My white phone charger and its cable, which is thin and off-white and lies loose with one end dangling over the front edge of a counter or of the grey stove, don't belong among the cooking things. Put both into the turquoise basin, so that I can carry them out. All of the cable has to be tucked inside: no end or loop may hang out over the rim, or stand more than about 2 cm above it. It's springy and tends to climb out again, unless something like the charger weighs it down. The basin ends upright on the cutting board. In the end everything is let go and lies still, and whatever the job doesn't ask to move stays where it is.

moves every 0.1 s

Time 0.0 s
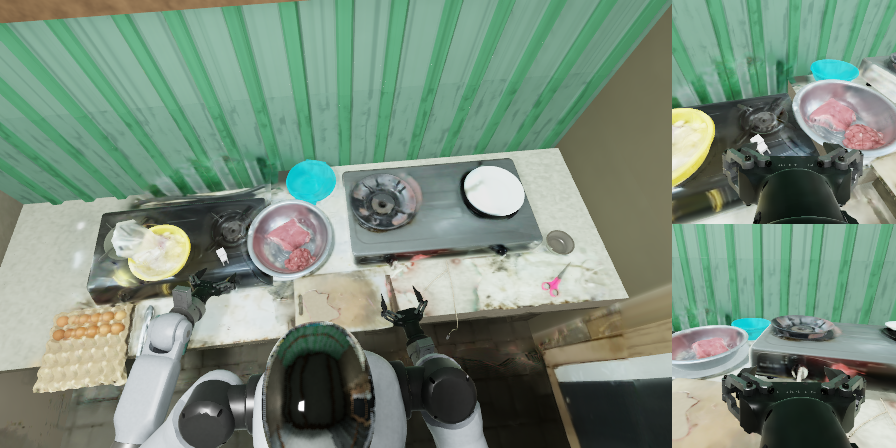C563 R543776335478526594597499523102e574722181 L400778352516558580598497482102e374728204

L507499514499499499494
L514499529497498497495
L522497545497498496488e472506561
L525498552496498496491e471502573
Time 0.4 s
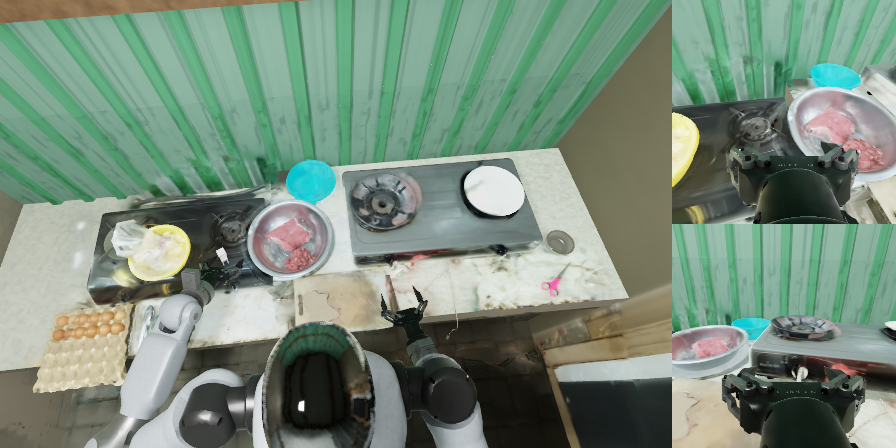C563 R543776335478526594597499523102e574722181 L407777365517561578599491486093e368731221

L525498554495498497485
L525499555495497496490
L524499556496497496485e493498577
L523501555495497496490e500496574
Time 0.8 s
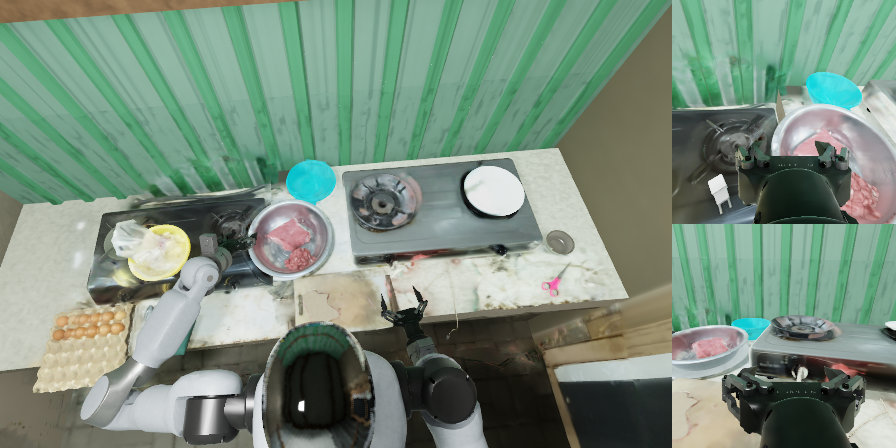C563 R543776335478526594597499523102e574722181 L418776388518565574598483490076e364733252

L522503556495497497485
L524505557495497496490
L524509554495497496488e520501562
L519510553496496497493
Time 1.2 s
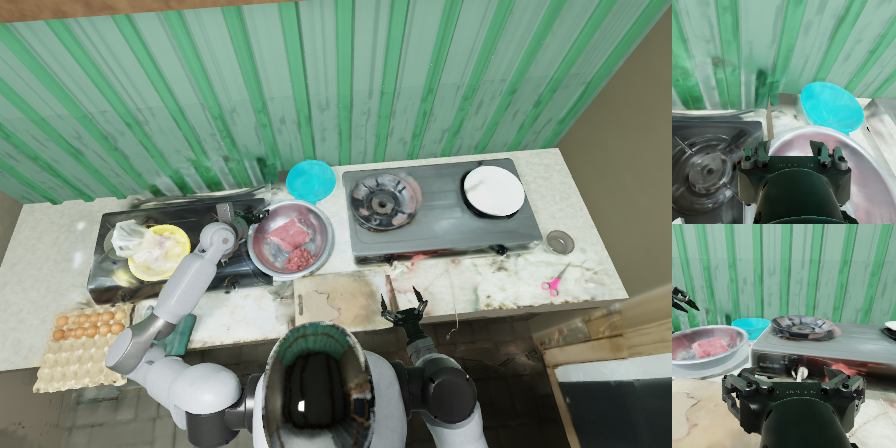C563 R543776335478526594597499523102e574722181 L429778410520568571597477495062e370734278

L519513549496496497492
L520515546496497497495e527497547
L517516546496497497494e527492544
L517517546496497497500
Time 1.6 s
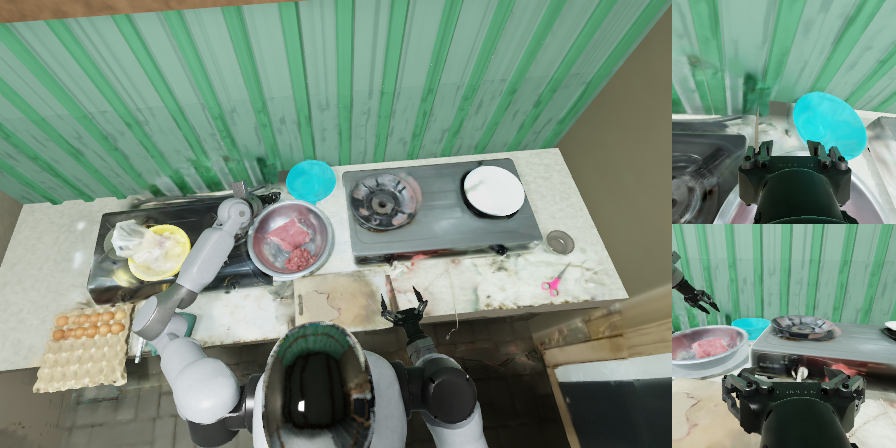C563 R543776335478526594597499523102e574722181 L438783430521570568596472499054e382733297

L517520544496497497495
L517521544496498497500
L506514526497498499500e519488524
L496507508e502490509
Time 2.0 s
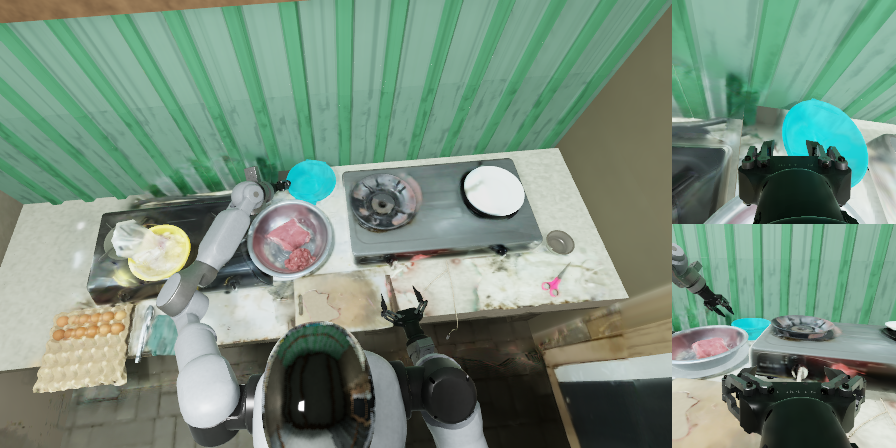C563 R543776335478526594597499523102e574722181 L445788443522572566595469502051e393731310

L492503501
L497501500
hold
hold
L502506506
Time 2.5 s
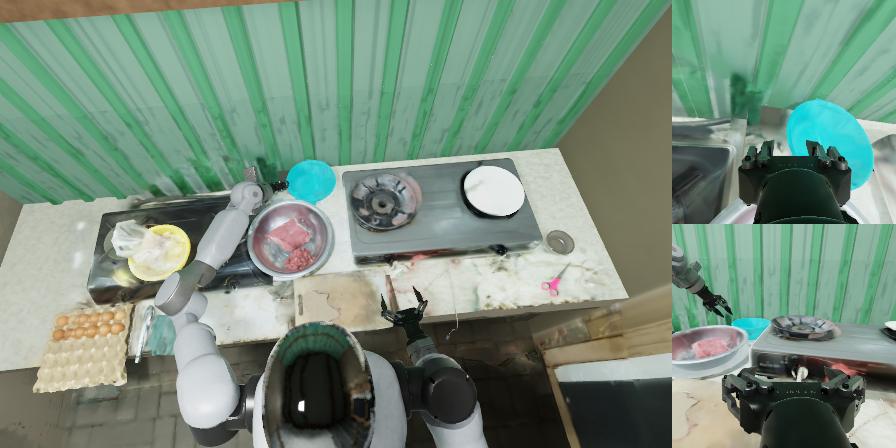C563 R543776335478526594597499523102e574722181 L443789443521572566595470503051e394730311

L504513512
L509522518
L508527521e522488520
L505528521e524486521
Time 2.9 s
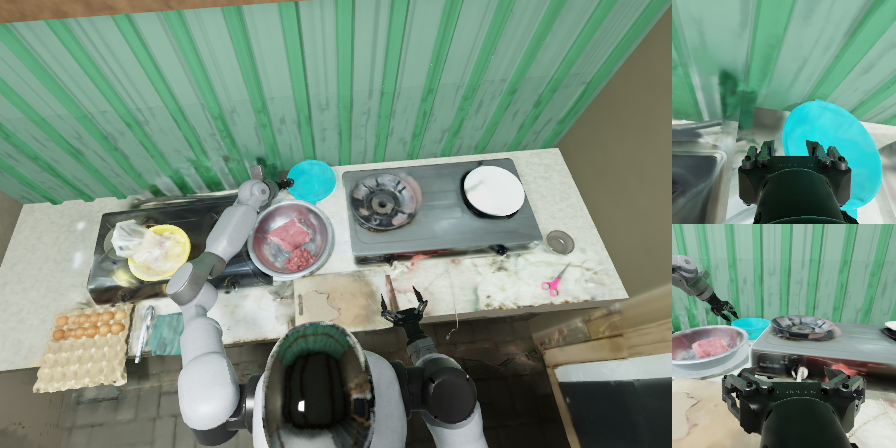C563 R543776335478526594597499523102e574722181 L448797451522572566595469502051e401728317

L500527521
L500521516
L499516510
L497508506500499500460
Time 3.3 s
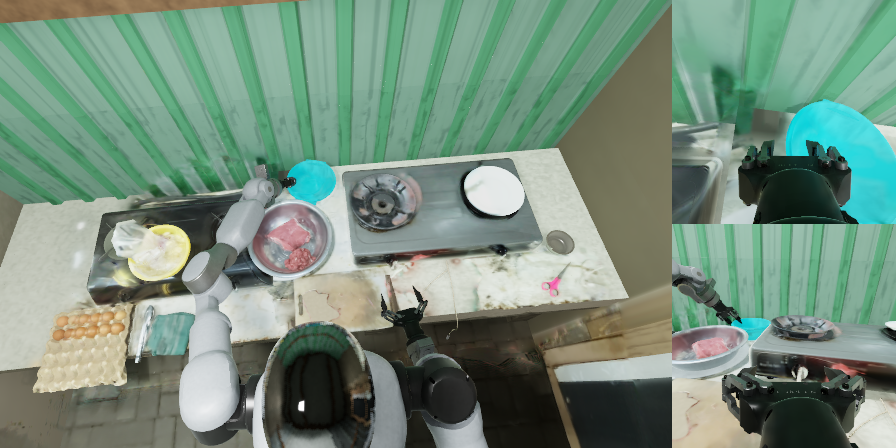C563 R543776335478526594597499523102e574722181 L448804456521572566595469503045e410726322

L499503502500500500460
L501501500500500500460
L502500500500500500479
L502500500500500500490
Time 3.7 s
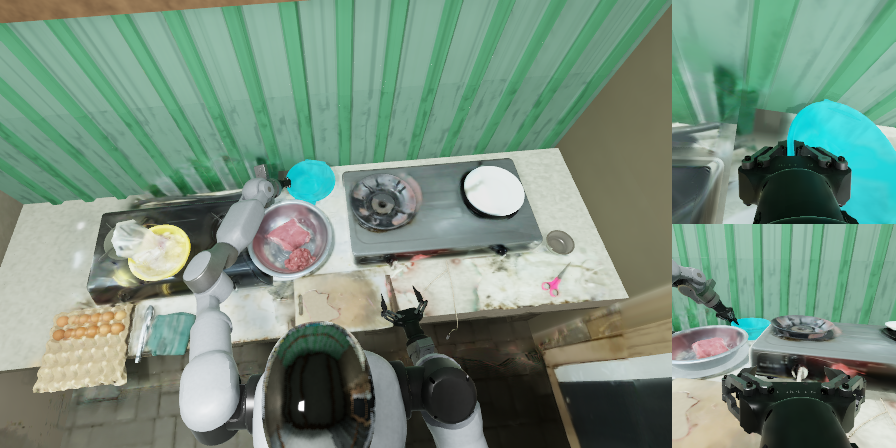C563 R543776335478526594597499523102e574722181 L448804457521572566595469503011e411726322

L502500499500500500490
L502500499500500500490
hold
hold
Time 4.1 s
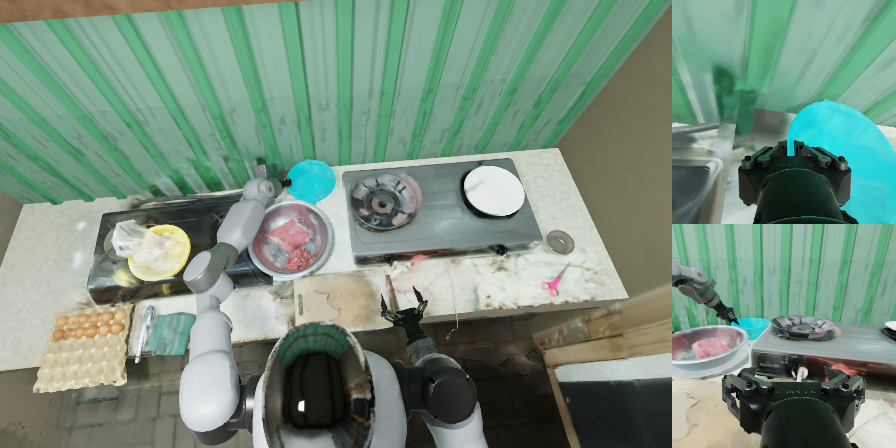C563 R543776335478526594597499523102e574722181 L448804457521572566595469503011e411726322

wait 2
R513503501494501499491 L504498501
R526507502489502499491 L508495502
R537505503485503498479 L509481502
R545508503482504497484e530497511 L508467502
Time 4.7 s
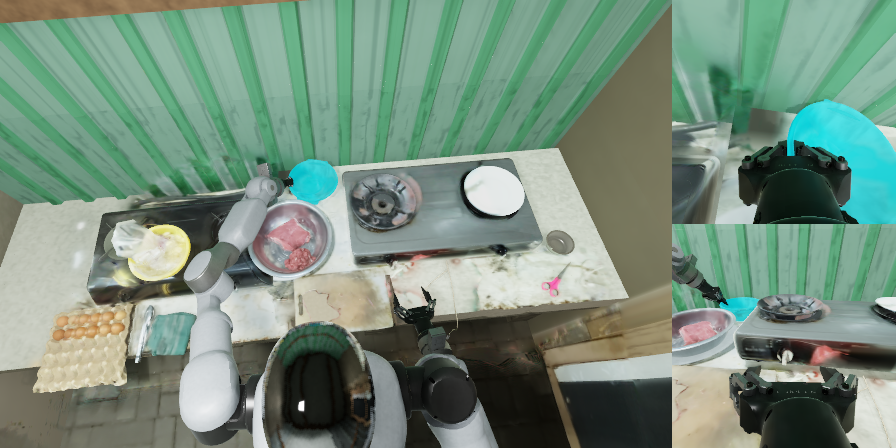C563 R553781335482541589598502519090e578721182 L450803456520573565595470504011e411726323

R547505505482503497476e534502517 L505451501
R548506506481503496484 L504447498e477480500
R549505508482503496476 L506443491e472479497
R549504508482503497483e563489540 L507442484
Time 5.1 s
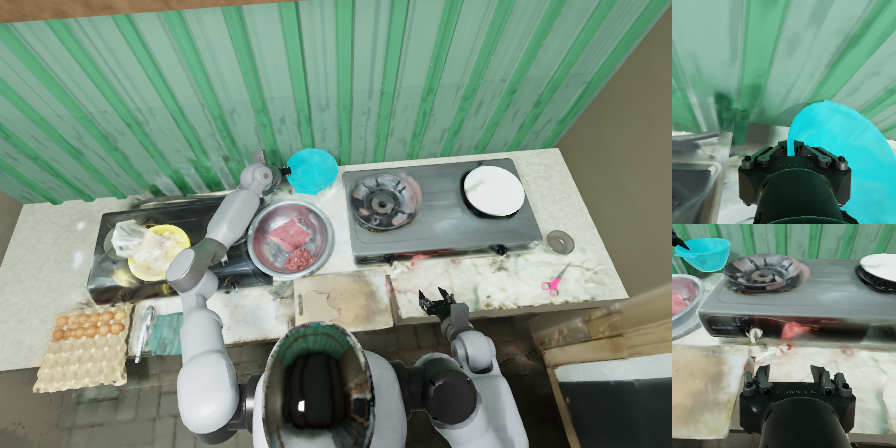C563 R574786336488569572599505512059e594722194 L451780454520573566595470505011e400719321

R549510509481504496476e592450558 L514460463501505500490
R546517507479502494483 L522476447501507500490
R539523507481502495480 L524493436500507500490
R537526509483502496488 L528495436501508499490e464497473
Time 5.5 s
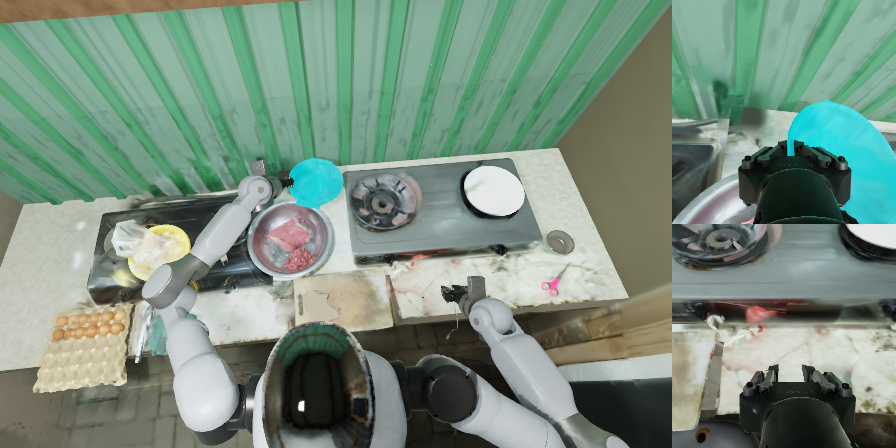C563 R590793339494586551600503506033e624703219 L457773433524573564595469499011e387721311

R532532510486502497493e533465563 L526495436502507500490e465492474
R530535513490502497500e524473559 L521498436501507501490
R522539512491501498500 L526499433500508500490
R518541512491501498500 L523499434500507500490
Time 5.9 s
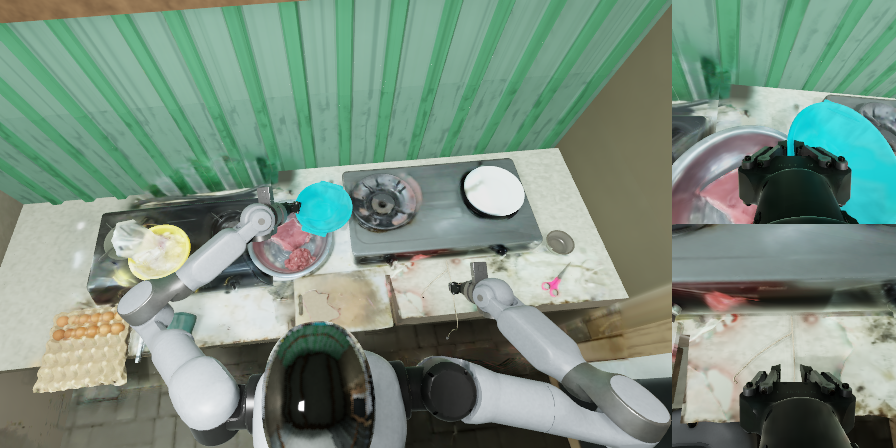C563 R599807344498593538600502503029e633693242 L464773408529573562595470491011e375720301

R510525507494501499500 L524499434500506499490
R506508503 L523499434501506499490
R502501501 L522500434501507500490
L522499434500507500490
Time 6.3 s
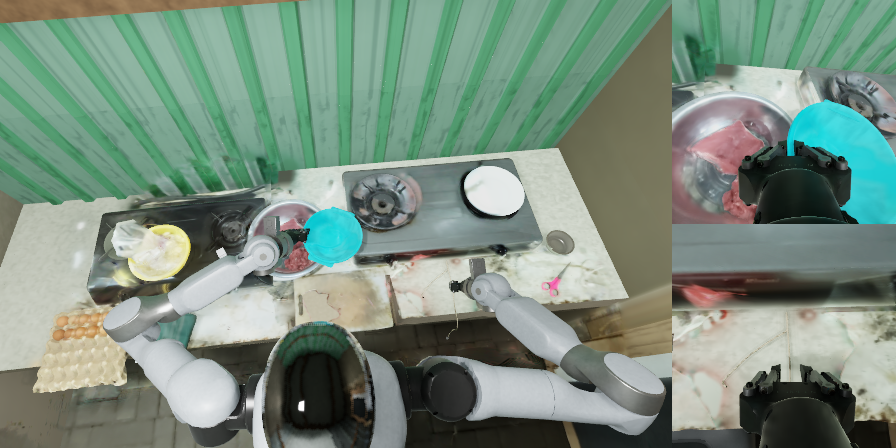C563 R601811345499594534600501502029e634691250 L472774385533572561594470485011e369720292

L522498434500506500490
L522499434500506500490
L522502434500507499490
L520505435500507499490
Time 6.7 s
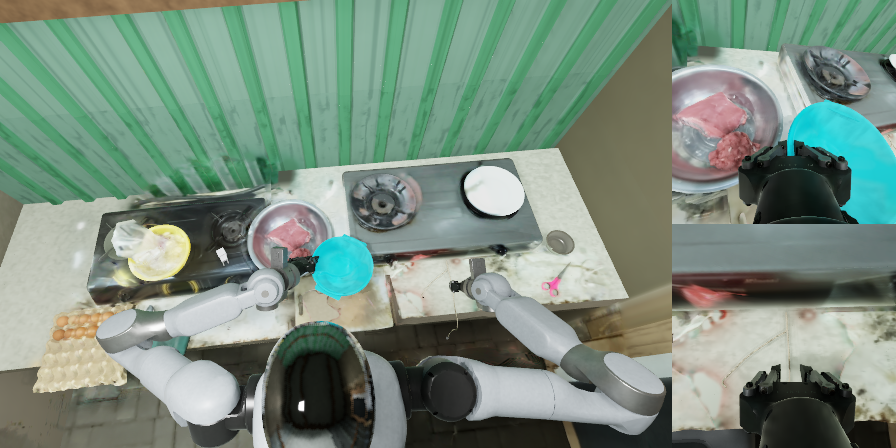C563 R601811345499594534600501502029e634691250 L481774357538572558592469477011e366722285

Re500495504 L516519449500505500490e500518482
Re500495504 L514530462500504500490e503522483
L509540478
L506542488
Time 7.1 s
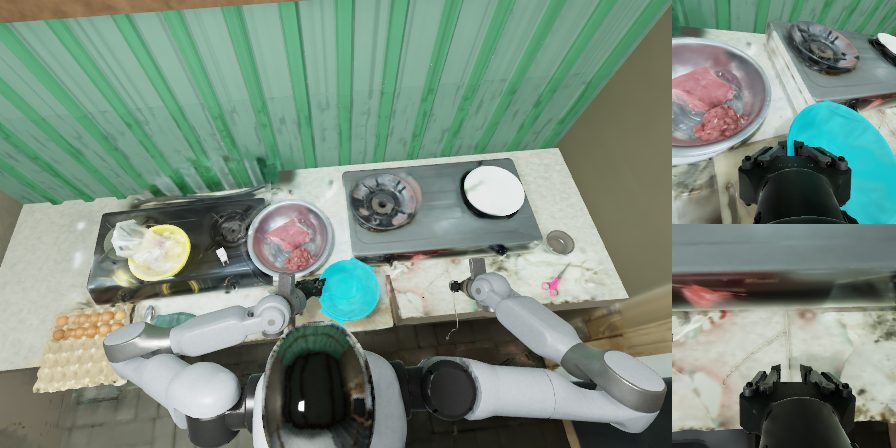C563 R601811345499594534600501502029e634690251 L486786344541572557591470472011e366728278

L502543496499501500490
L501540497
L500529499e505512492
L500519499e504510493
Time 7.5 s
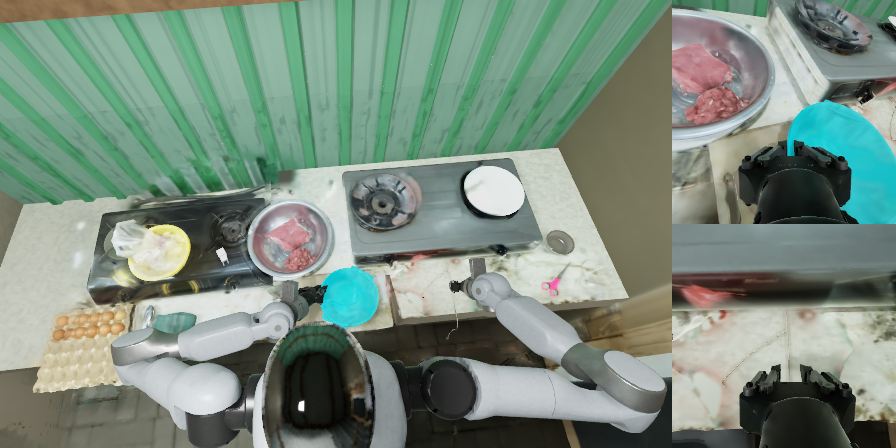C563 R601811345499594534600501502029e634690251 L486800343542572556591469472010e368732276

L501507501
L499504501
L498503500
L498503500
L499503500
L499503500
L498503500
L498502500
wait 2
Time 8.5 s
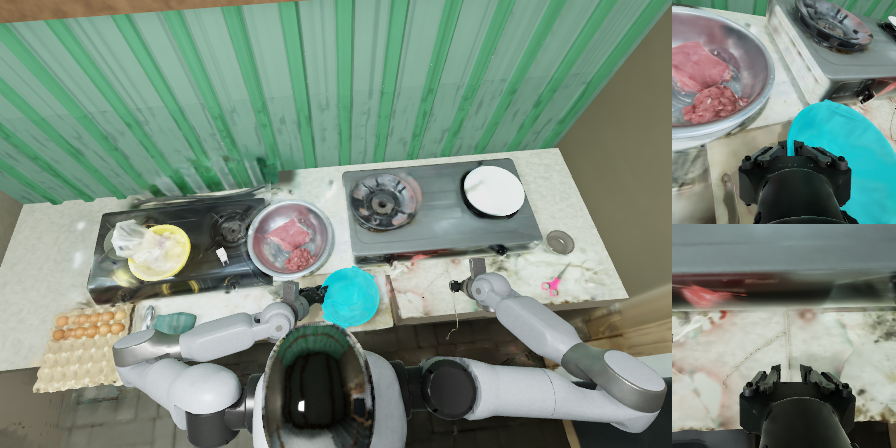C563 R601811345499594534600501502029e634690251 L487801343542572556591469472011e368733275

hold
L499501500500500500530
L500501500500500500530
L501499500500500500524
L502497500500500500508
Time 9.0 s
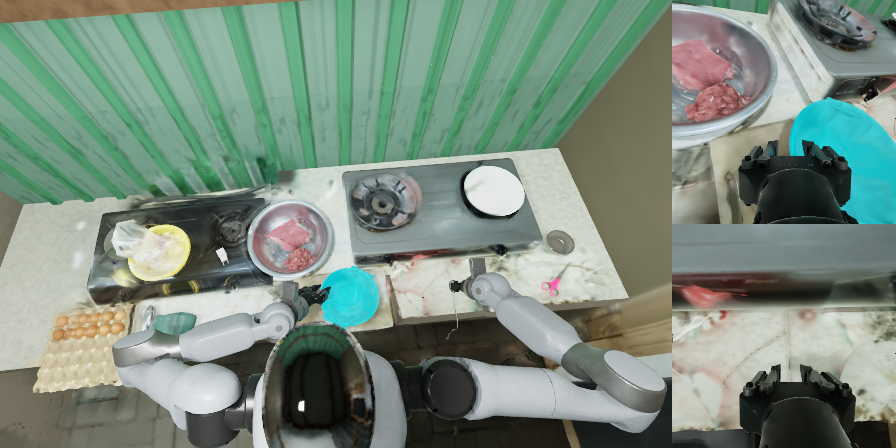C563 R601811345499594534600501502029e634690251 L485802343541573555591470472038e368733275

L503497500
L503496501
L501498501
hold
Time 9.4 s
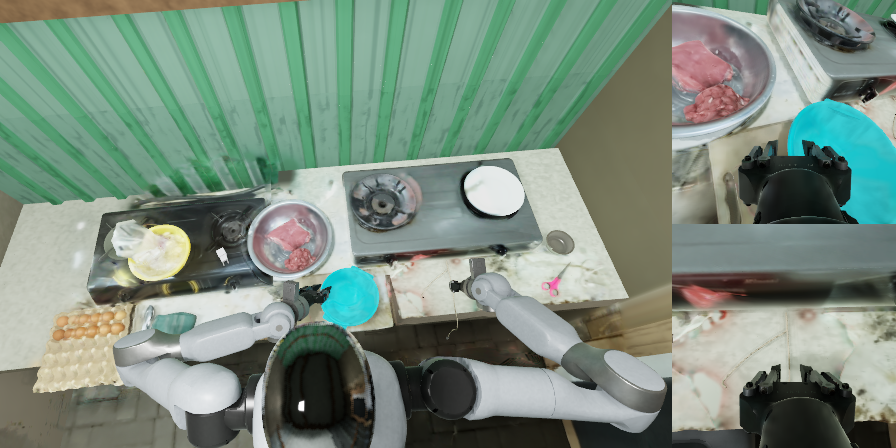C563 R601811345499594534600501502029e634690251 L486801343541572555591470472039e368733275

L495491493
L490482486
L480472483
L474467483499498500500
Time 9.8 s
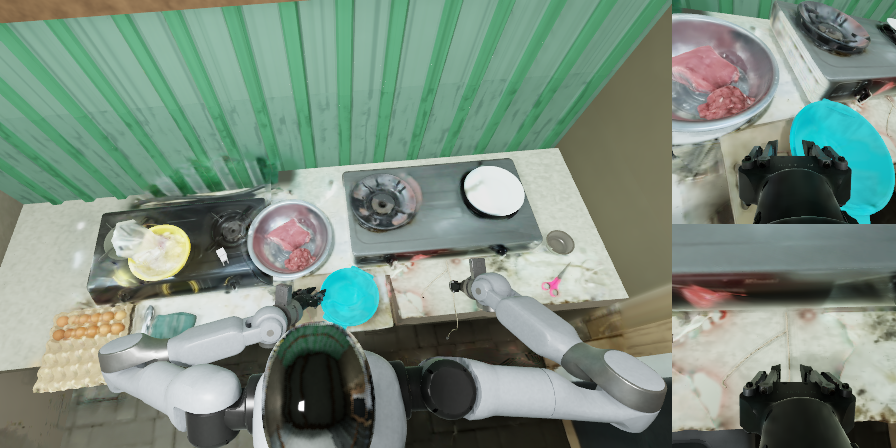C563 R601811345499594534600501502029e634690251 L480794338540573555592470473039e363726271

L460469496496493502500
L452472509493488504500
L445475520493486506500e488475488
L446477521493487505500e490478488
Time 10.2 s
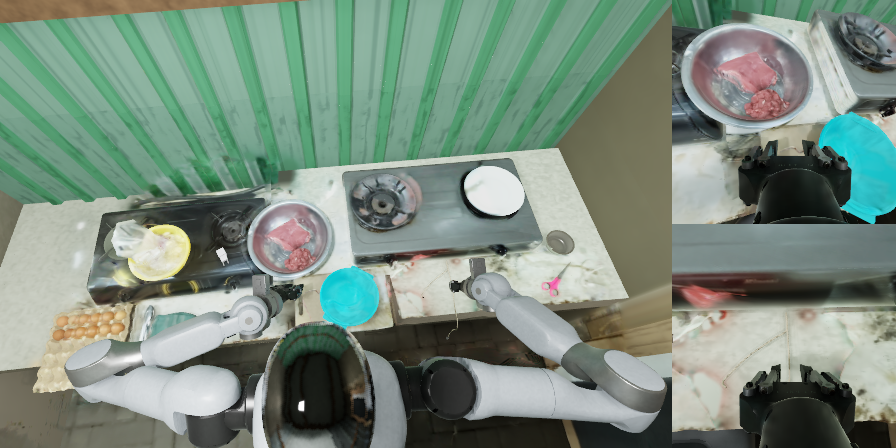C563 R601811345499594534600501502029e634690251 L463785339529580552596472489039e357715266

L443482524493487505500
L441486528494486506500
L441492531494487506505
L441497531494488505505
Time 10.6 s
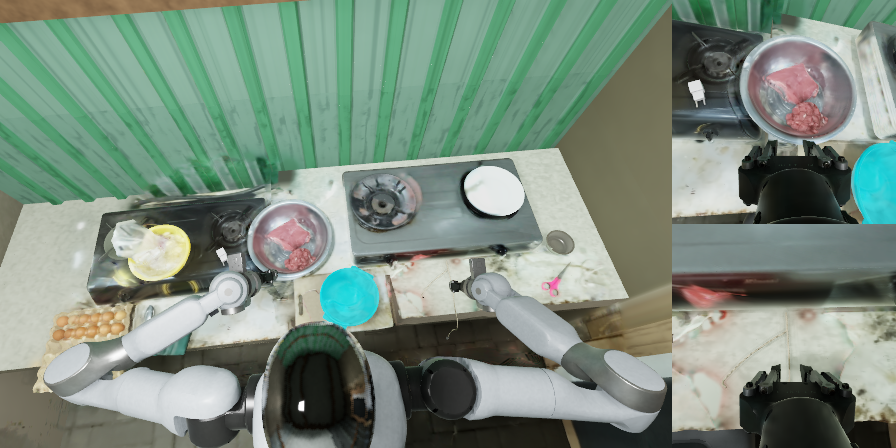C563 R601811345499594534600501502029e634690251 L441779348515587547597479509040e354707263

L440502533494487505507
L440505533494487505500
L442507533494488505506
L442507533493488504500
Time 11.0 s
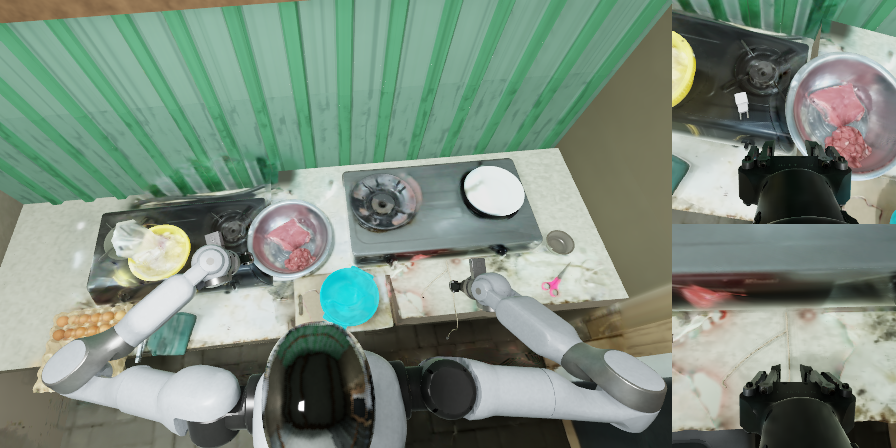C563 R601811345499594534600501502029e634690251 L415781361500592539595488529048e354707266

L444509532493488504507
L443512532494487505505
L451520526494489504500
L458527521495491503500
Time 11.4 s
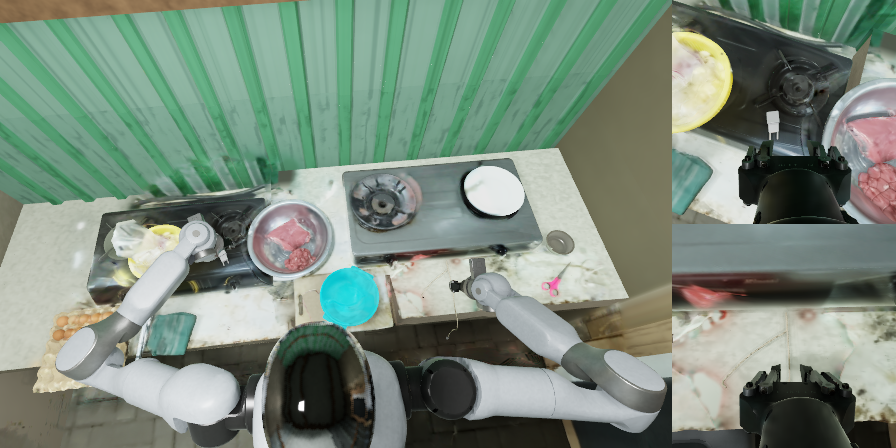C563 R601811345499594534600501502029e634690251 L397785371491595531591495542053e356710272

L465532515496493502500
L472535511496494502500
L483523504497496501500e503499508
L495509500e499494504
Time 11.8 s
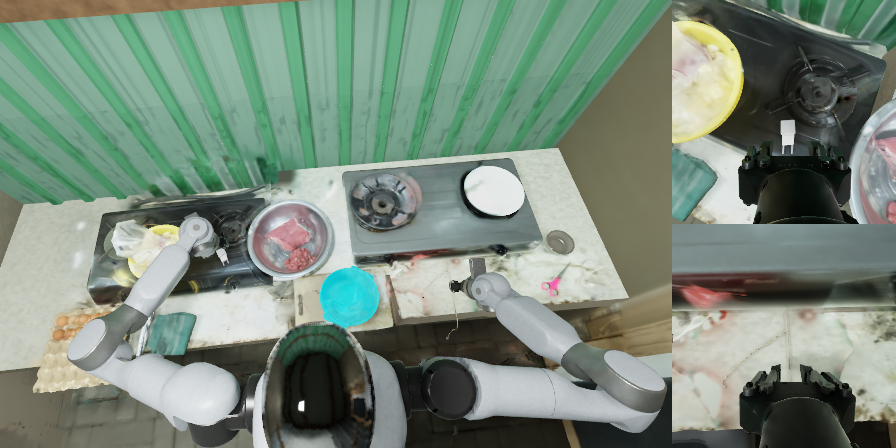C563 R601811345499594534600501502029e634690251 L387798376487596525588500548053e359713276

L496499501
L497500500
L498501500
L498500500
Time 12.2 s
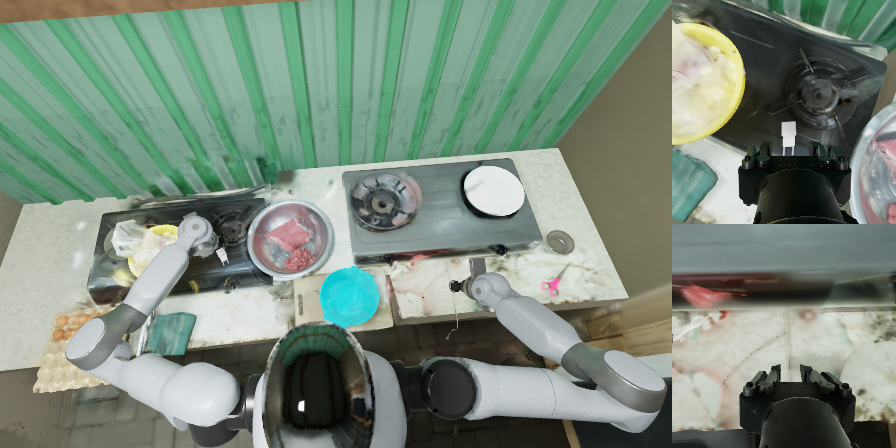C563 R601811345499594534600501502029e634690251 L387797376486596525587500549053e359712277

hold
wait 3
R500503500
R499506501500499500500
R499506499
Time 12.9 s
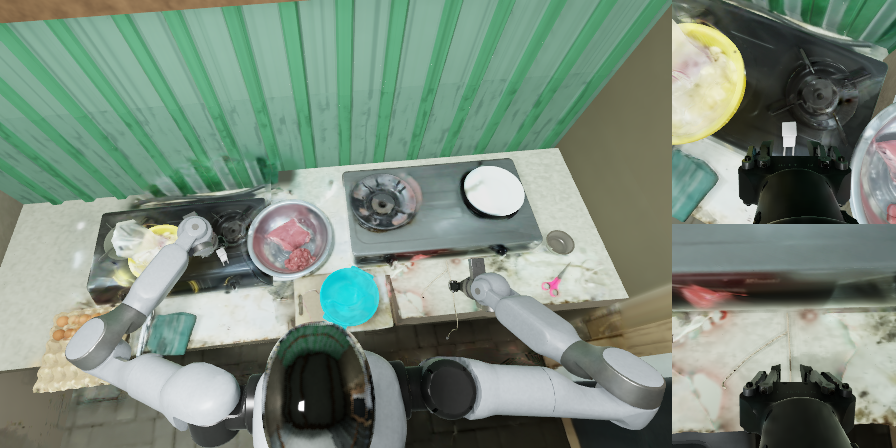C563 R600812346498594535600501502029e634690253 L386797376486596525587500549053e359712277

R501506499
R501507500500499499500
R501507500
R500507500
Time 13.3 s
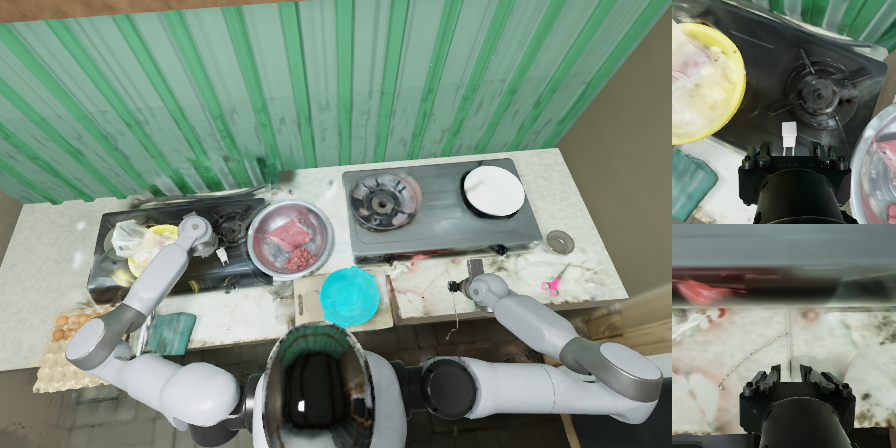C563 R601814346499594535600500504029e635689255 L386797376486596525587500549053e359712277

R500507501
R500507501
R500507501
R501508500
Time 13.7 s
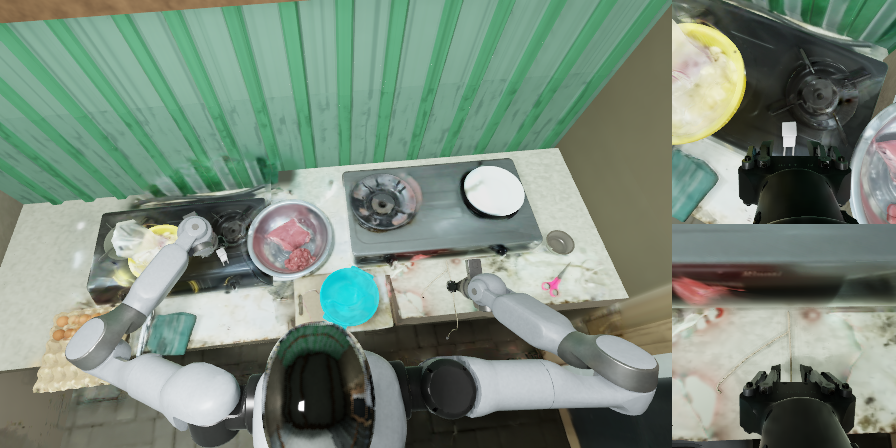C563 R600817347499594535600500504029e635689259 L386797376486596525587500549053e359712277

R501508500
R501507500
R500507501
R500500500
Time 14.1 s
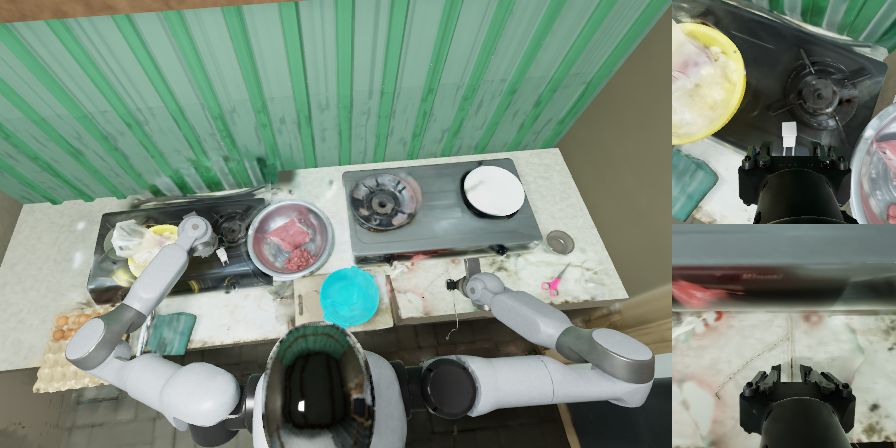C563 R600818349498593536600500504029e634688262 L386797376486596525587500549053e359712277

R500500500500500500500
hold
hold
R500501499500500500481
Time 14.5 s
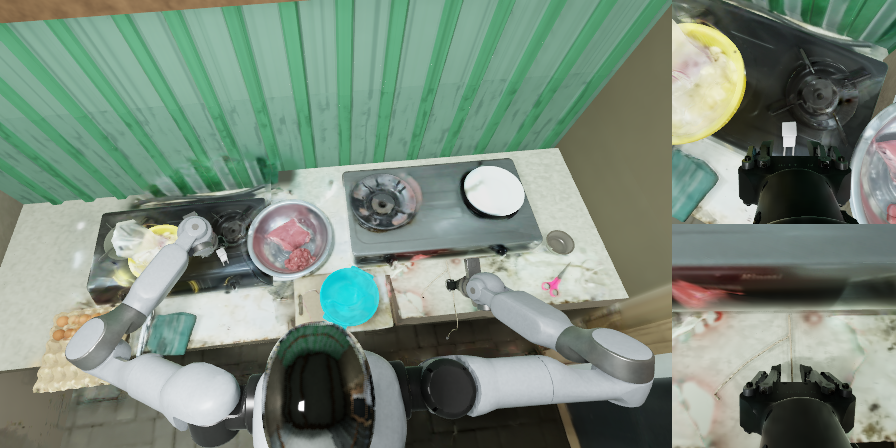C563 R600818349498593536600501503026e634688262 L386797376486596525587500549053e359712277

R500501499500500500481
R500502499500500500477
R500502500500500500488
hold
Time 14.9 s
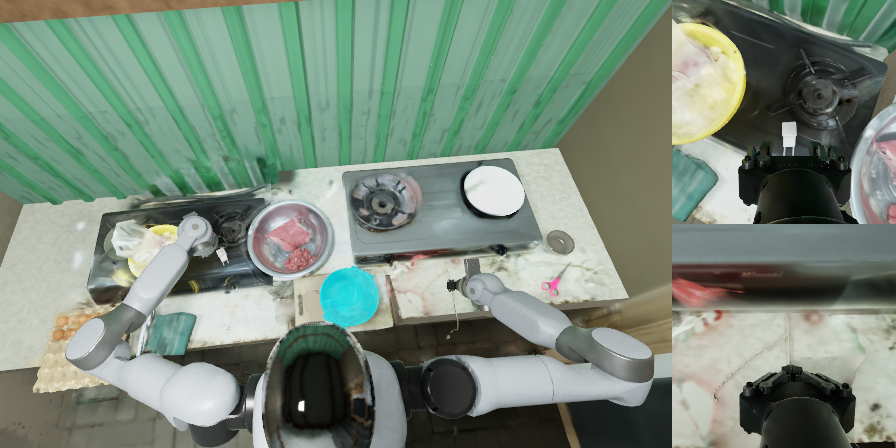C563 R600819349498593536600501504002e634688262 L386797376486596525587500549053e359712277

hold
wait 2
L498508502
L497516504
L497527506
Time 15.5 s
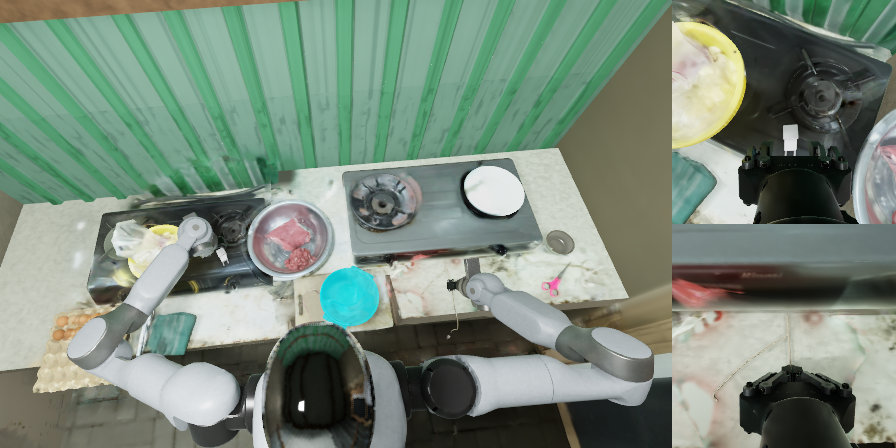C563 R600819349498593536600501504002e634688262 L385801378486596526587499549053e359713277

L497532507
L496532506e506505509
L496529505e505503509
L497520505
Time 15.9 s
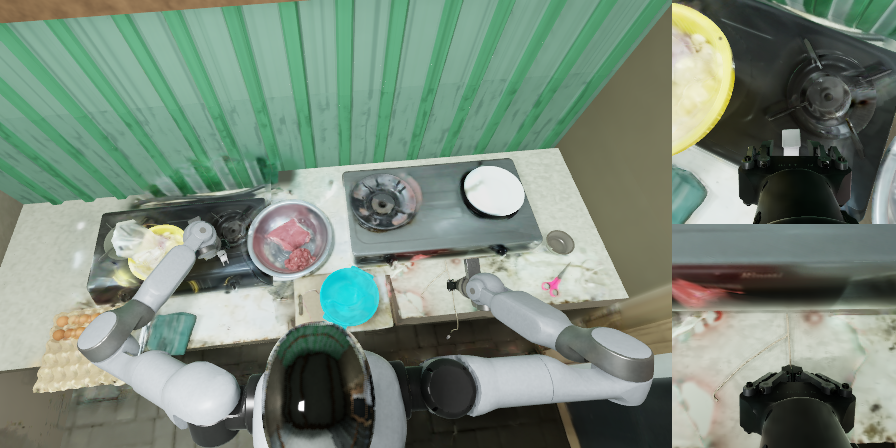C563 R600819349498593536600501504002e634688262 L384812380486596525587500549053e361715280

L499514503
L500507502500500500460
L501504500500500500460
L502501500500500500460
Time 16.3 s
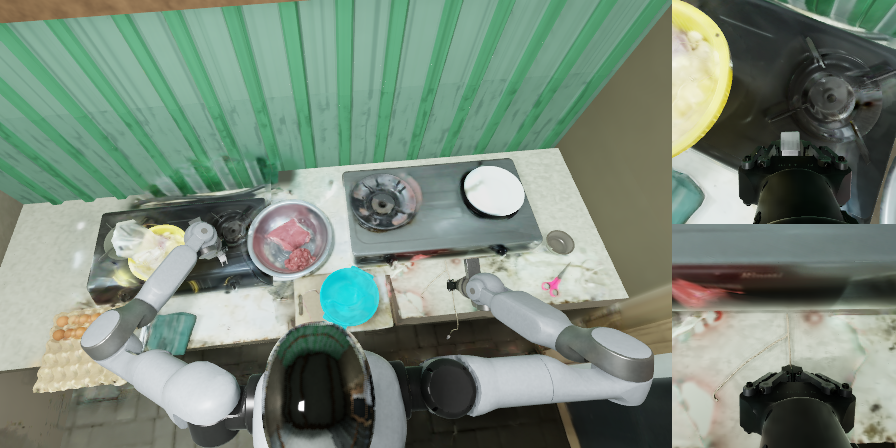C563 R600819349498593536600501504002e634688262 L383815381486596525587500550030e362716281

L502501500500500500471
L502501500500501500471
L502501499500501500471
L502501499
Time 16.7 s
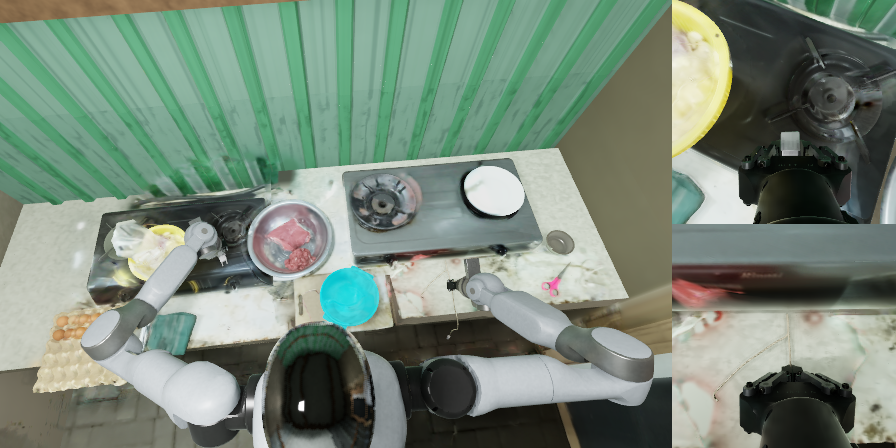C563 R600819349498593536600501504002e634688262 L383815381486596526587500549030e362716281

L502501499
hold
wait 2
R501489495501499500499 L501486499500503500490
R501477491503498500499 L501470499501506499490
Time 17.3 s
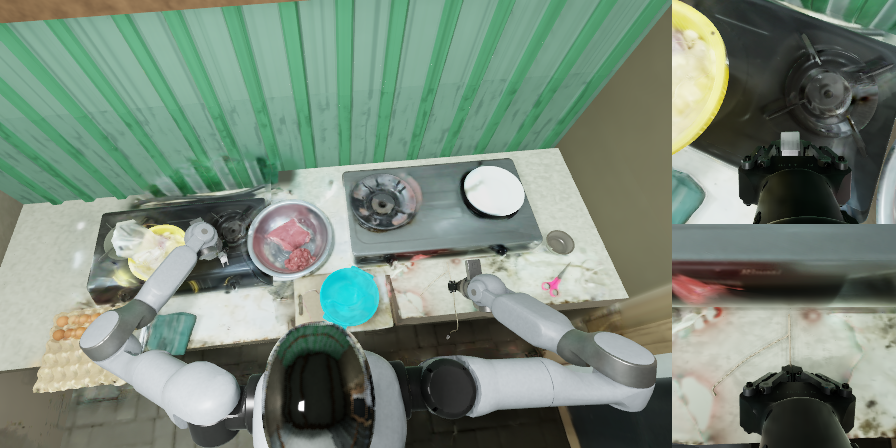C563 R601817347498593536600500505002e634689257 L384812380488596525589499546030e361715280

R498461491505499501499 L498450501503508499490
R496453490506498502499 L498440502504510499490
R496444493509497502499 L506440496504512499490
R498438494510497502499 L513443489504513499490
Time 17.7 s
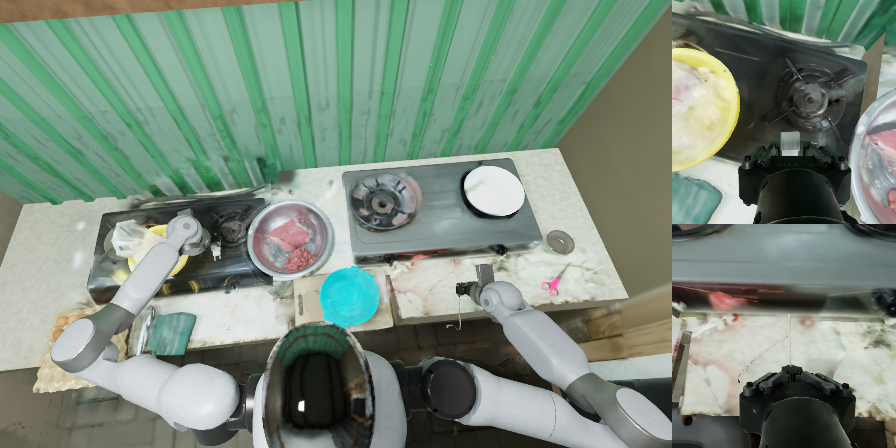C563 R601798342495590544600501509002e631692232 L386791378494595531594495532030e356702274

R497433496511496502499e480491444 L516459484504518499490
R498432497512496501499e479480453 L516474483505522499490
R498432496512495500499 L516483477505526498490e499427484
R498432496511495500499 L518483473505529497490e501435478
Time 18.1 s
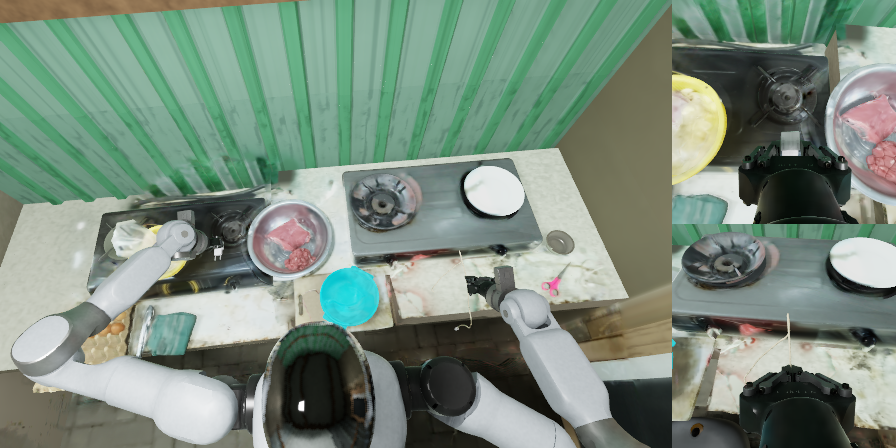C563 R599771341489582557599503516002e622687212 L393782374504593537599492508030e353681270

R492435497511495500499 L523486466506531497490e500452472
R486438499512494500499 L527489462506532497490e498471468
R480451501508486501499 L530494461505529496490e495492468
R479462503505480501499 L530497468504524496490
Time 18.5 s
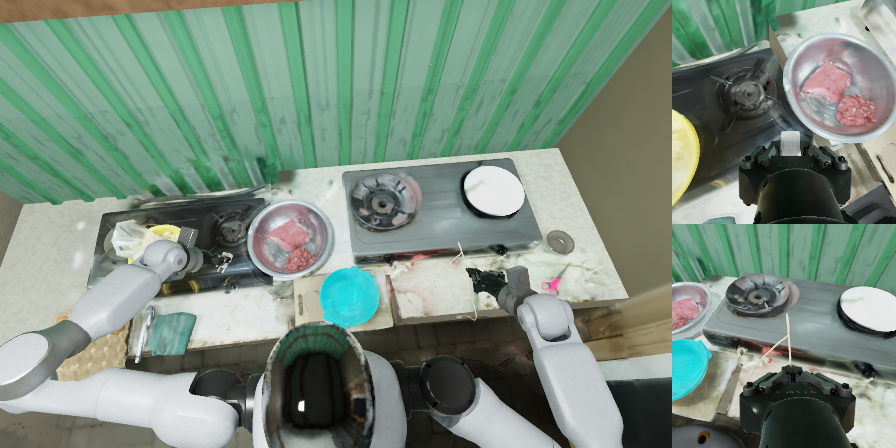C563 R591749340476574563595503532002e616684203 L403779361524590538593490466030e352671259

R480471505503478500499 L528495475505523497490
R476474505503478500499 L528494475505523497490
R472475506503478501499 L529495475505523497490e498504486
R470477507503478502499 L529495476505523497490e502485496
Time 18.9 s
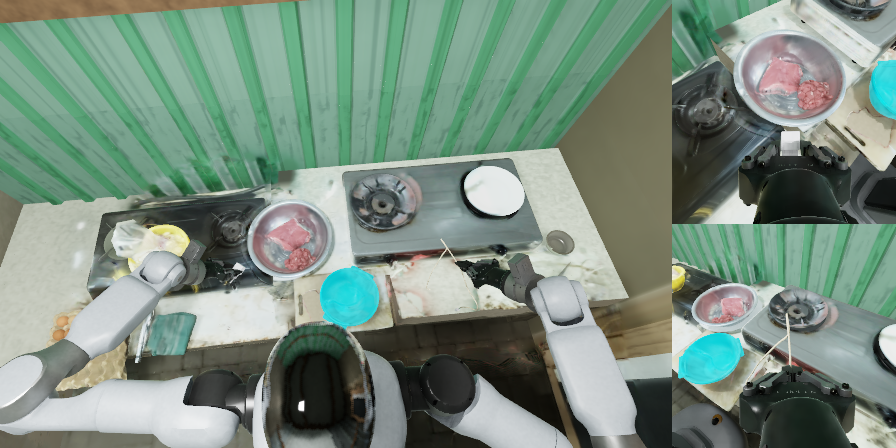C563 R581740341458571556581503558002e620682209 L414778351538586533578489439030e351676252

R469479507504477501499e519516531 L526495475505523497490
R468481506504477501499e519520534 L526496475505523497490
R462481507503478501499 L526496476505523498490e505478508
R460484506502479500499 L526495476505523498490e505481510
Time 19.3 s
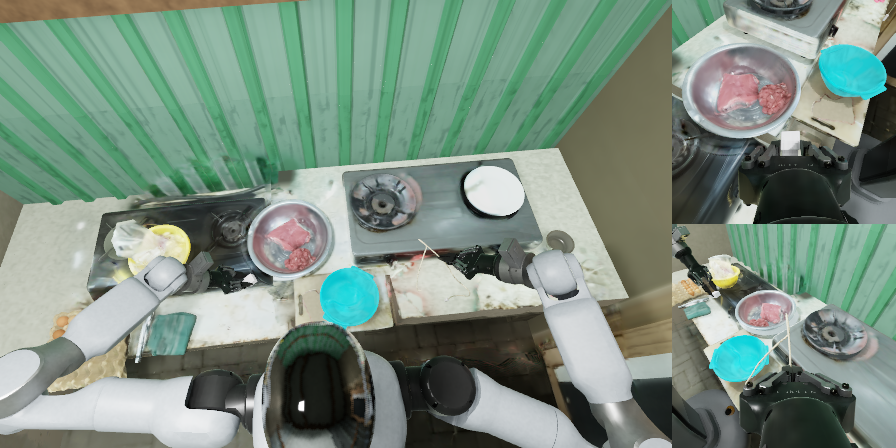C563 R564733343438568539555502584002e629687226 L426776339553582522549492413030e352668253

R450486504499481498499 L525496474505524498490
R443489503496484495499e517508564 L527496475505523497490
R436494499496483493499e513499569 L527496476505523497490
R436497498499481497499 L527496475505524497490
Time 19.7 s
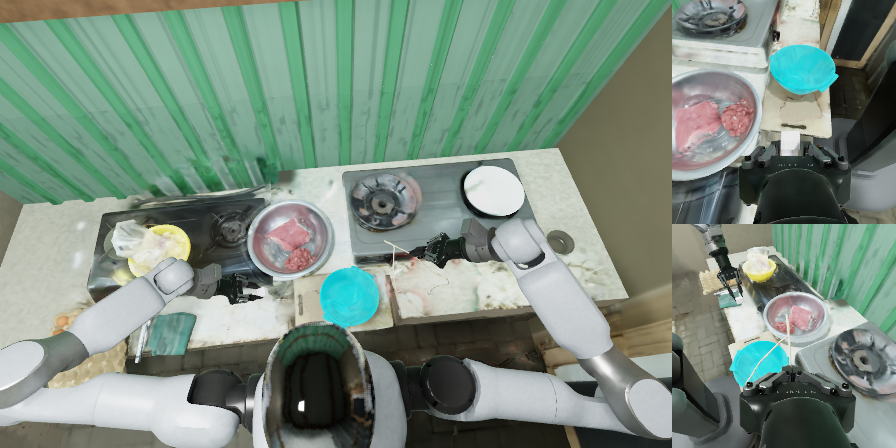C563 R545729343436573523537503593002e634687247 L436776329560579510520497402030e353666256

R462501497500489500499 L516497487504514498490e498509502
R489501499 L505498498502503499490e497510496
L501498503
L500498503
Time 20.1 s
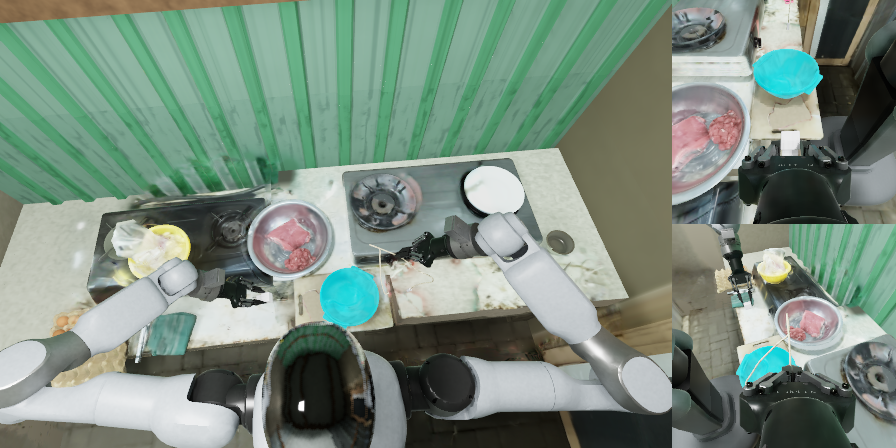C563 R535730342434573516527504596002e635688257 L440775325563578504508499400030e353668257

L500498504
L500498504
L500499503
hold
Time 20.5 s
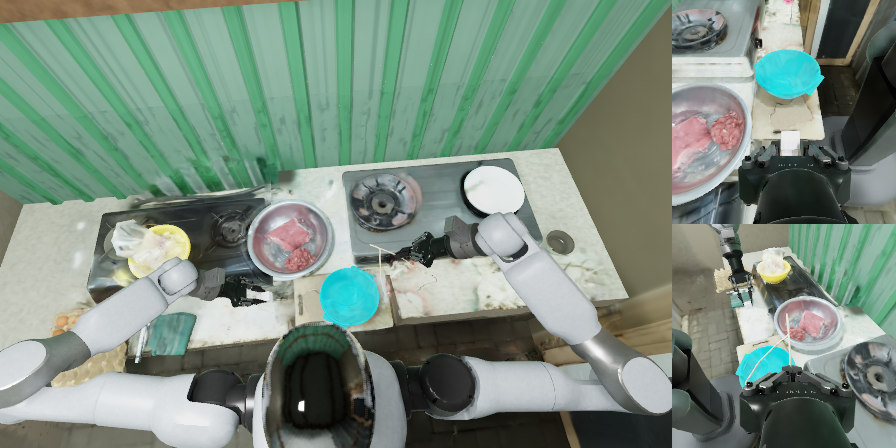C563 R535730343434573516527504596002e635688257 L440775326563578505508499400030e353668257

hold
hold
hold
hold
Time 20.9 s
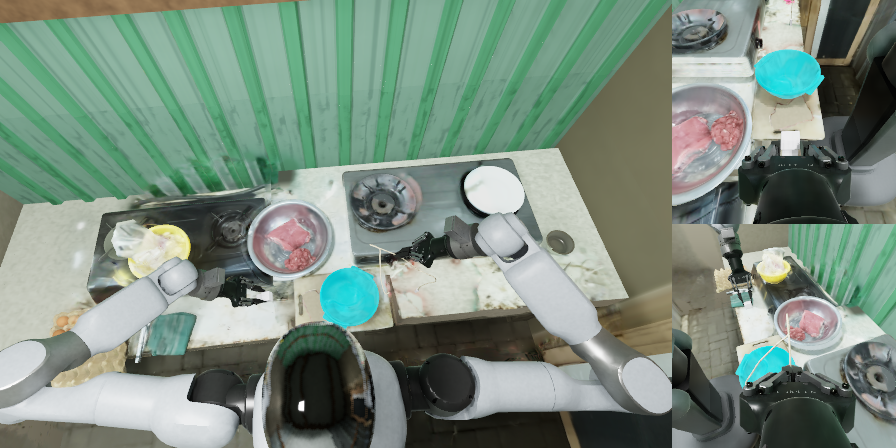C563 R535730343434573516527504596002e635688256 L440775326563578505508500400030e353668257

R487501499500495500499
R487501499500495500499
R493501500
hold
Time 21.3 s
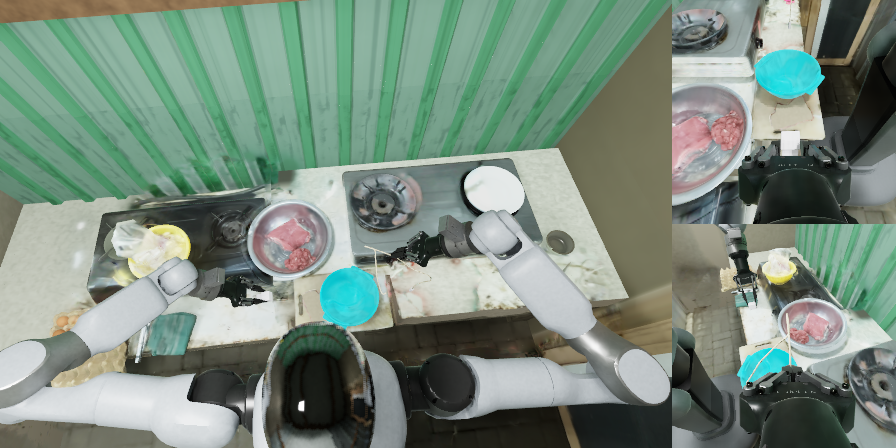C563 R532730342433573514523503597002e635688260 L440775326563578505508500400030e353668257

hold
hold
hold
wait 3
R488498500502501505499
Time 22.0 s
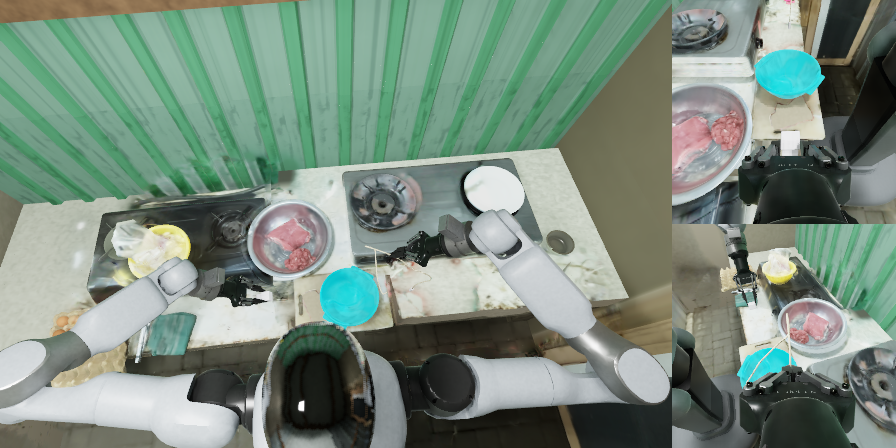C563 R532730342433573513523503597002e635688260 L440775326563578505508500400030e353668257

R477495501504501509499
R466497499504500511499
R458496499504500512499
R450499496502495507499
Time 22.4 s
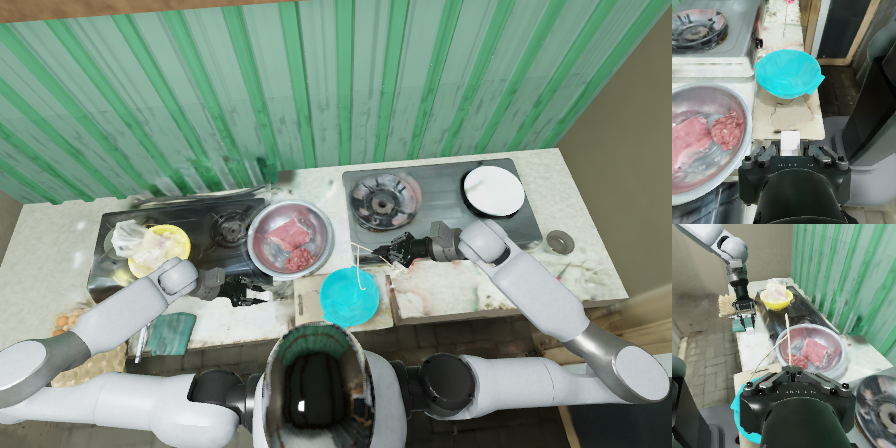C563 R517728344422560518524501597002e634689263 L440775326563578505508500400030e353668257

R446501495501491502499
R449502495499490499499
R456504495498490497499e487487556
R468504499497490493499e483475555
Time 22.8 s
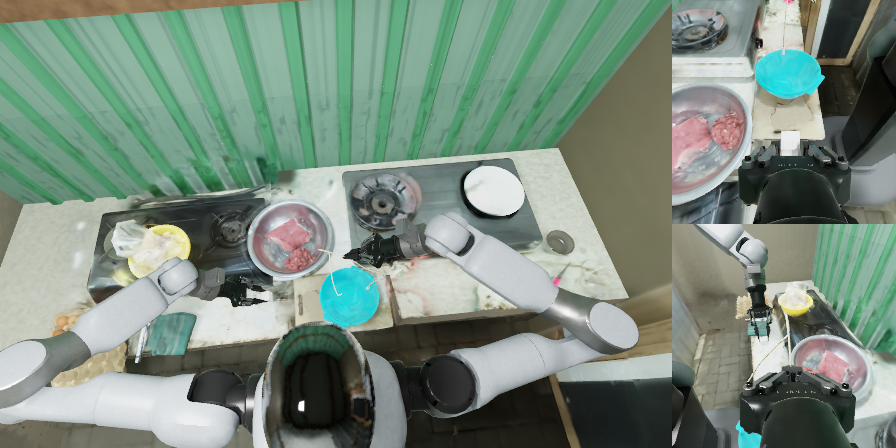C563 R498730341422562506510503599002e630689284 L440775326563578505508500400030e353668257

R477506501496490487499e478467556
R480505501496490487499
R481506500496491487499
R482508501495491486499e461441542
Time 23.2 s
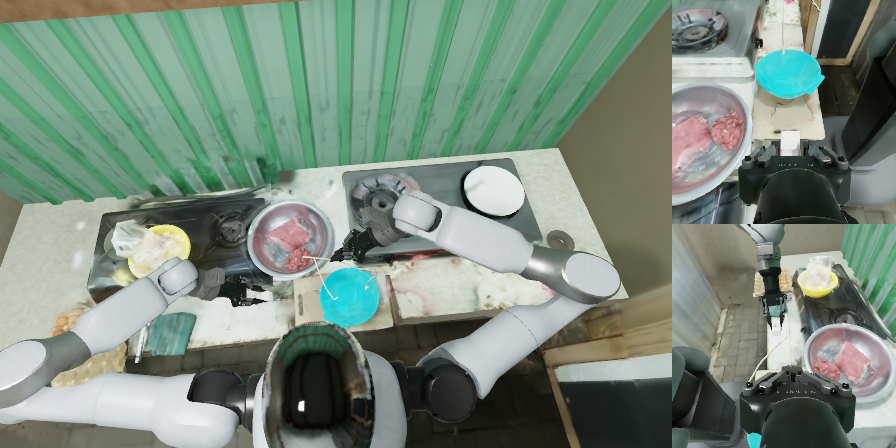C563 R490732340433574492499509600002e620674303 L440775326563578505508500400030e353668257

R483508502496490486499
R482508502496491487499
R482508501495491487499e446456532
R490505502497495492499e466472517
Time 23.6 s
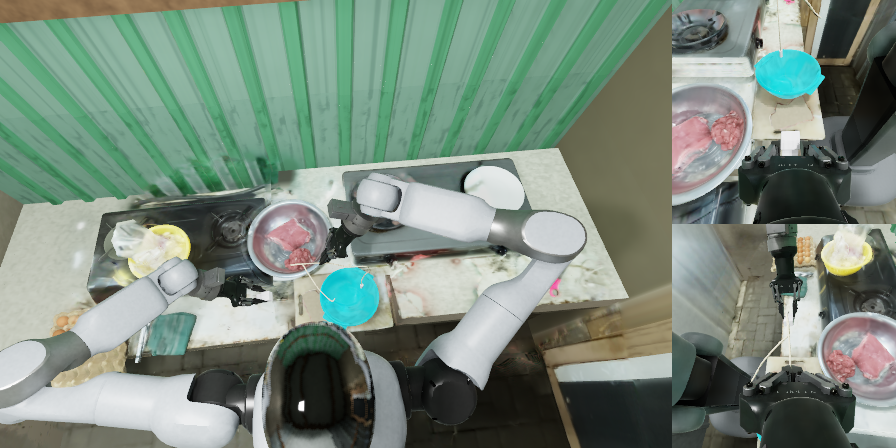C563 R482736339451584477486518597002e600655319 L440775326563578505508500400030e353668257

R497501505501499497499
R500499502
hold
hold
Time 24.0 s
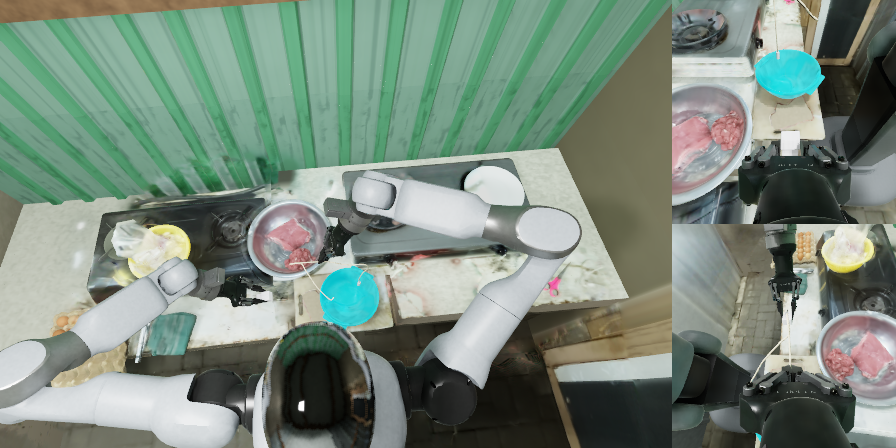C563 R482736340453585478486518597002e598653320 L440775326563578505508500400030e353668257

hold
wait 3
R502513501
R503526502499499500499
R506542502e491501508
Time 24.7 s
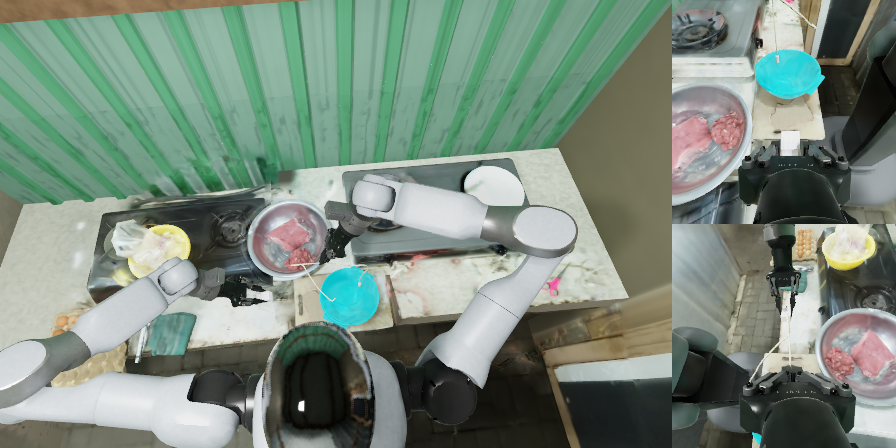C563 R482743340452585477485518597002e597655321 L440775326563578505508500400030e353668257

R507550504499499500499e488499509
R510553505499499499499
R509553505498499499499
R510552504e489515515
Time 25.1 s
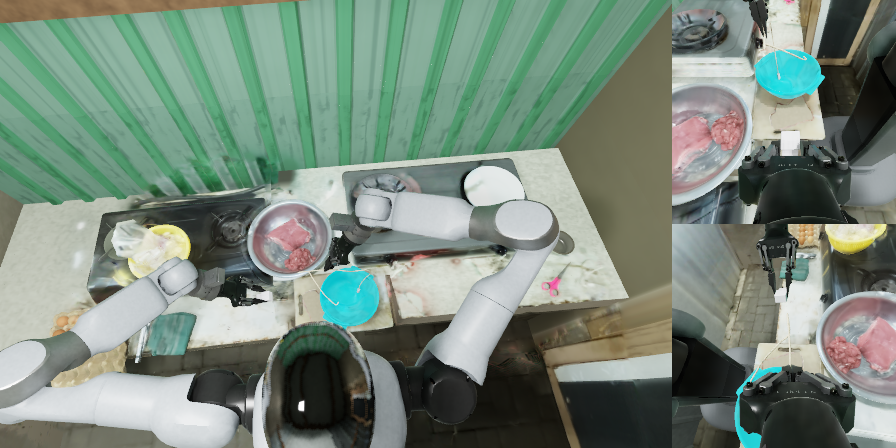C563 R485763342453585475483519597002e593658325 L440775326563578505508500400030e353668257

R511552503499498500499e489515513
R521542499498496499499
R528532496497496499499
R532525496497496499499
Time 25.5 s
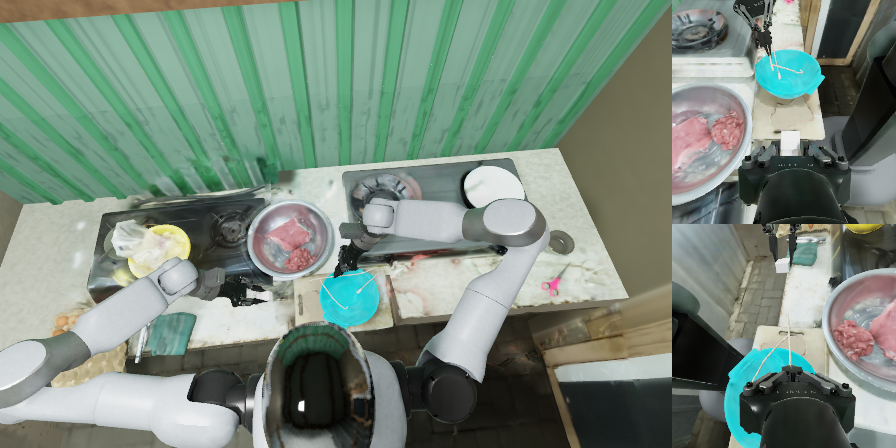C563 R493778342455584471478521595002e592663328 L440775326563578505508500400030e353668257

R534525495497495499499
R534525495497495499499
R534525495497495499499
R527523493497501499499
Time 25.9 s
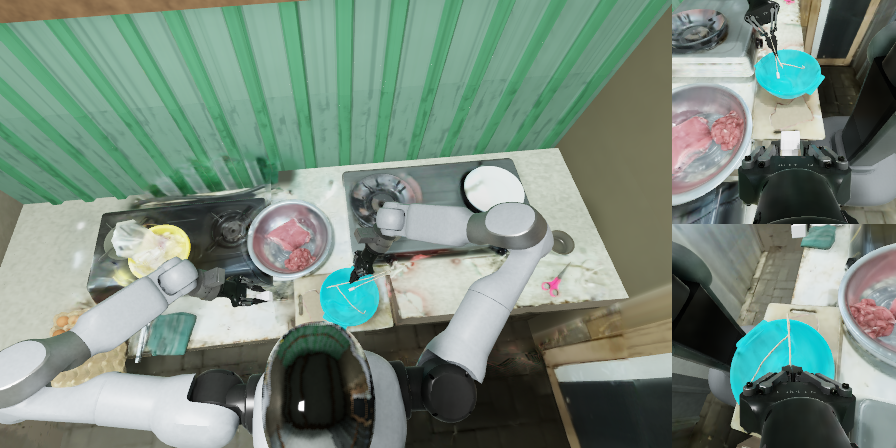C563 R506788340458584465472525593002e596667327 L440775326563578505508500400030e353668257

R520522491497507500499
R511517489498517500499
R504513489499525500499
R499510486499527501499
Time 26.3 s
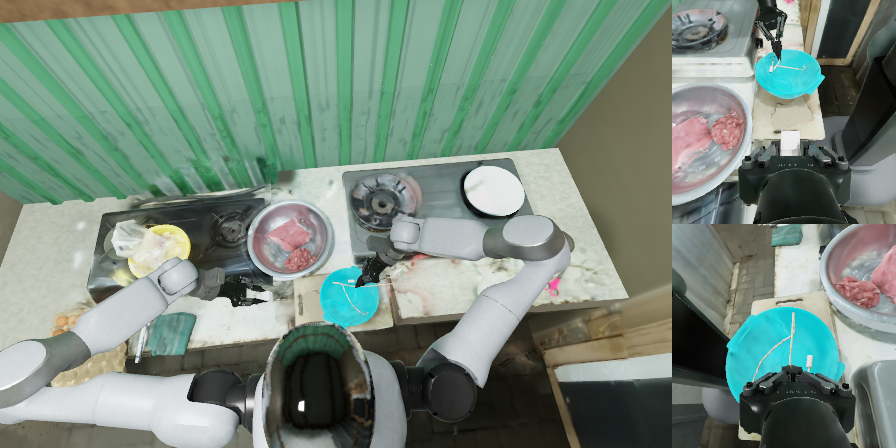C563 R510794338450584478499525597002e605672320 L440775326563578505508500400030e353668257

R496510484499527502499
R495511484499527502499
R494510486498527501499
R494511489497526499499
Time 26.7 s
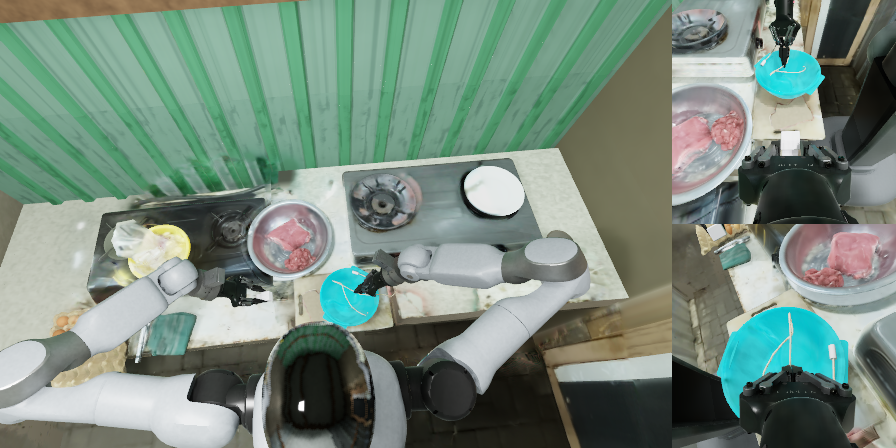C563 R509798336444583497533525591002e615678311 L440775326563578505508500400030e353668257

R493511491496526498499
R492513494495526496499
R491513497495526496499
R489513499496525496499
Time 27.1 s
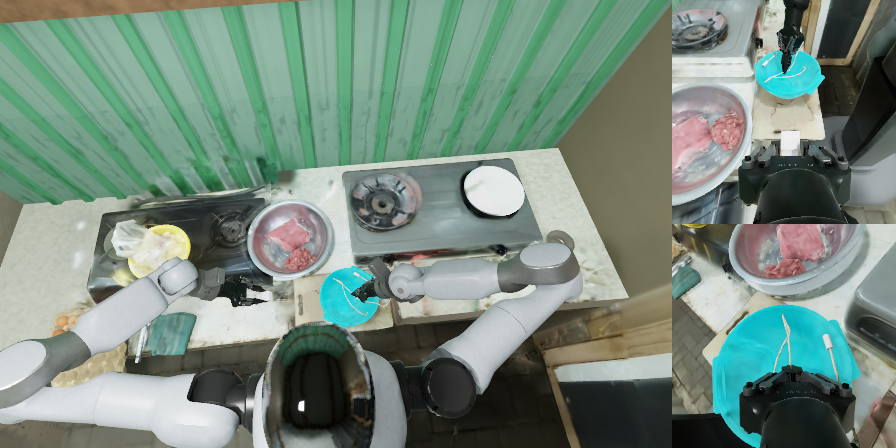C563 R507804336453587516571526565002e615686312 L440775326563578505508500400030e353668257

R489513499495525496499e477510527
R489513500495526495499e470508533
R491514502496525494499
R489514501495525496499
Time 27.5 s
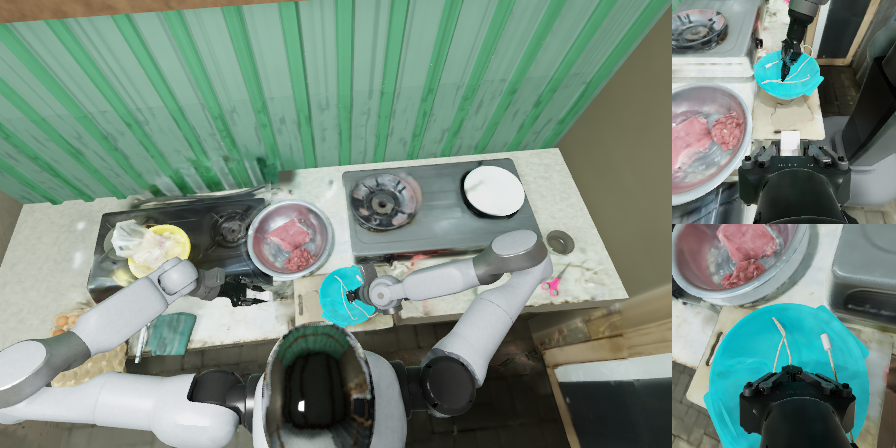C563 R504809337469591525592523531002e604691323 L440775326563578505508500400030e353668257

R490514502495526496499e462513529
R494509503498515497499e473503521
R497503502
R501501502
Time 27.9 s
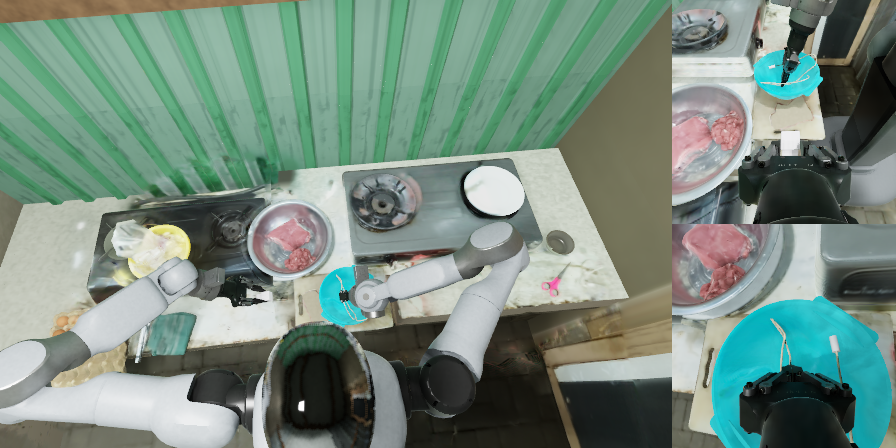C563 R502812337476593527597521513002e596694329 L440775326563578505508500400030e353668257

hold
hold
hold
hold
hold
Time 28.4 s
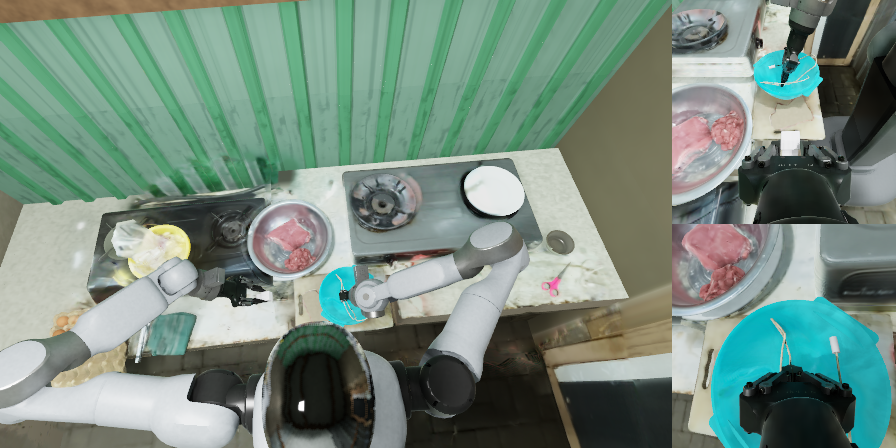C563 R502812337476593528597521513002e596694329 L440775326563578505508500400030e353668257

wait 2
R499501502
R498501504
R497500506e488485509
R495500507e484481511
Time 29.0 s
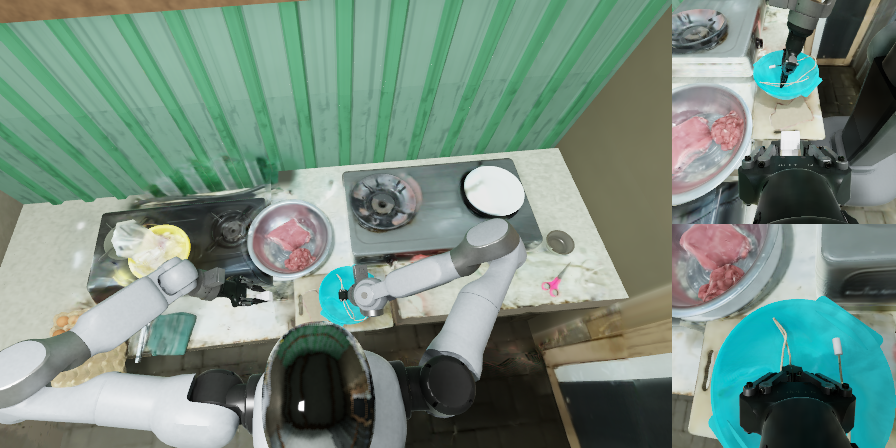C563 R501813338476593527597521512002e594693331 L440775326563578505508500400030e353668257

R497499508
R499499504
hold
hold
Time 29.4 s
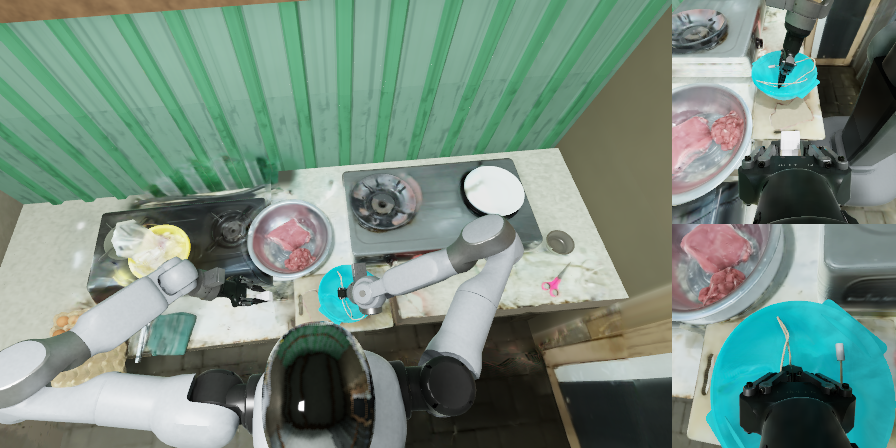C563 R501813340477593528597520513002e591690333 L440775326563578505508500400030e353668257

hold
R499499501500500501514
R500499500500500501513
R501500500500500500510
hold
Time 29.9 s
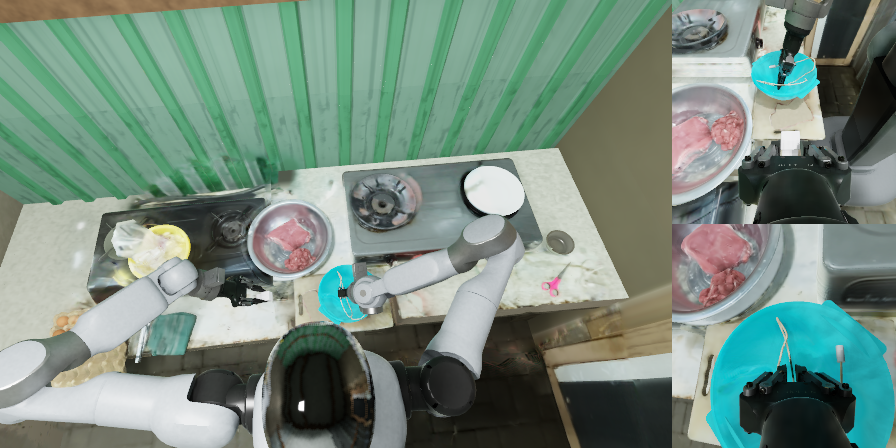C563 R501813340476593528597521513014e592689332 L440775326563578505508500400030e353668257

hold
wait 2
R501490498501498500500
R502480496502496500500
R504470495503495499500
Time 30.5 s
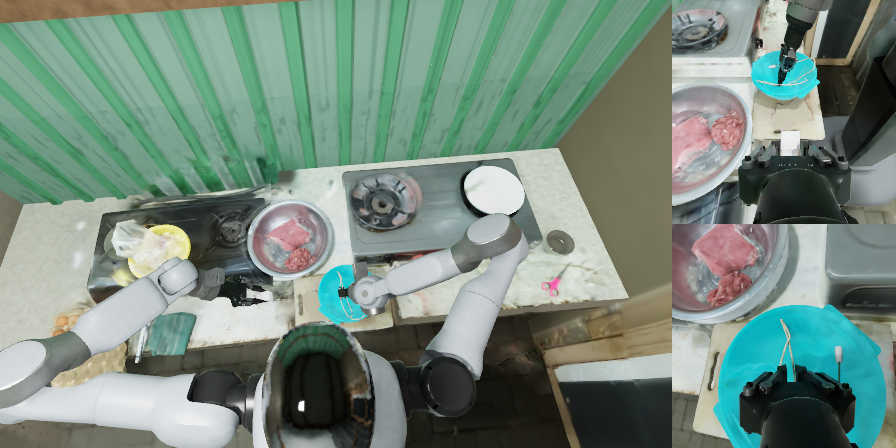C563 R501809339475593529596521516014e593687332 L440775326563578505508500400030e353668257

R505464493504494499500e507468493
R505460493504494499500e510467490 Le498509496
R507460493504494499500 Le497511495
R517462496505492499500
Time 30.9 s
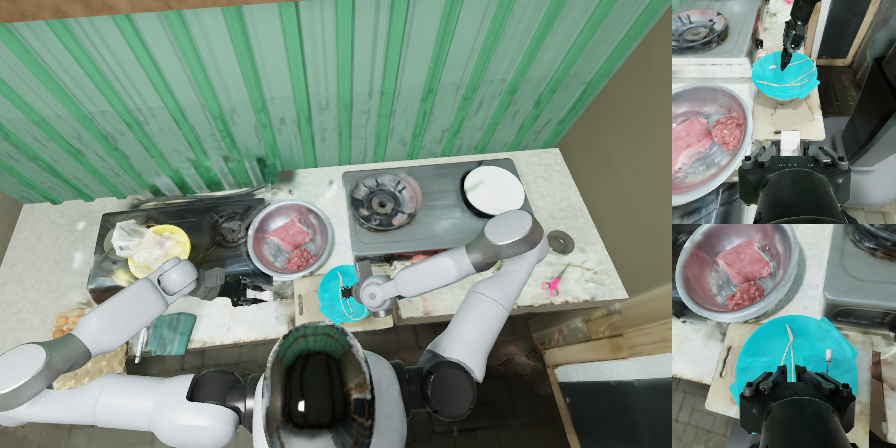C563 R504792337474591532595517527014e599674325 L440775326563578505509500400030e352670257

R526463499507491499500
R541472504507491499500 L511502501499500502490
R549478507507490499500 L523504502499500504490
R556483510507492498500 L537504502500502505490
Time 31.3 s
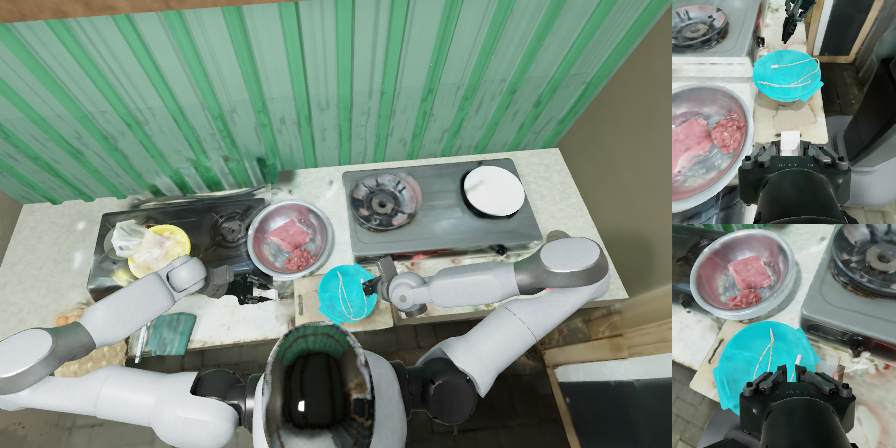C563 R520781340470588537589511544014e618668301 L446776328560580505510500400030e355666265

R555483511507492499500 L545506502499502506490e519483553
R555483511506492499500 L548506501499502506490e523489556
R552485515509495500500 L549506501500501506490
R529488511505498502500 L529504500500501503490
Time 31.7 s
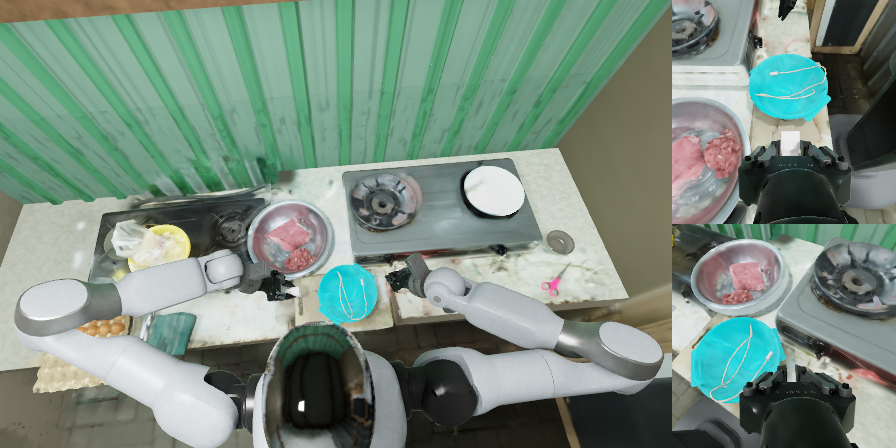C563 R536775344465584541582506557014e634684264 L464778330553585504509500400030e365659288

R548489508504495498500e500508435 L528503500500502503490
R571486510506492495500e497488431 L537506504499500505490
R569490508504493493500e496481443 L547505505500501506490
R560496504502497492500e496480460 L546506506500501506490
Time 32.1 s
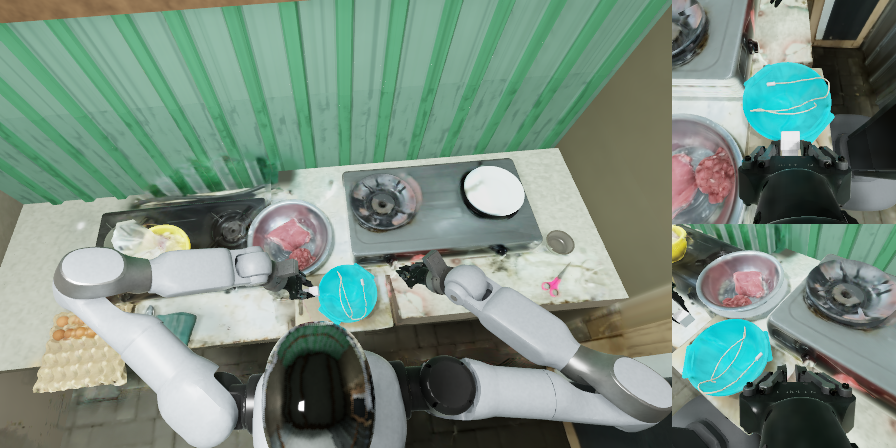C563 R547771347462581544578503563014e634687250 L480781331547588503509499400030e377658304

R536500500499500494500e498486481 L527502504500501504490
R511501499 L508500503
R501501499 L498500503
hold
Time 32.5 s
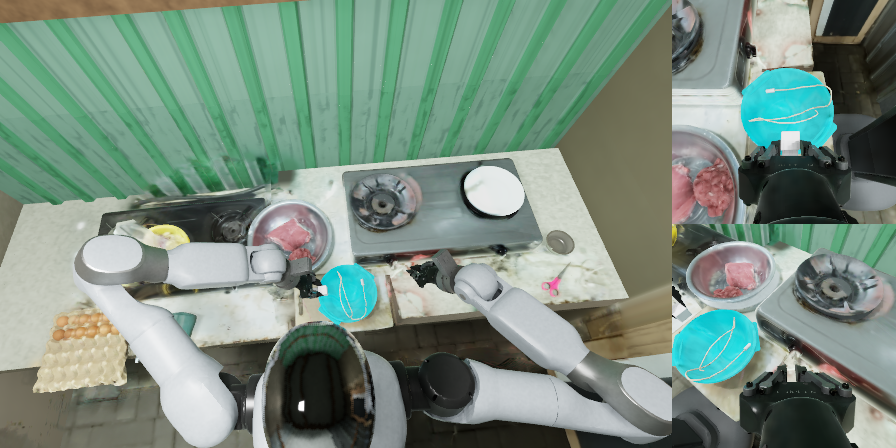C563 R553771347464583543578500563014e634684246 L484782332545589503508499400030e383658310

hold
hold
hold
hold
hold
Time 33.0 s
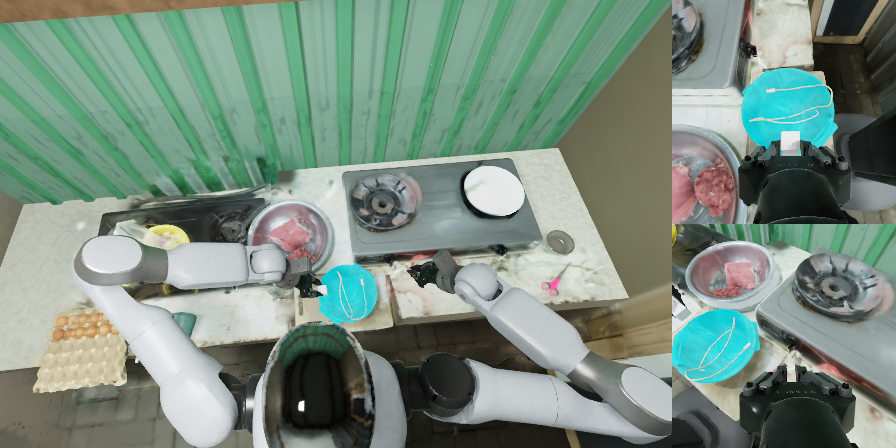C563 R553771347464583543578501563014e634684246 L484781332545589503508499400030e384658311

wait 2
L507507500500500502490
L515514499500500504490
L525522498500501507490e549498533
L529527499500501509490e563498537
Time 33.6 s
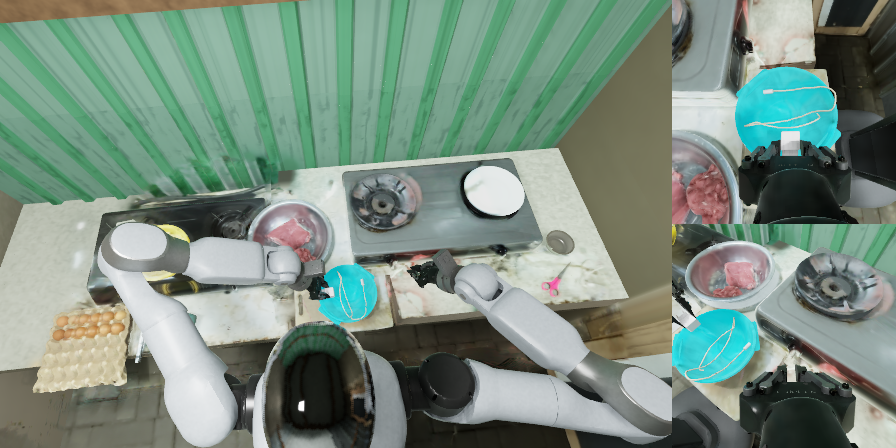C563 R553771347464583543578501563014e634684246 L491788332538593502509499400030e395659319

L529531501500501509490
L526532502500500509490
L521529502500500505490e546512519
L517527502e534511512
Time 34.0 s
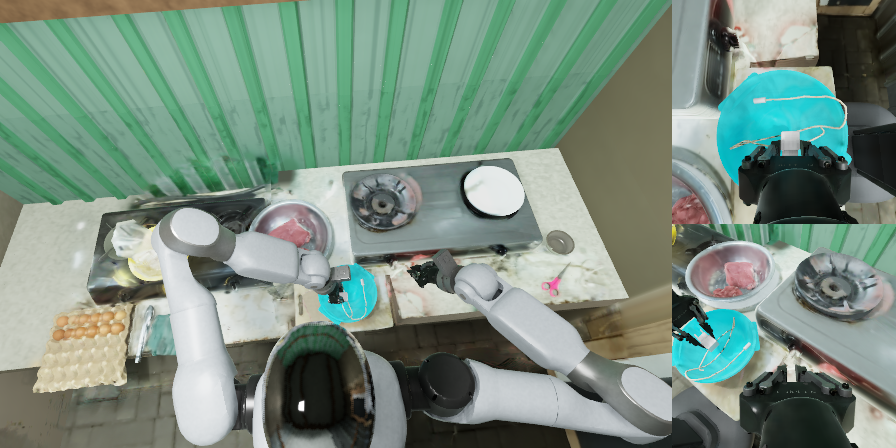C563 R553771347464583543578501563014e634684246 L501799331529596501508499400030e415663330

L508527504
L508527501
L505521502
L502516501
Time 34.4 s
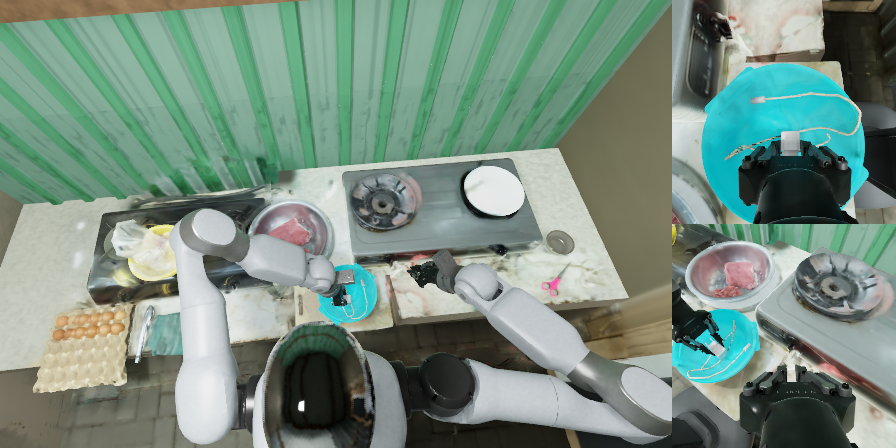C563 R553771347464583543578501563014e634684246 L504810332529596501508499400030e421670333

L501508502
L501503500
L500501501
hold
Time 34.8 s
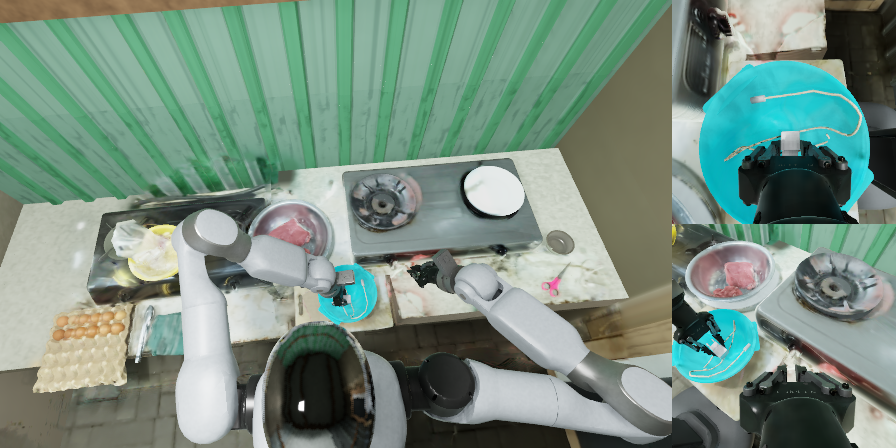C563 R553771347464583543578501563014e634684246 L504811332529596501508499400030e422671333

hold
L500500500501500500515
L500500500501500500515
L500500498500500500513
hold
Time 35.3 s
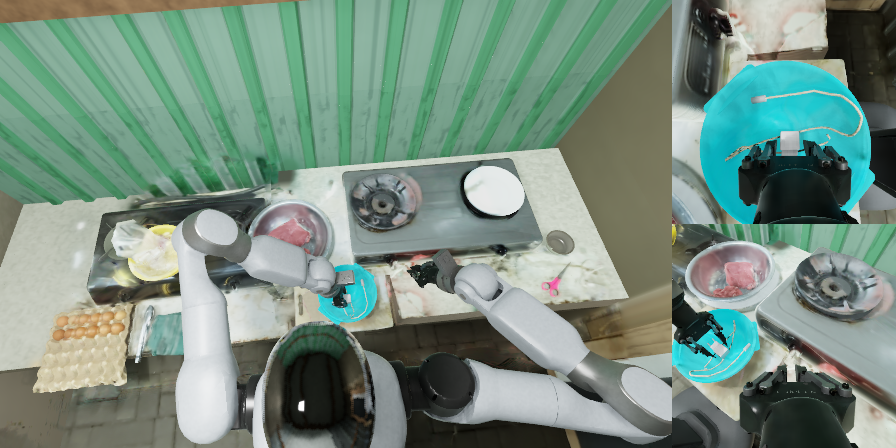C563 R553771347464583543578501563014e634684246 L504811332529596502508500400042e422671333

hold
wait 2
L497490500
L494480500
L491467501
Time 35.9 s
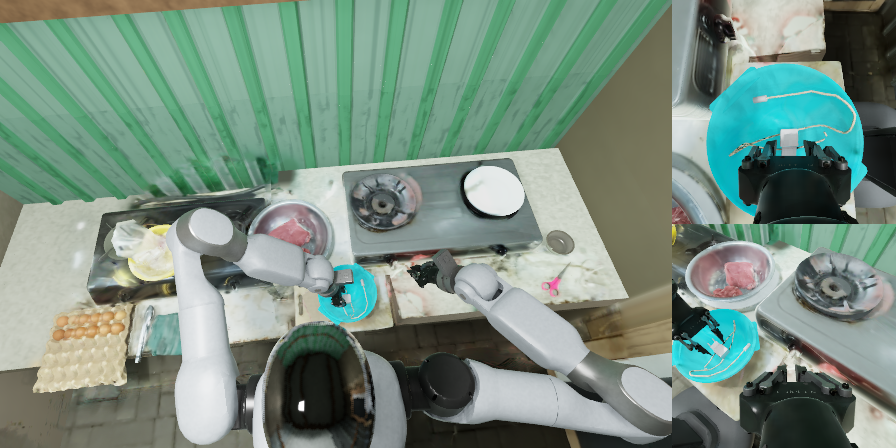C563 R553771347464583543578501563014e634684246 L502806332529596502508500400043e419667331

L489460499
L484458500
L479461499500500498500
L469467501500499492500
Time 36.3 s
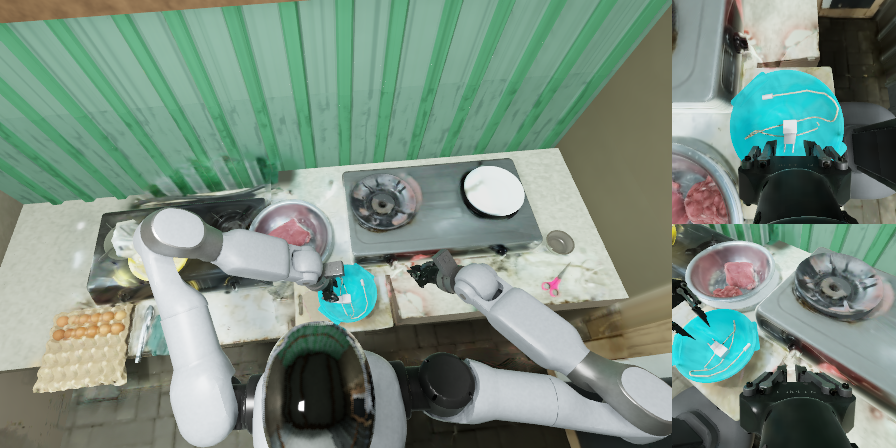C563 R553771347464583543578501563014e634684246 L495789333532595503508500400043e407655323

L460471501500499487500e440476460
L453476500500498487500e435485453
L453478501501498487500
L454479501500497486500
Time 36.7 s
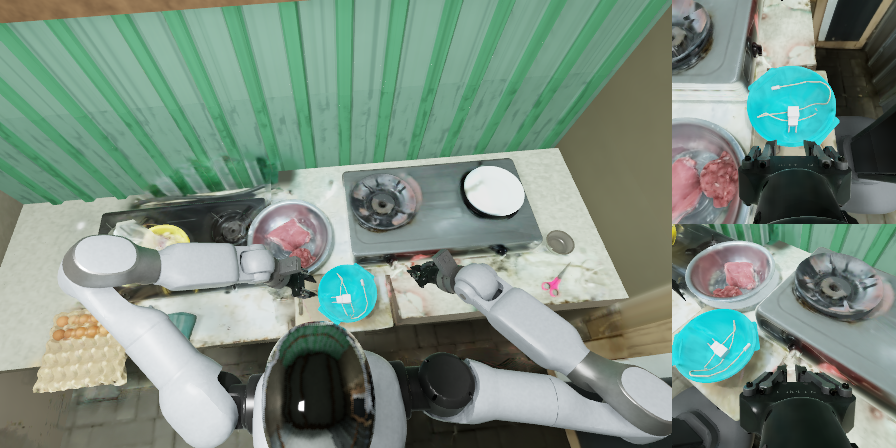C563 R553771347464583543578501563014e634684246 L477779333550586505510500400043e382650304

L454478502500497486500
L473487502501498492500e463513459
L491497503e486509486
hold
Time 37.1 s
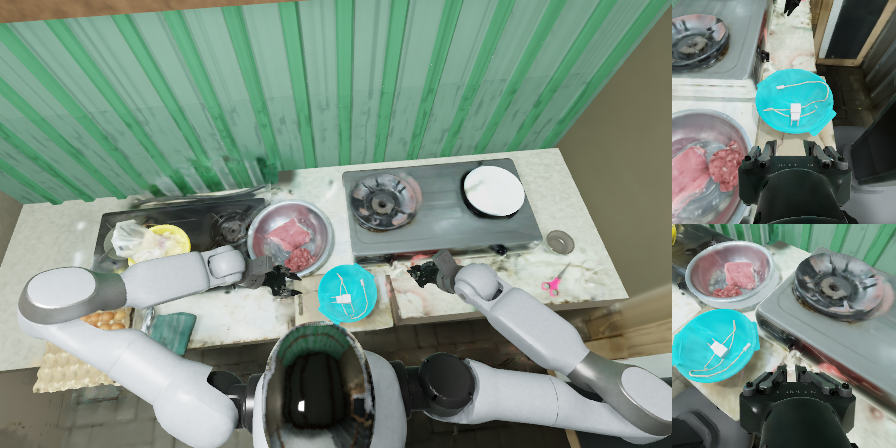C563 R553771347464583543578501563014e634684246 L468775334558581507512500401043e368653290

hold
hold
hold
hold
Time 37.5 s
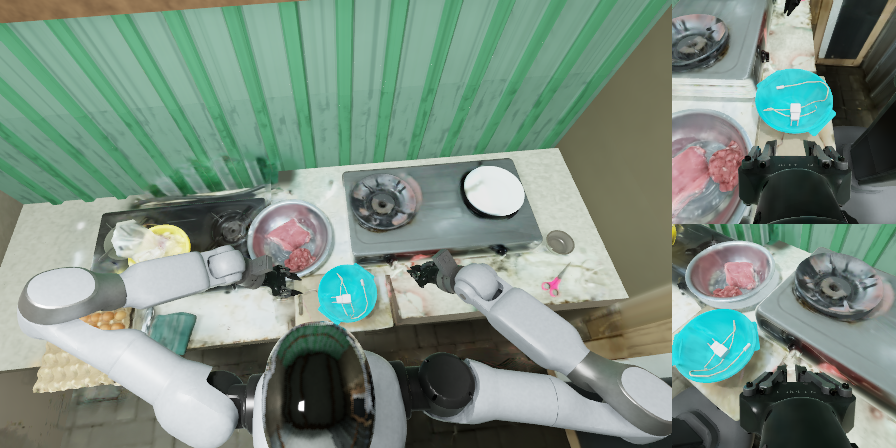C563 R553771347464583543578501563014e634684246 L468775334558581507512499401043e368654290

hold
hold
hold
hold
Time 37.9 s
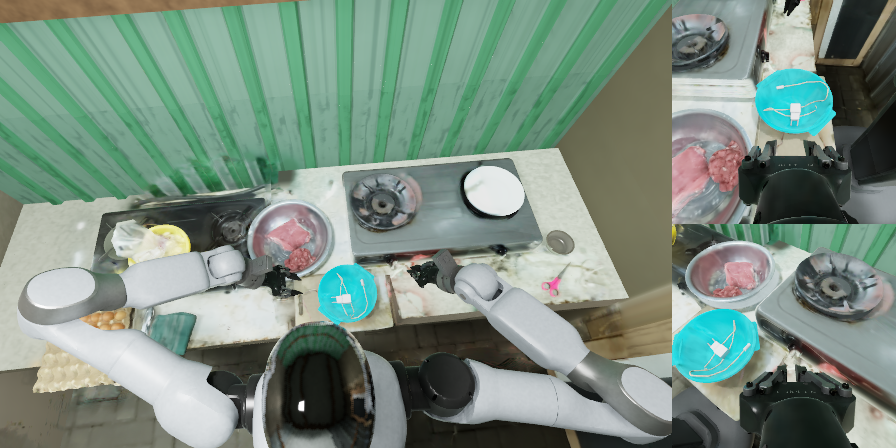C563 R553771347464583543578501563014e634684246 L468775334558581506512499401043e368654290

hold
hold
hold
hold
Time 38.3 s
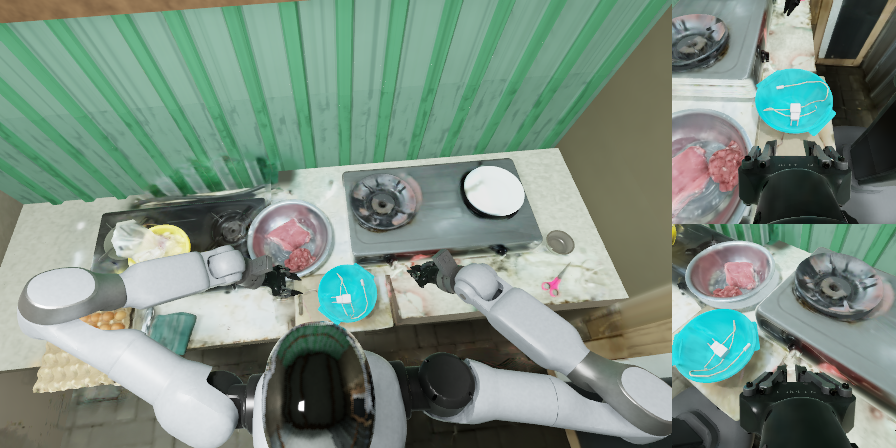C563 R553771347464583543578501563014e634684246 L468775334558581506512499401043e368654290

done
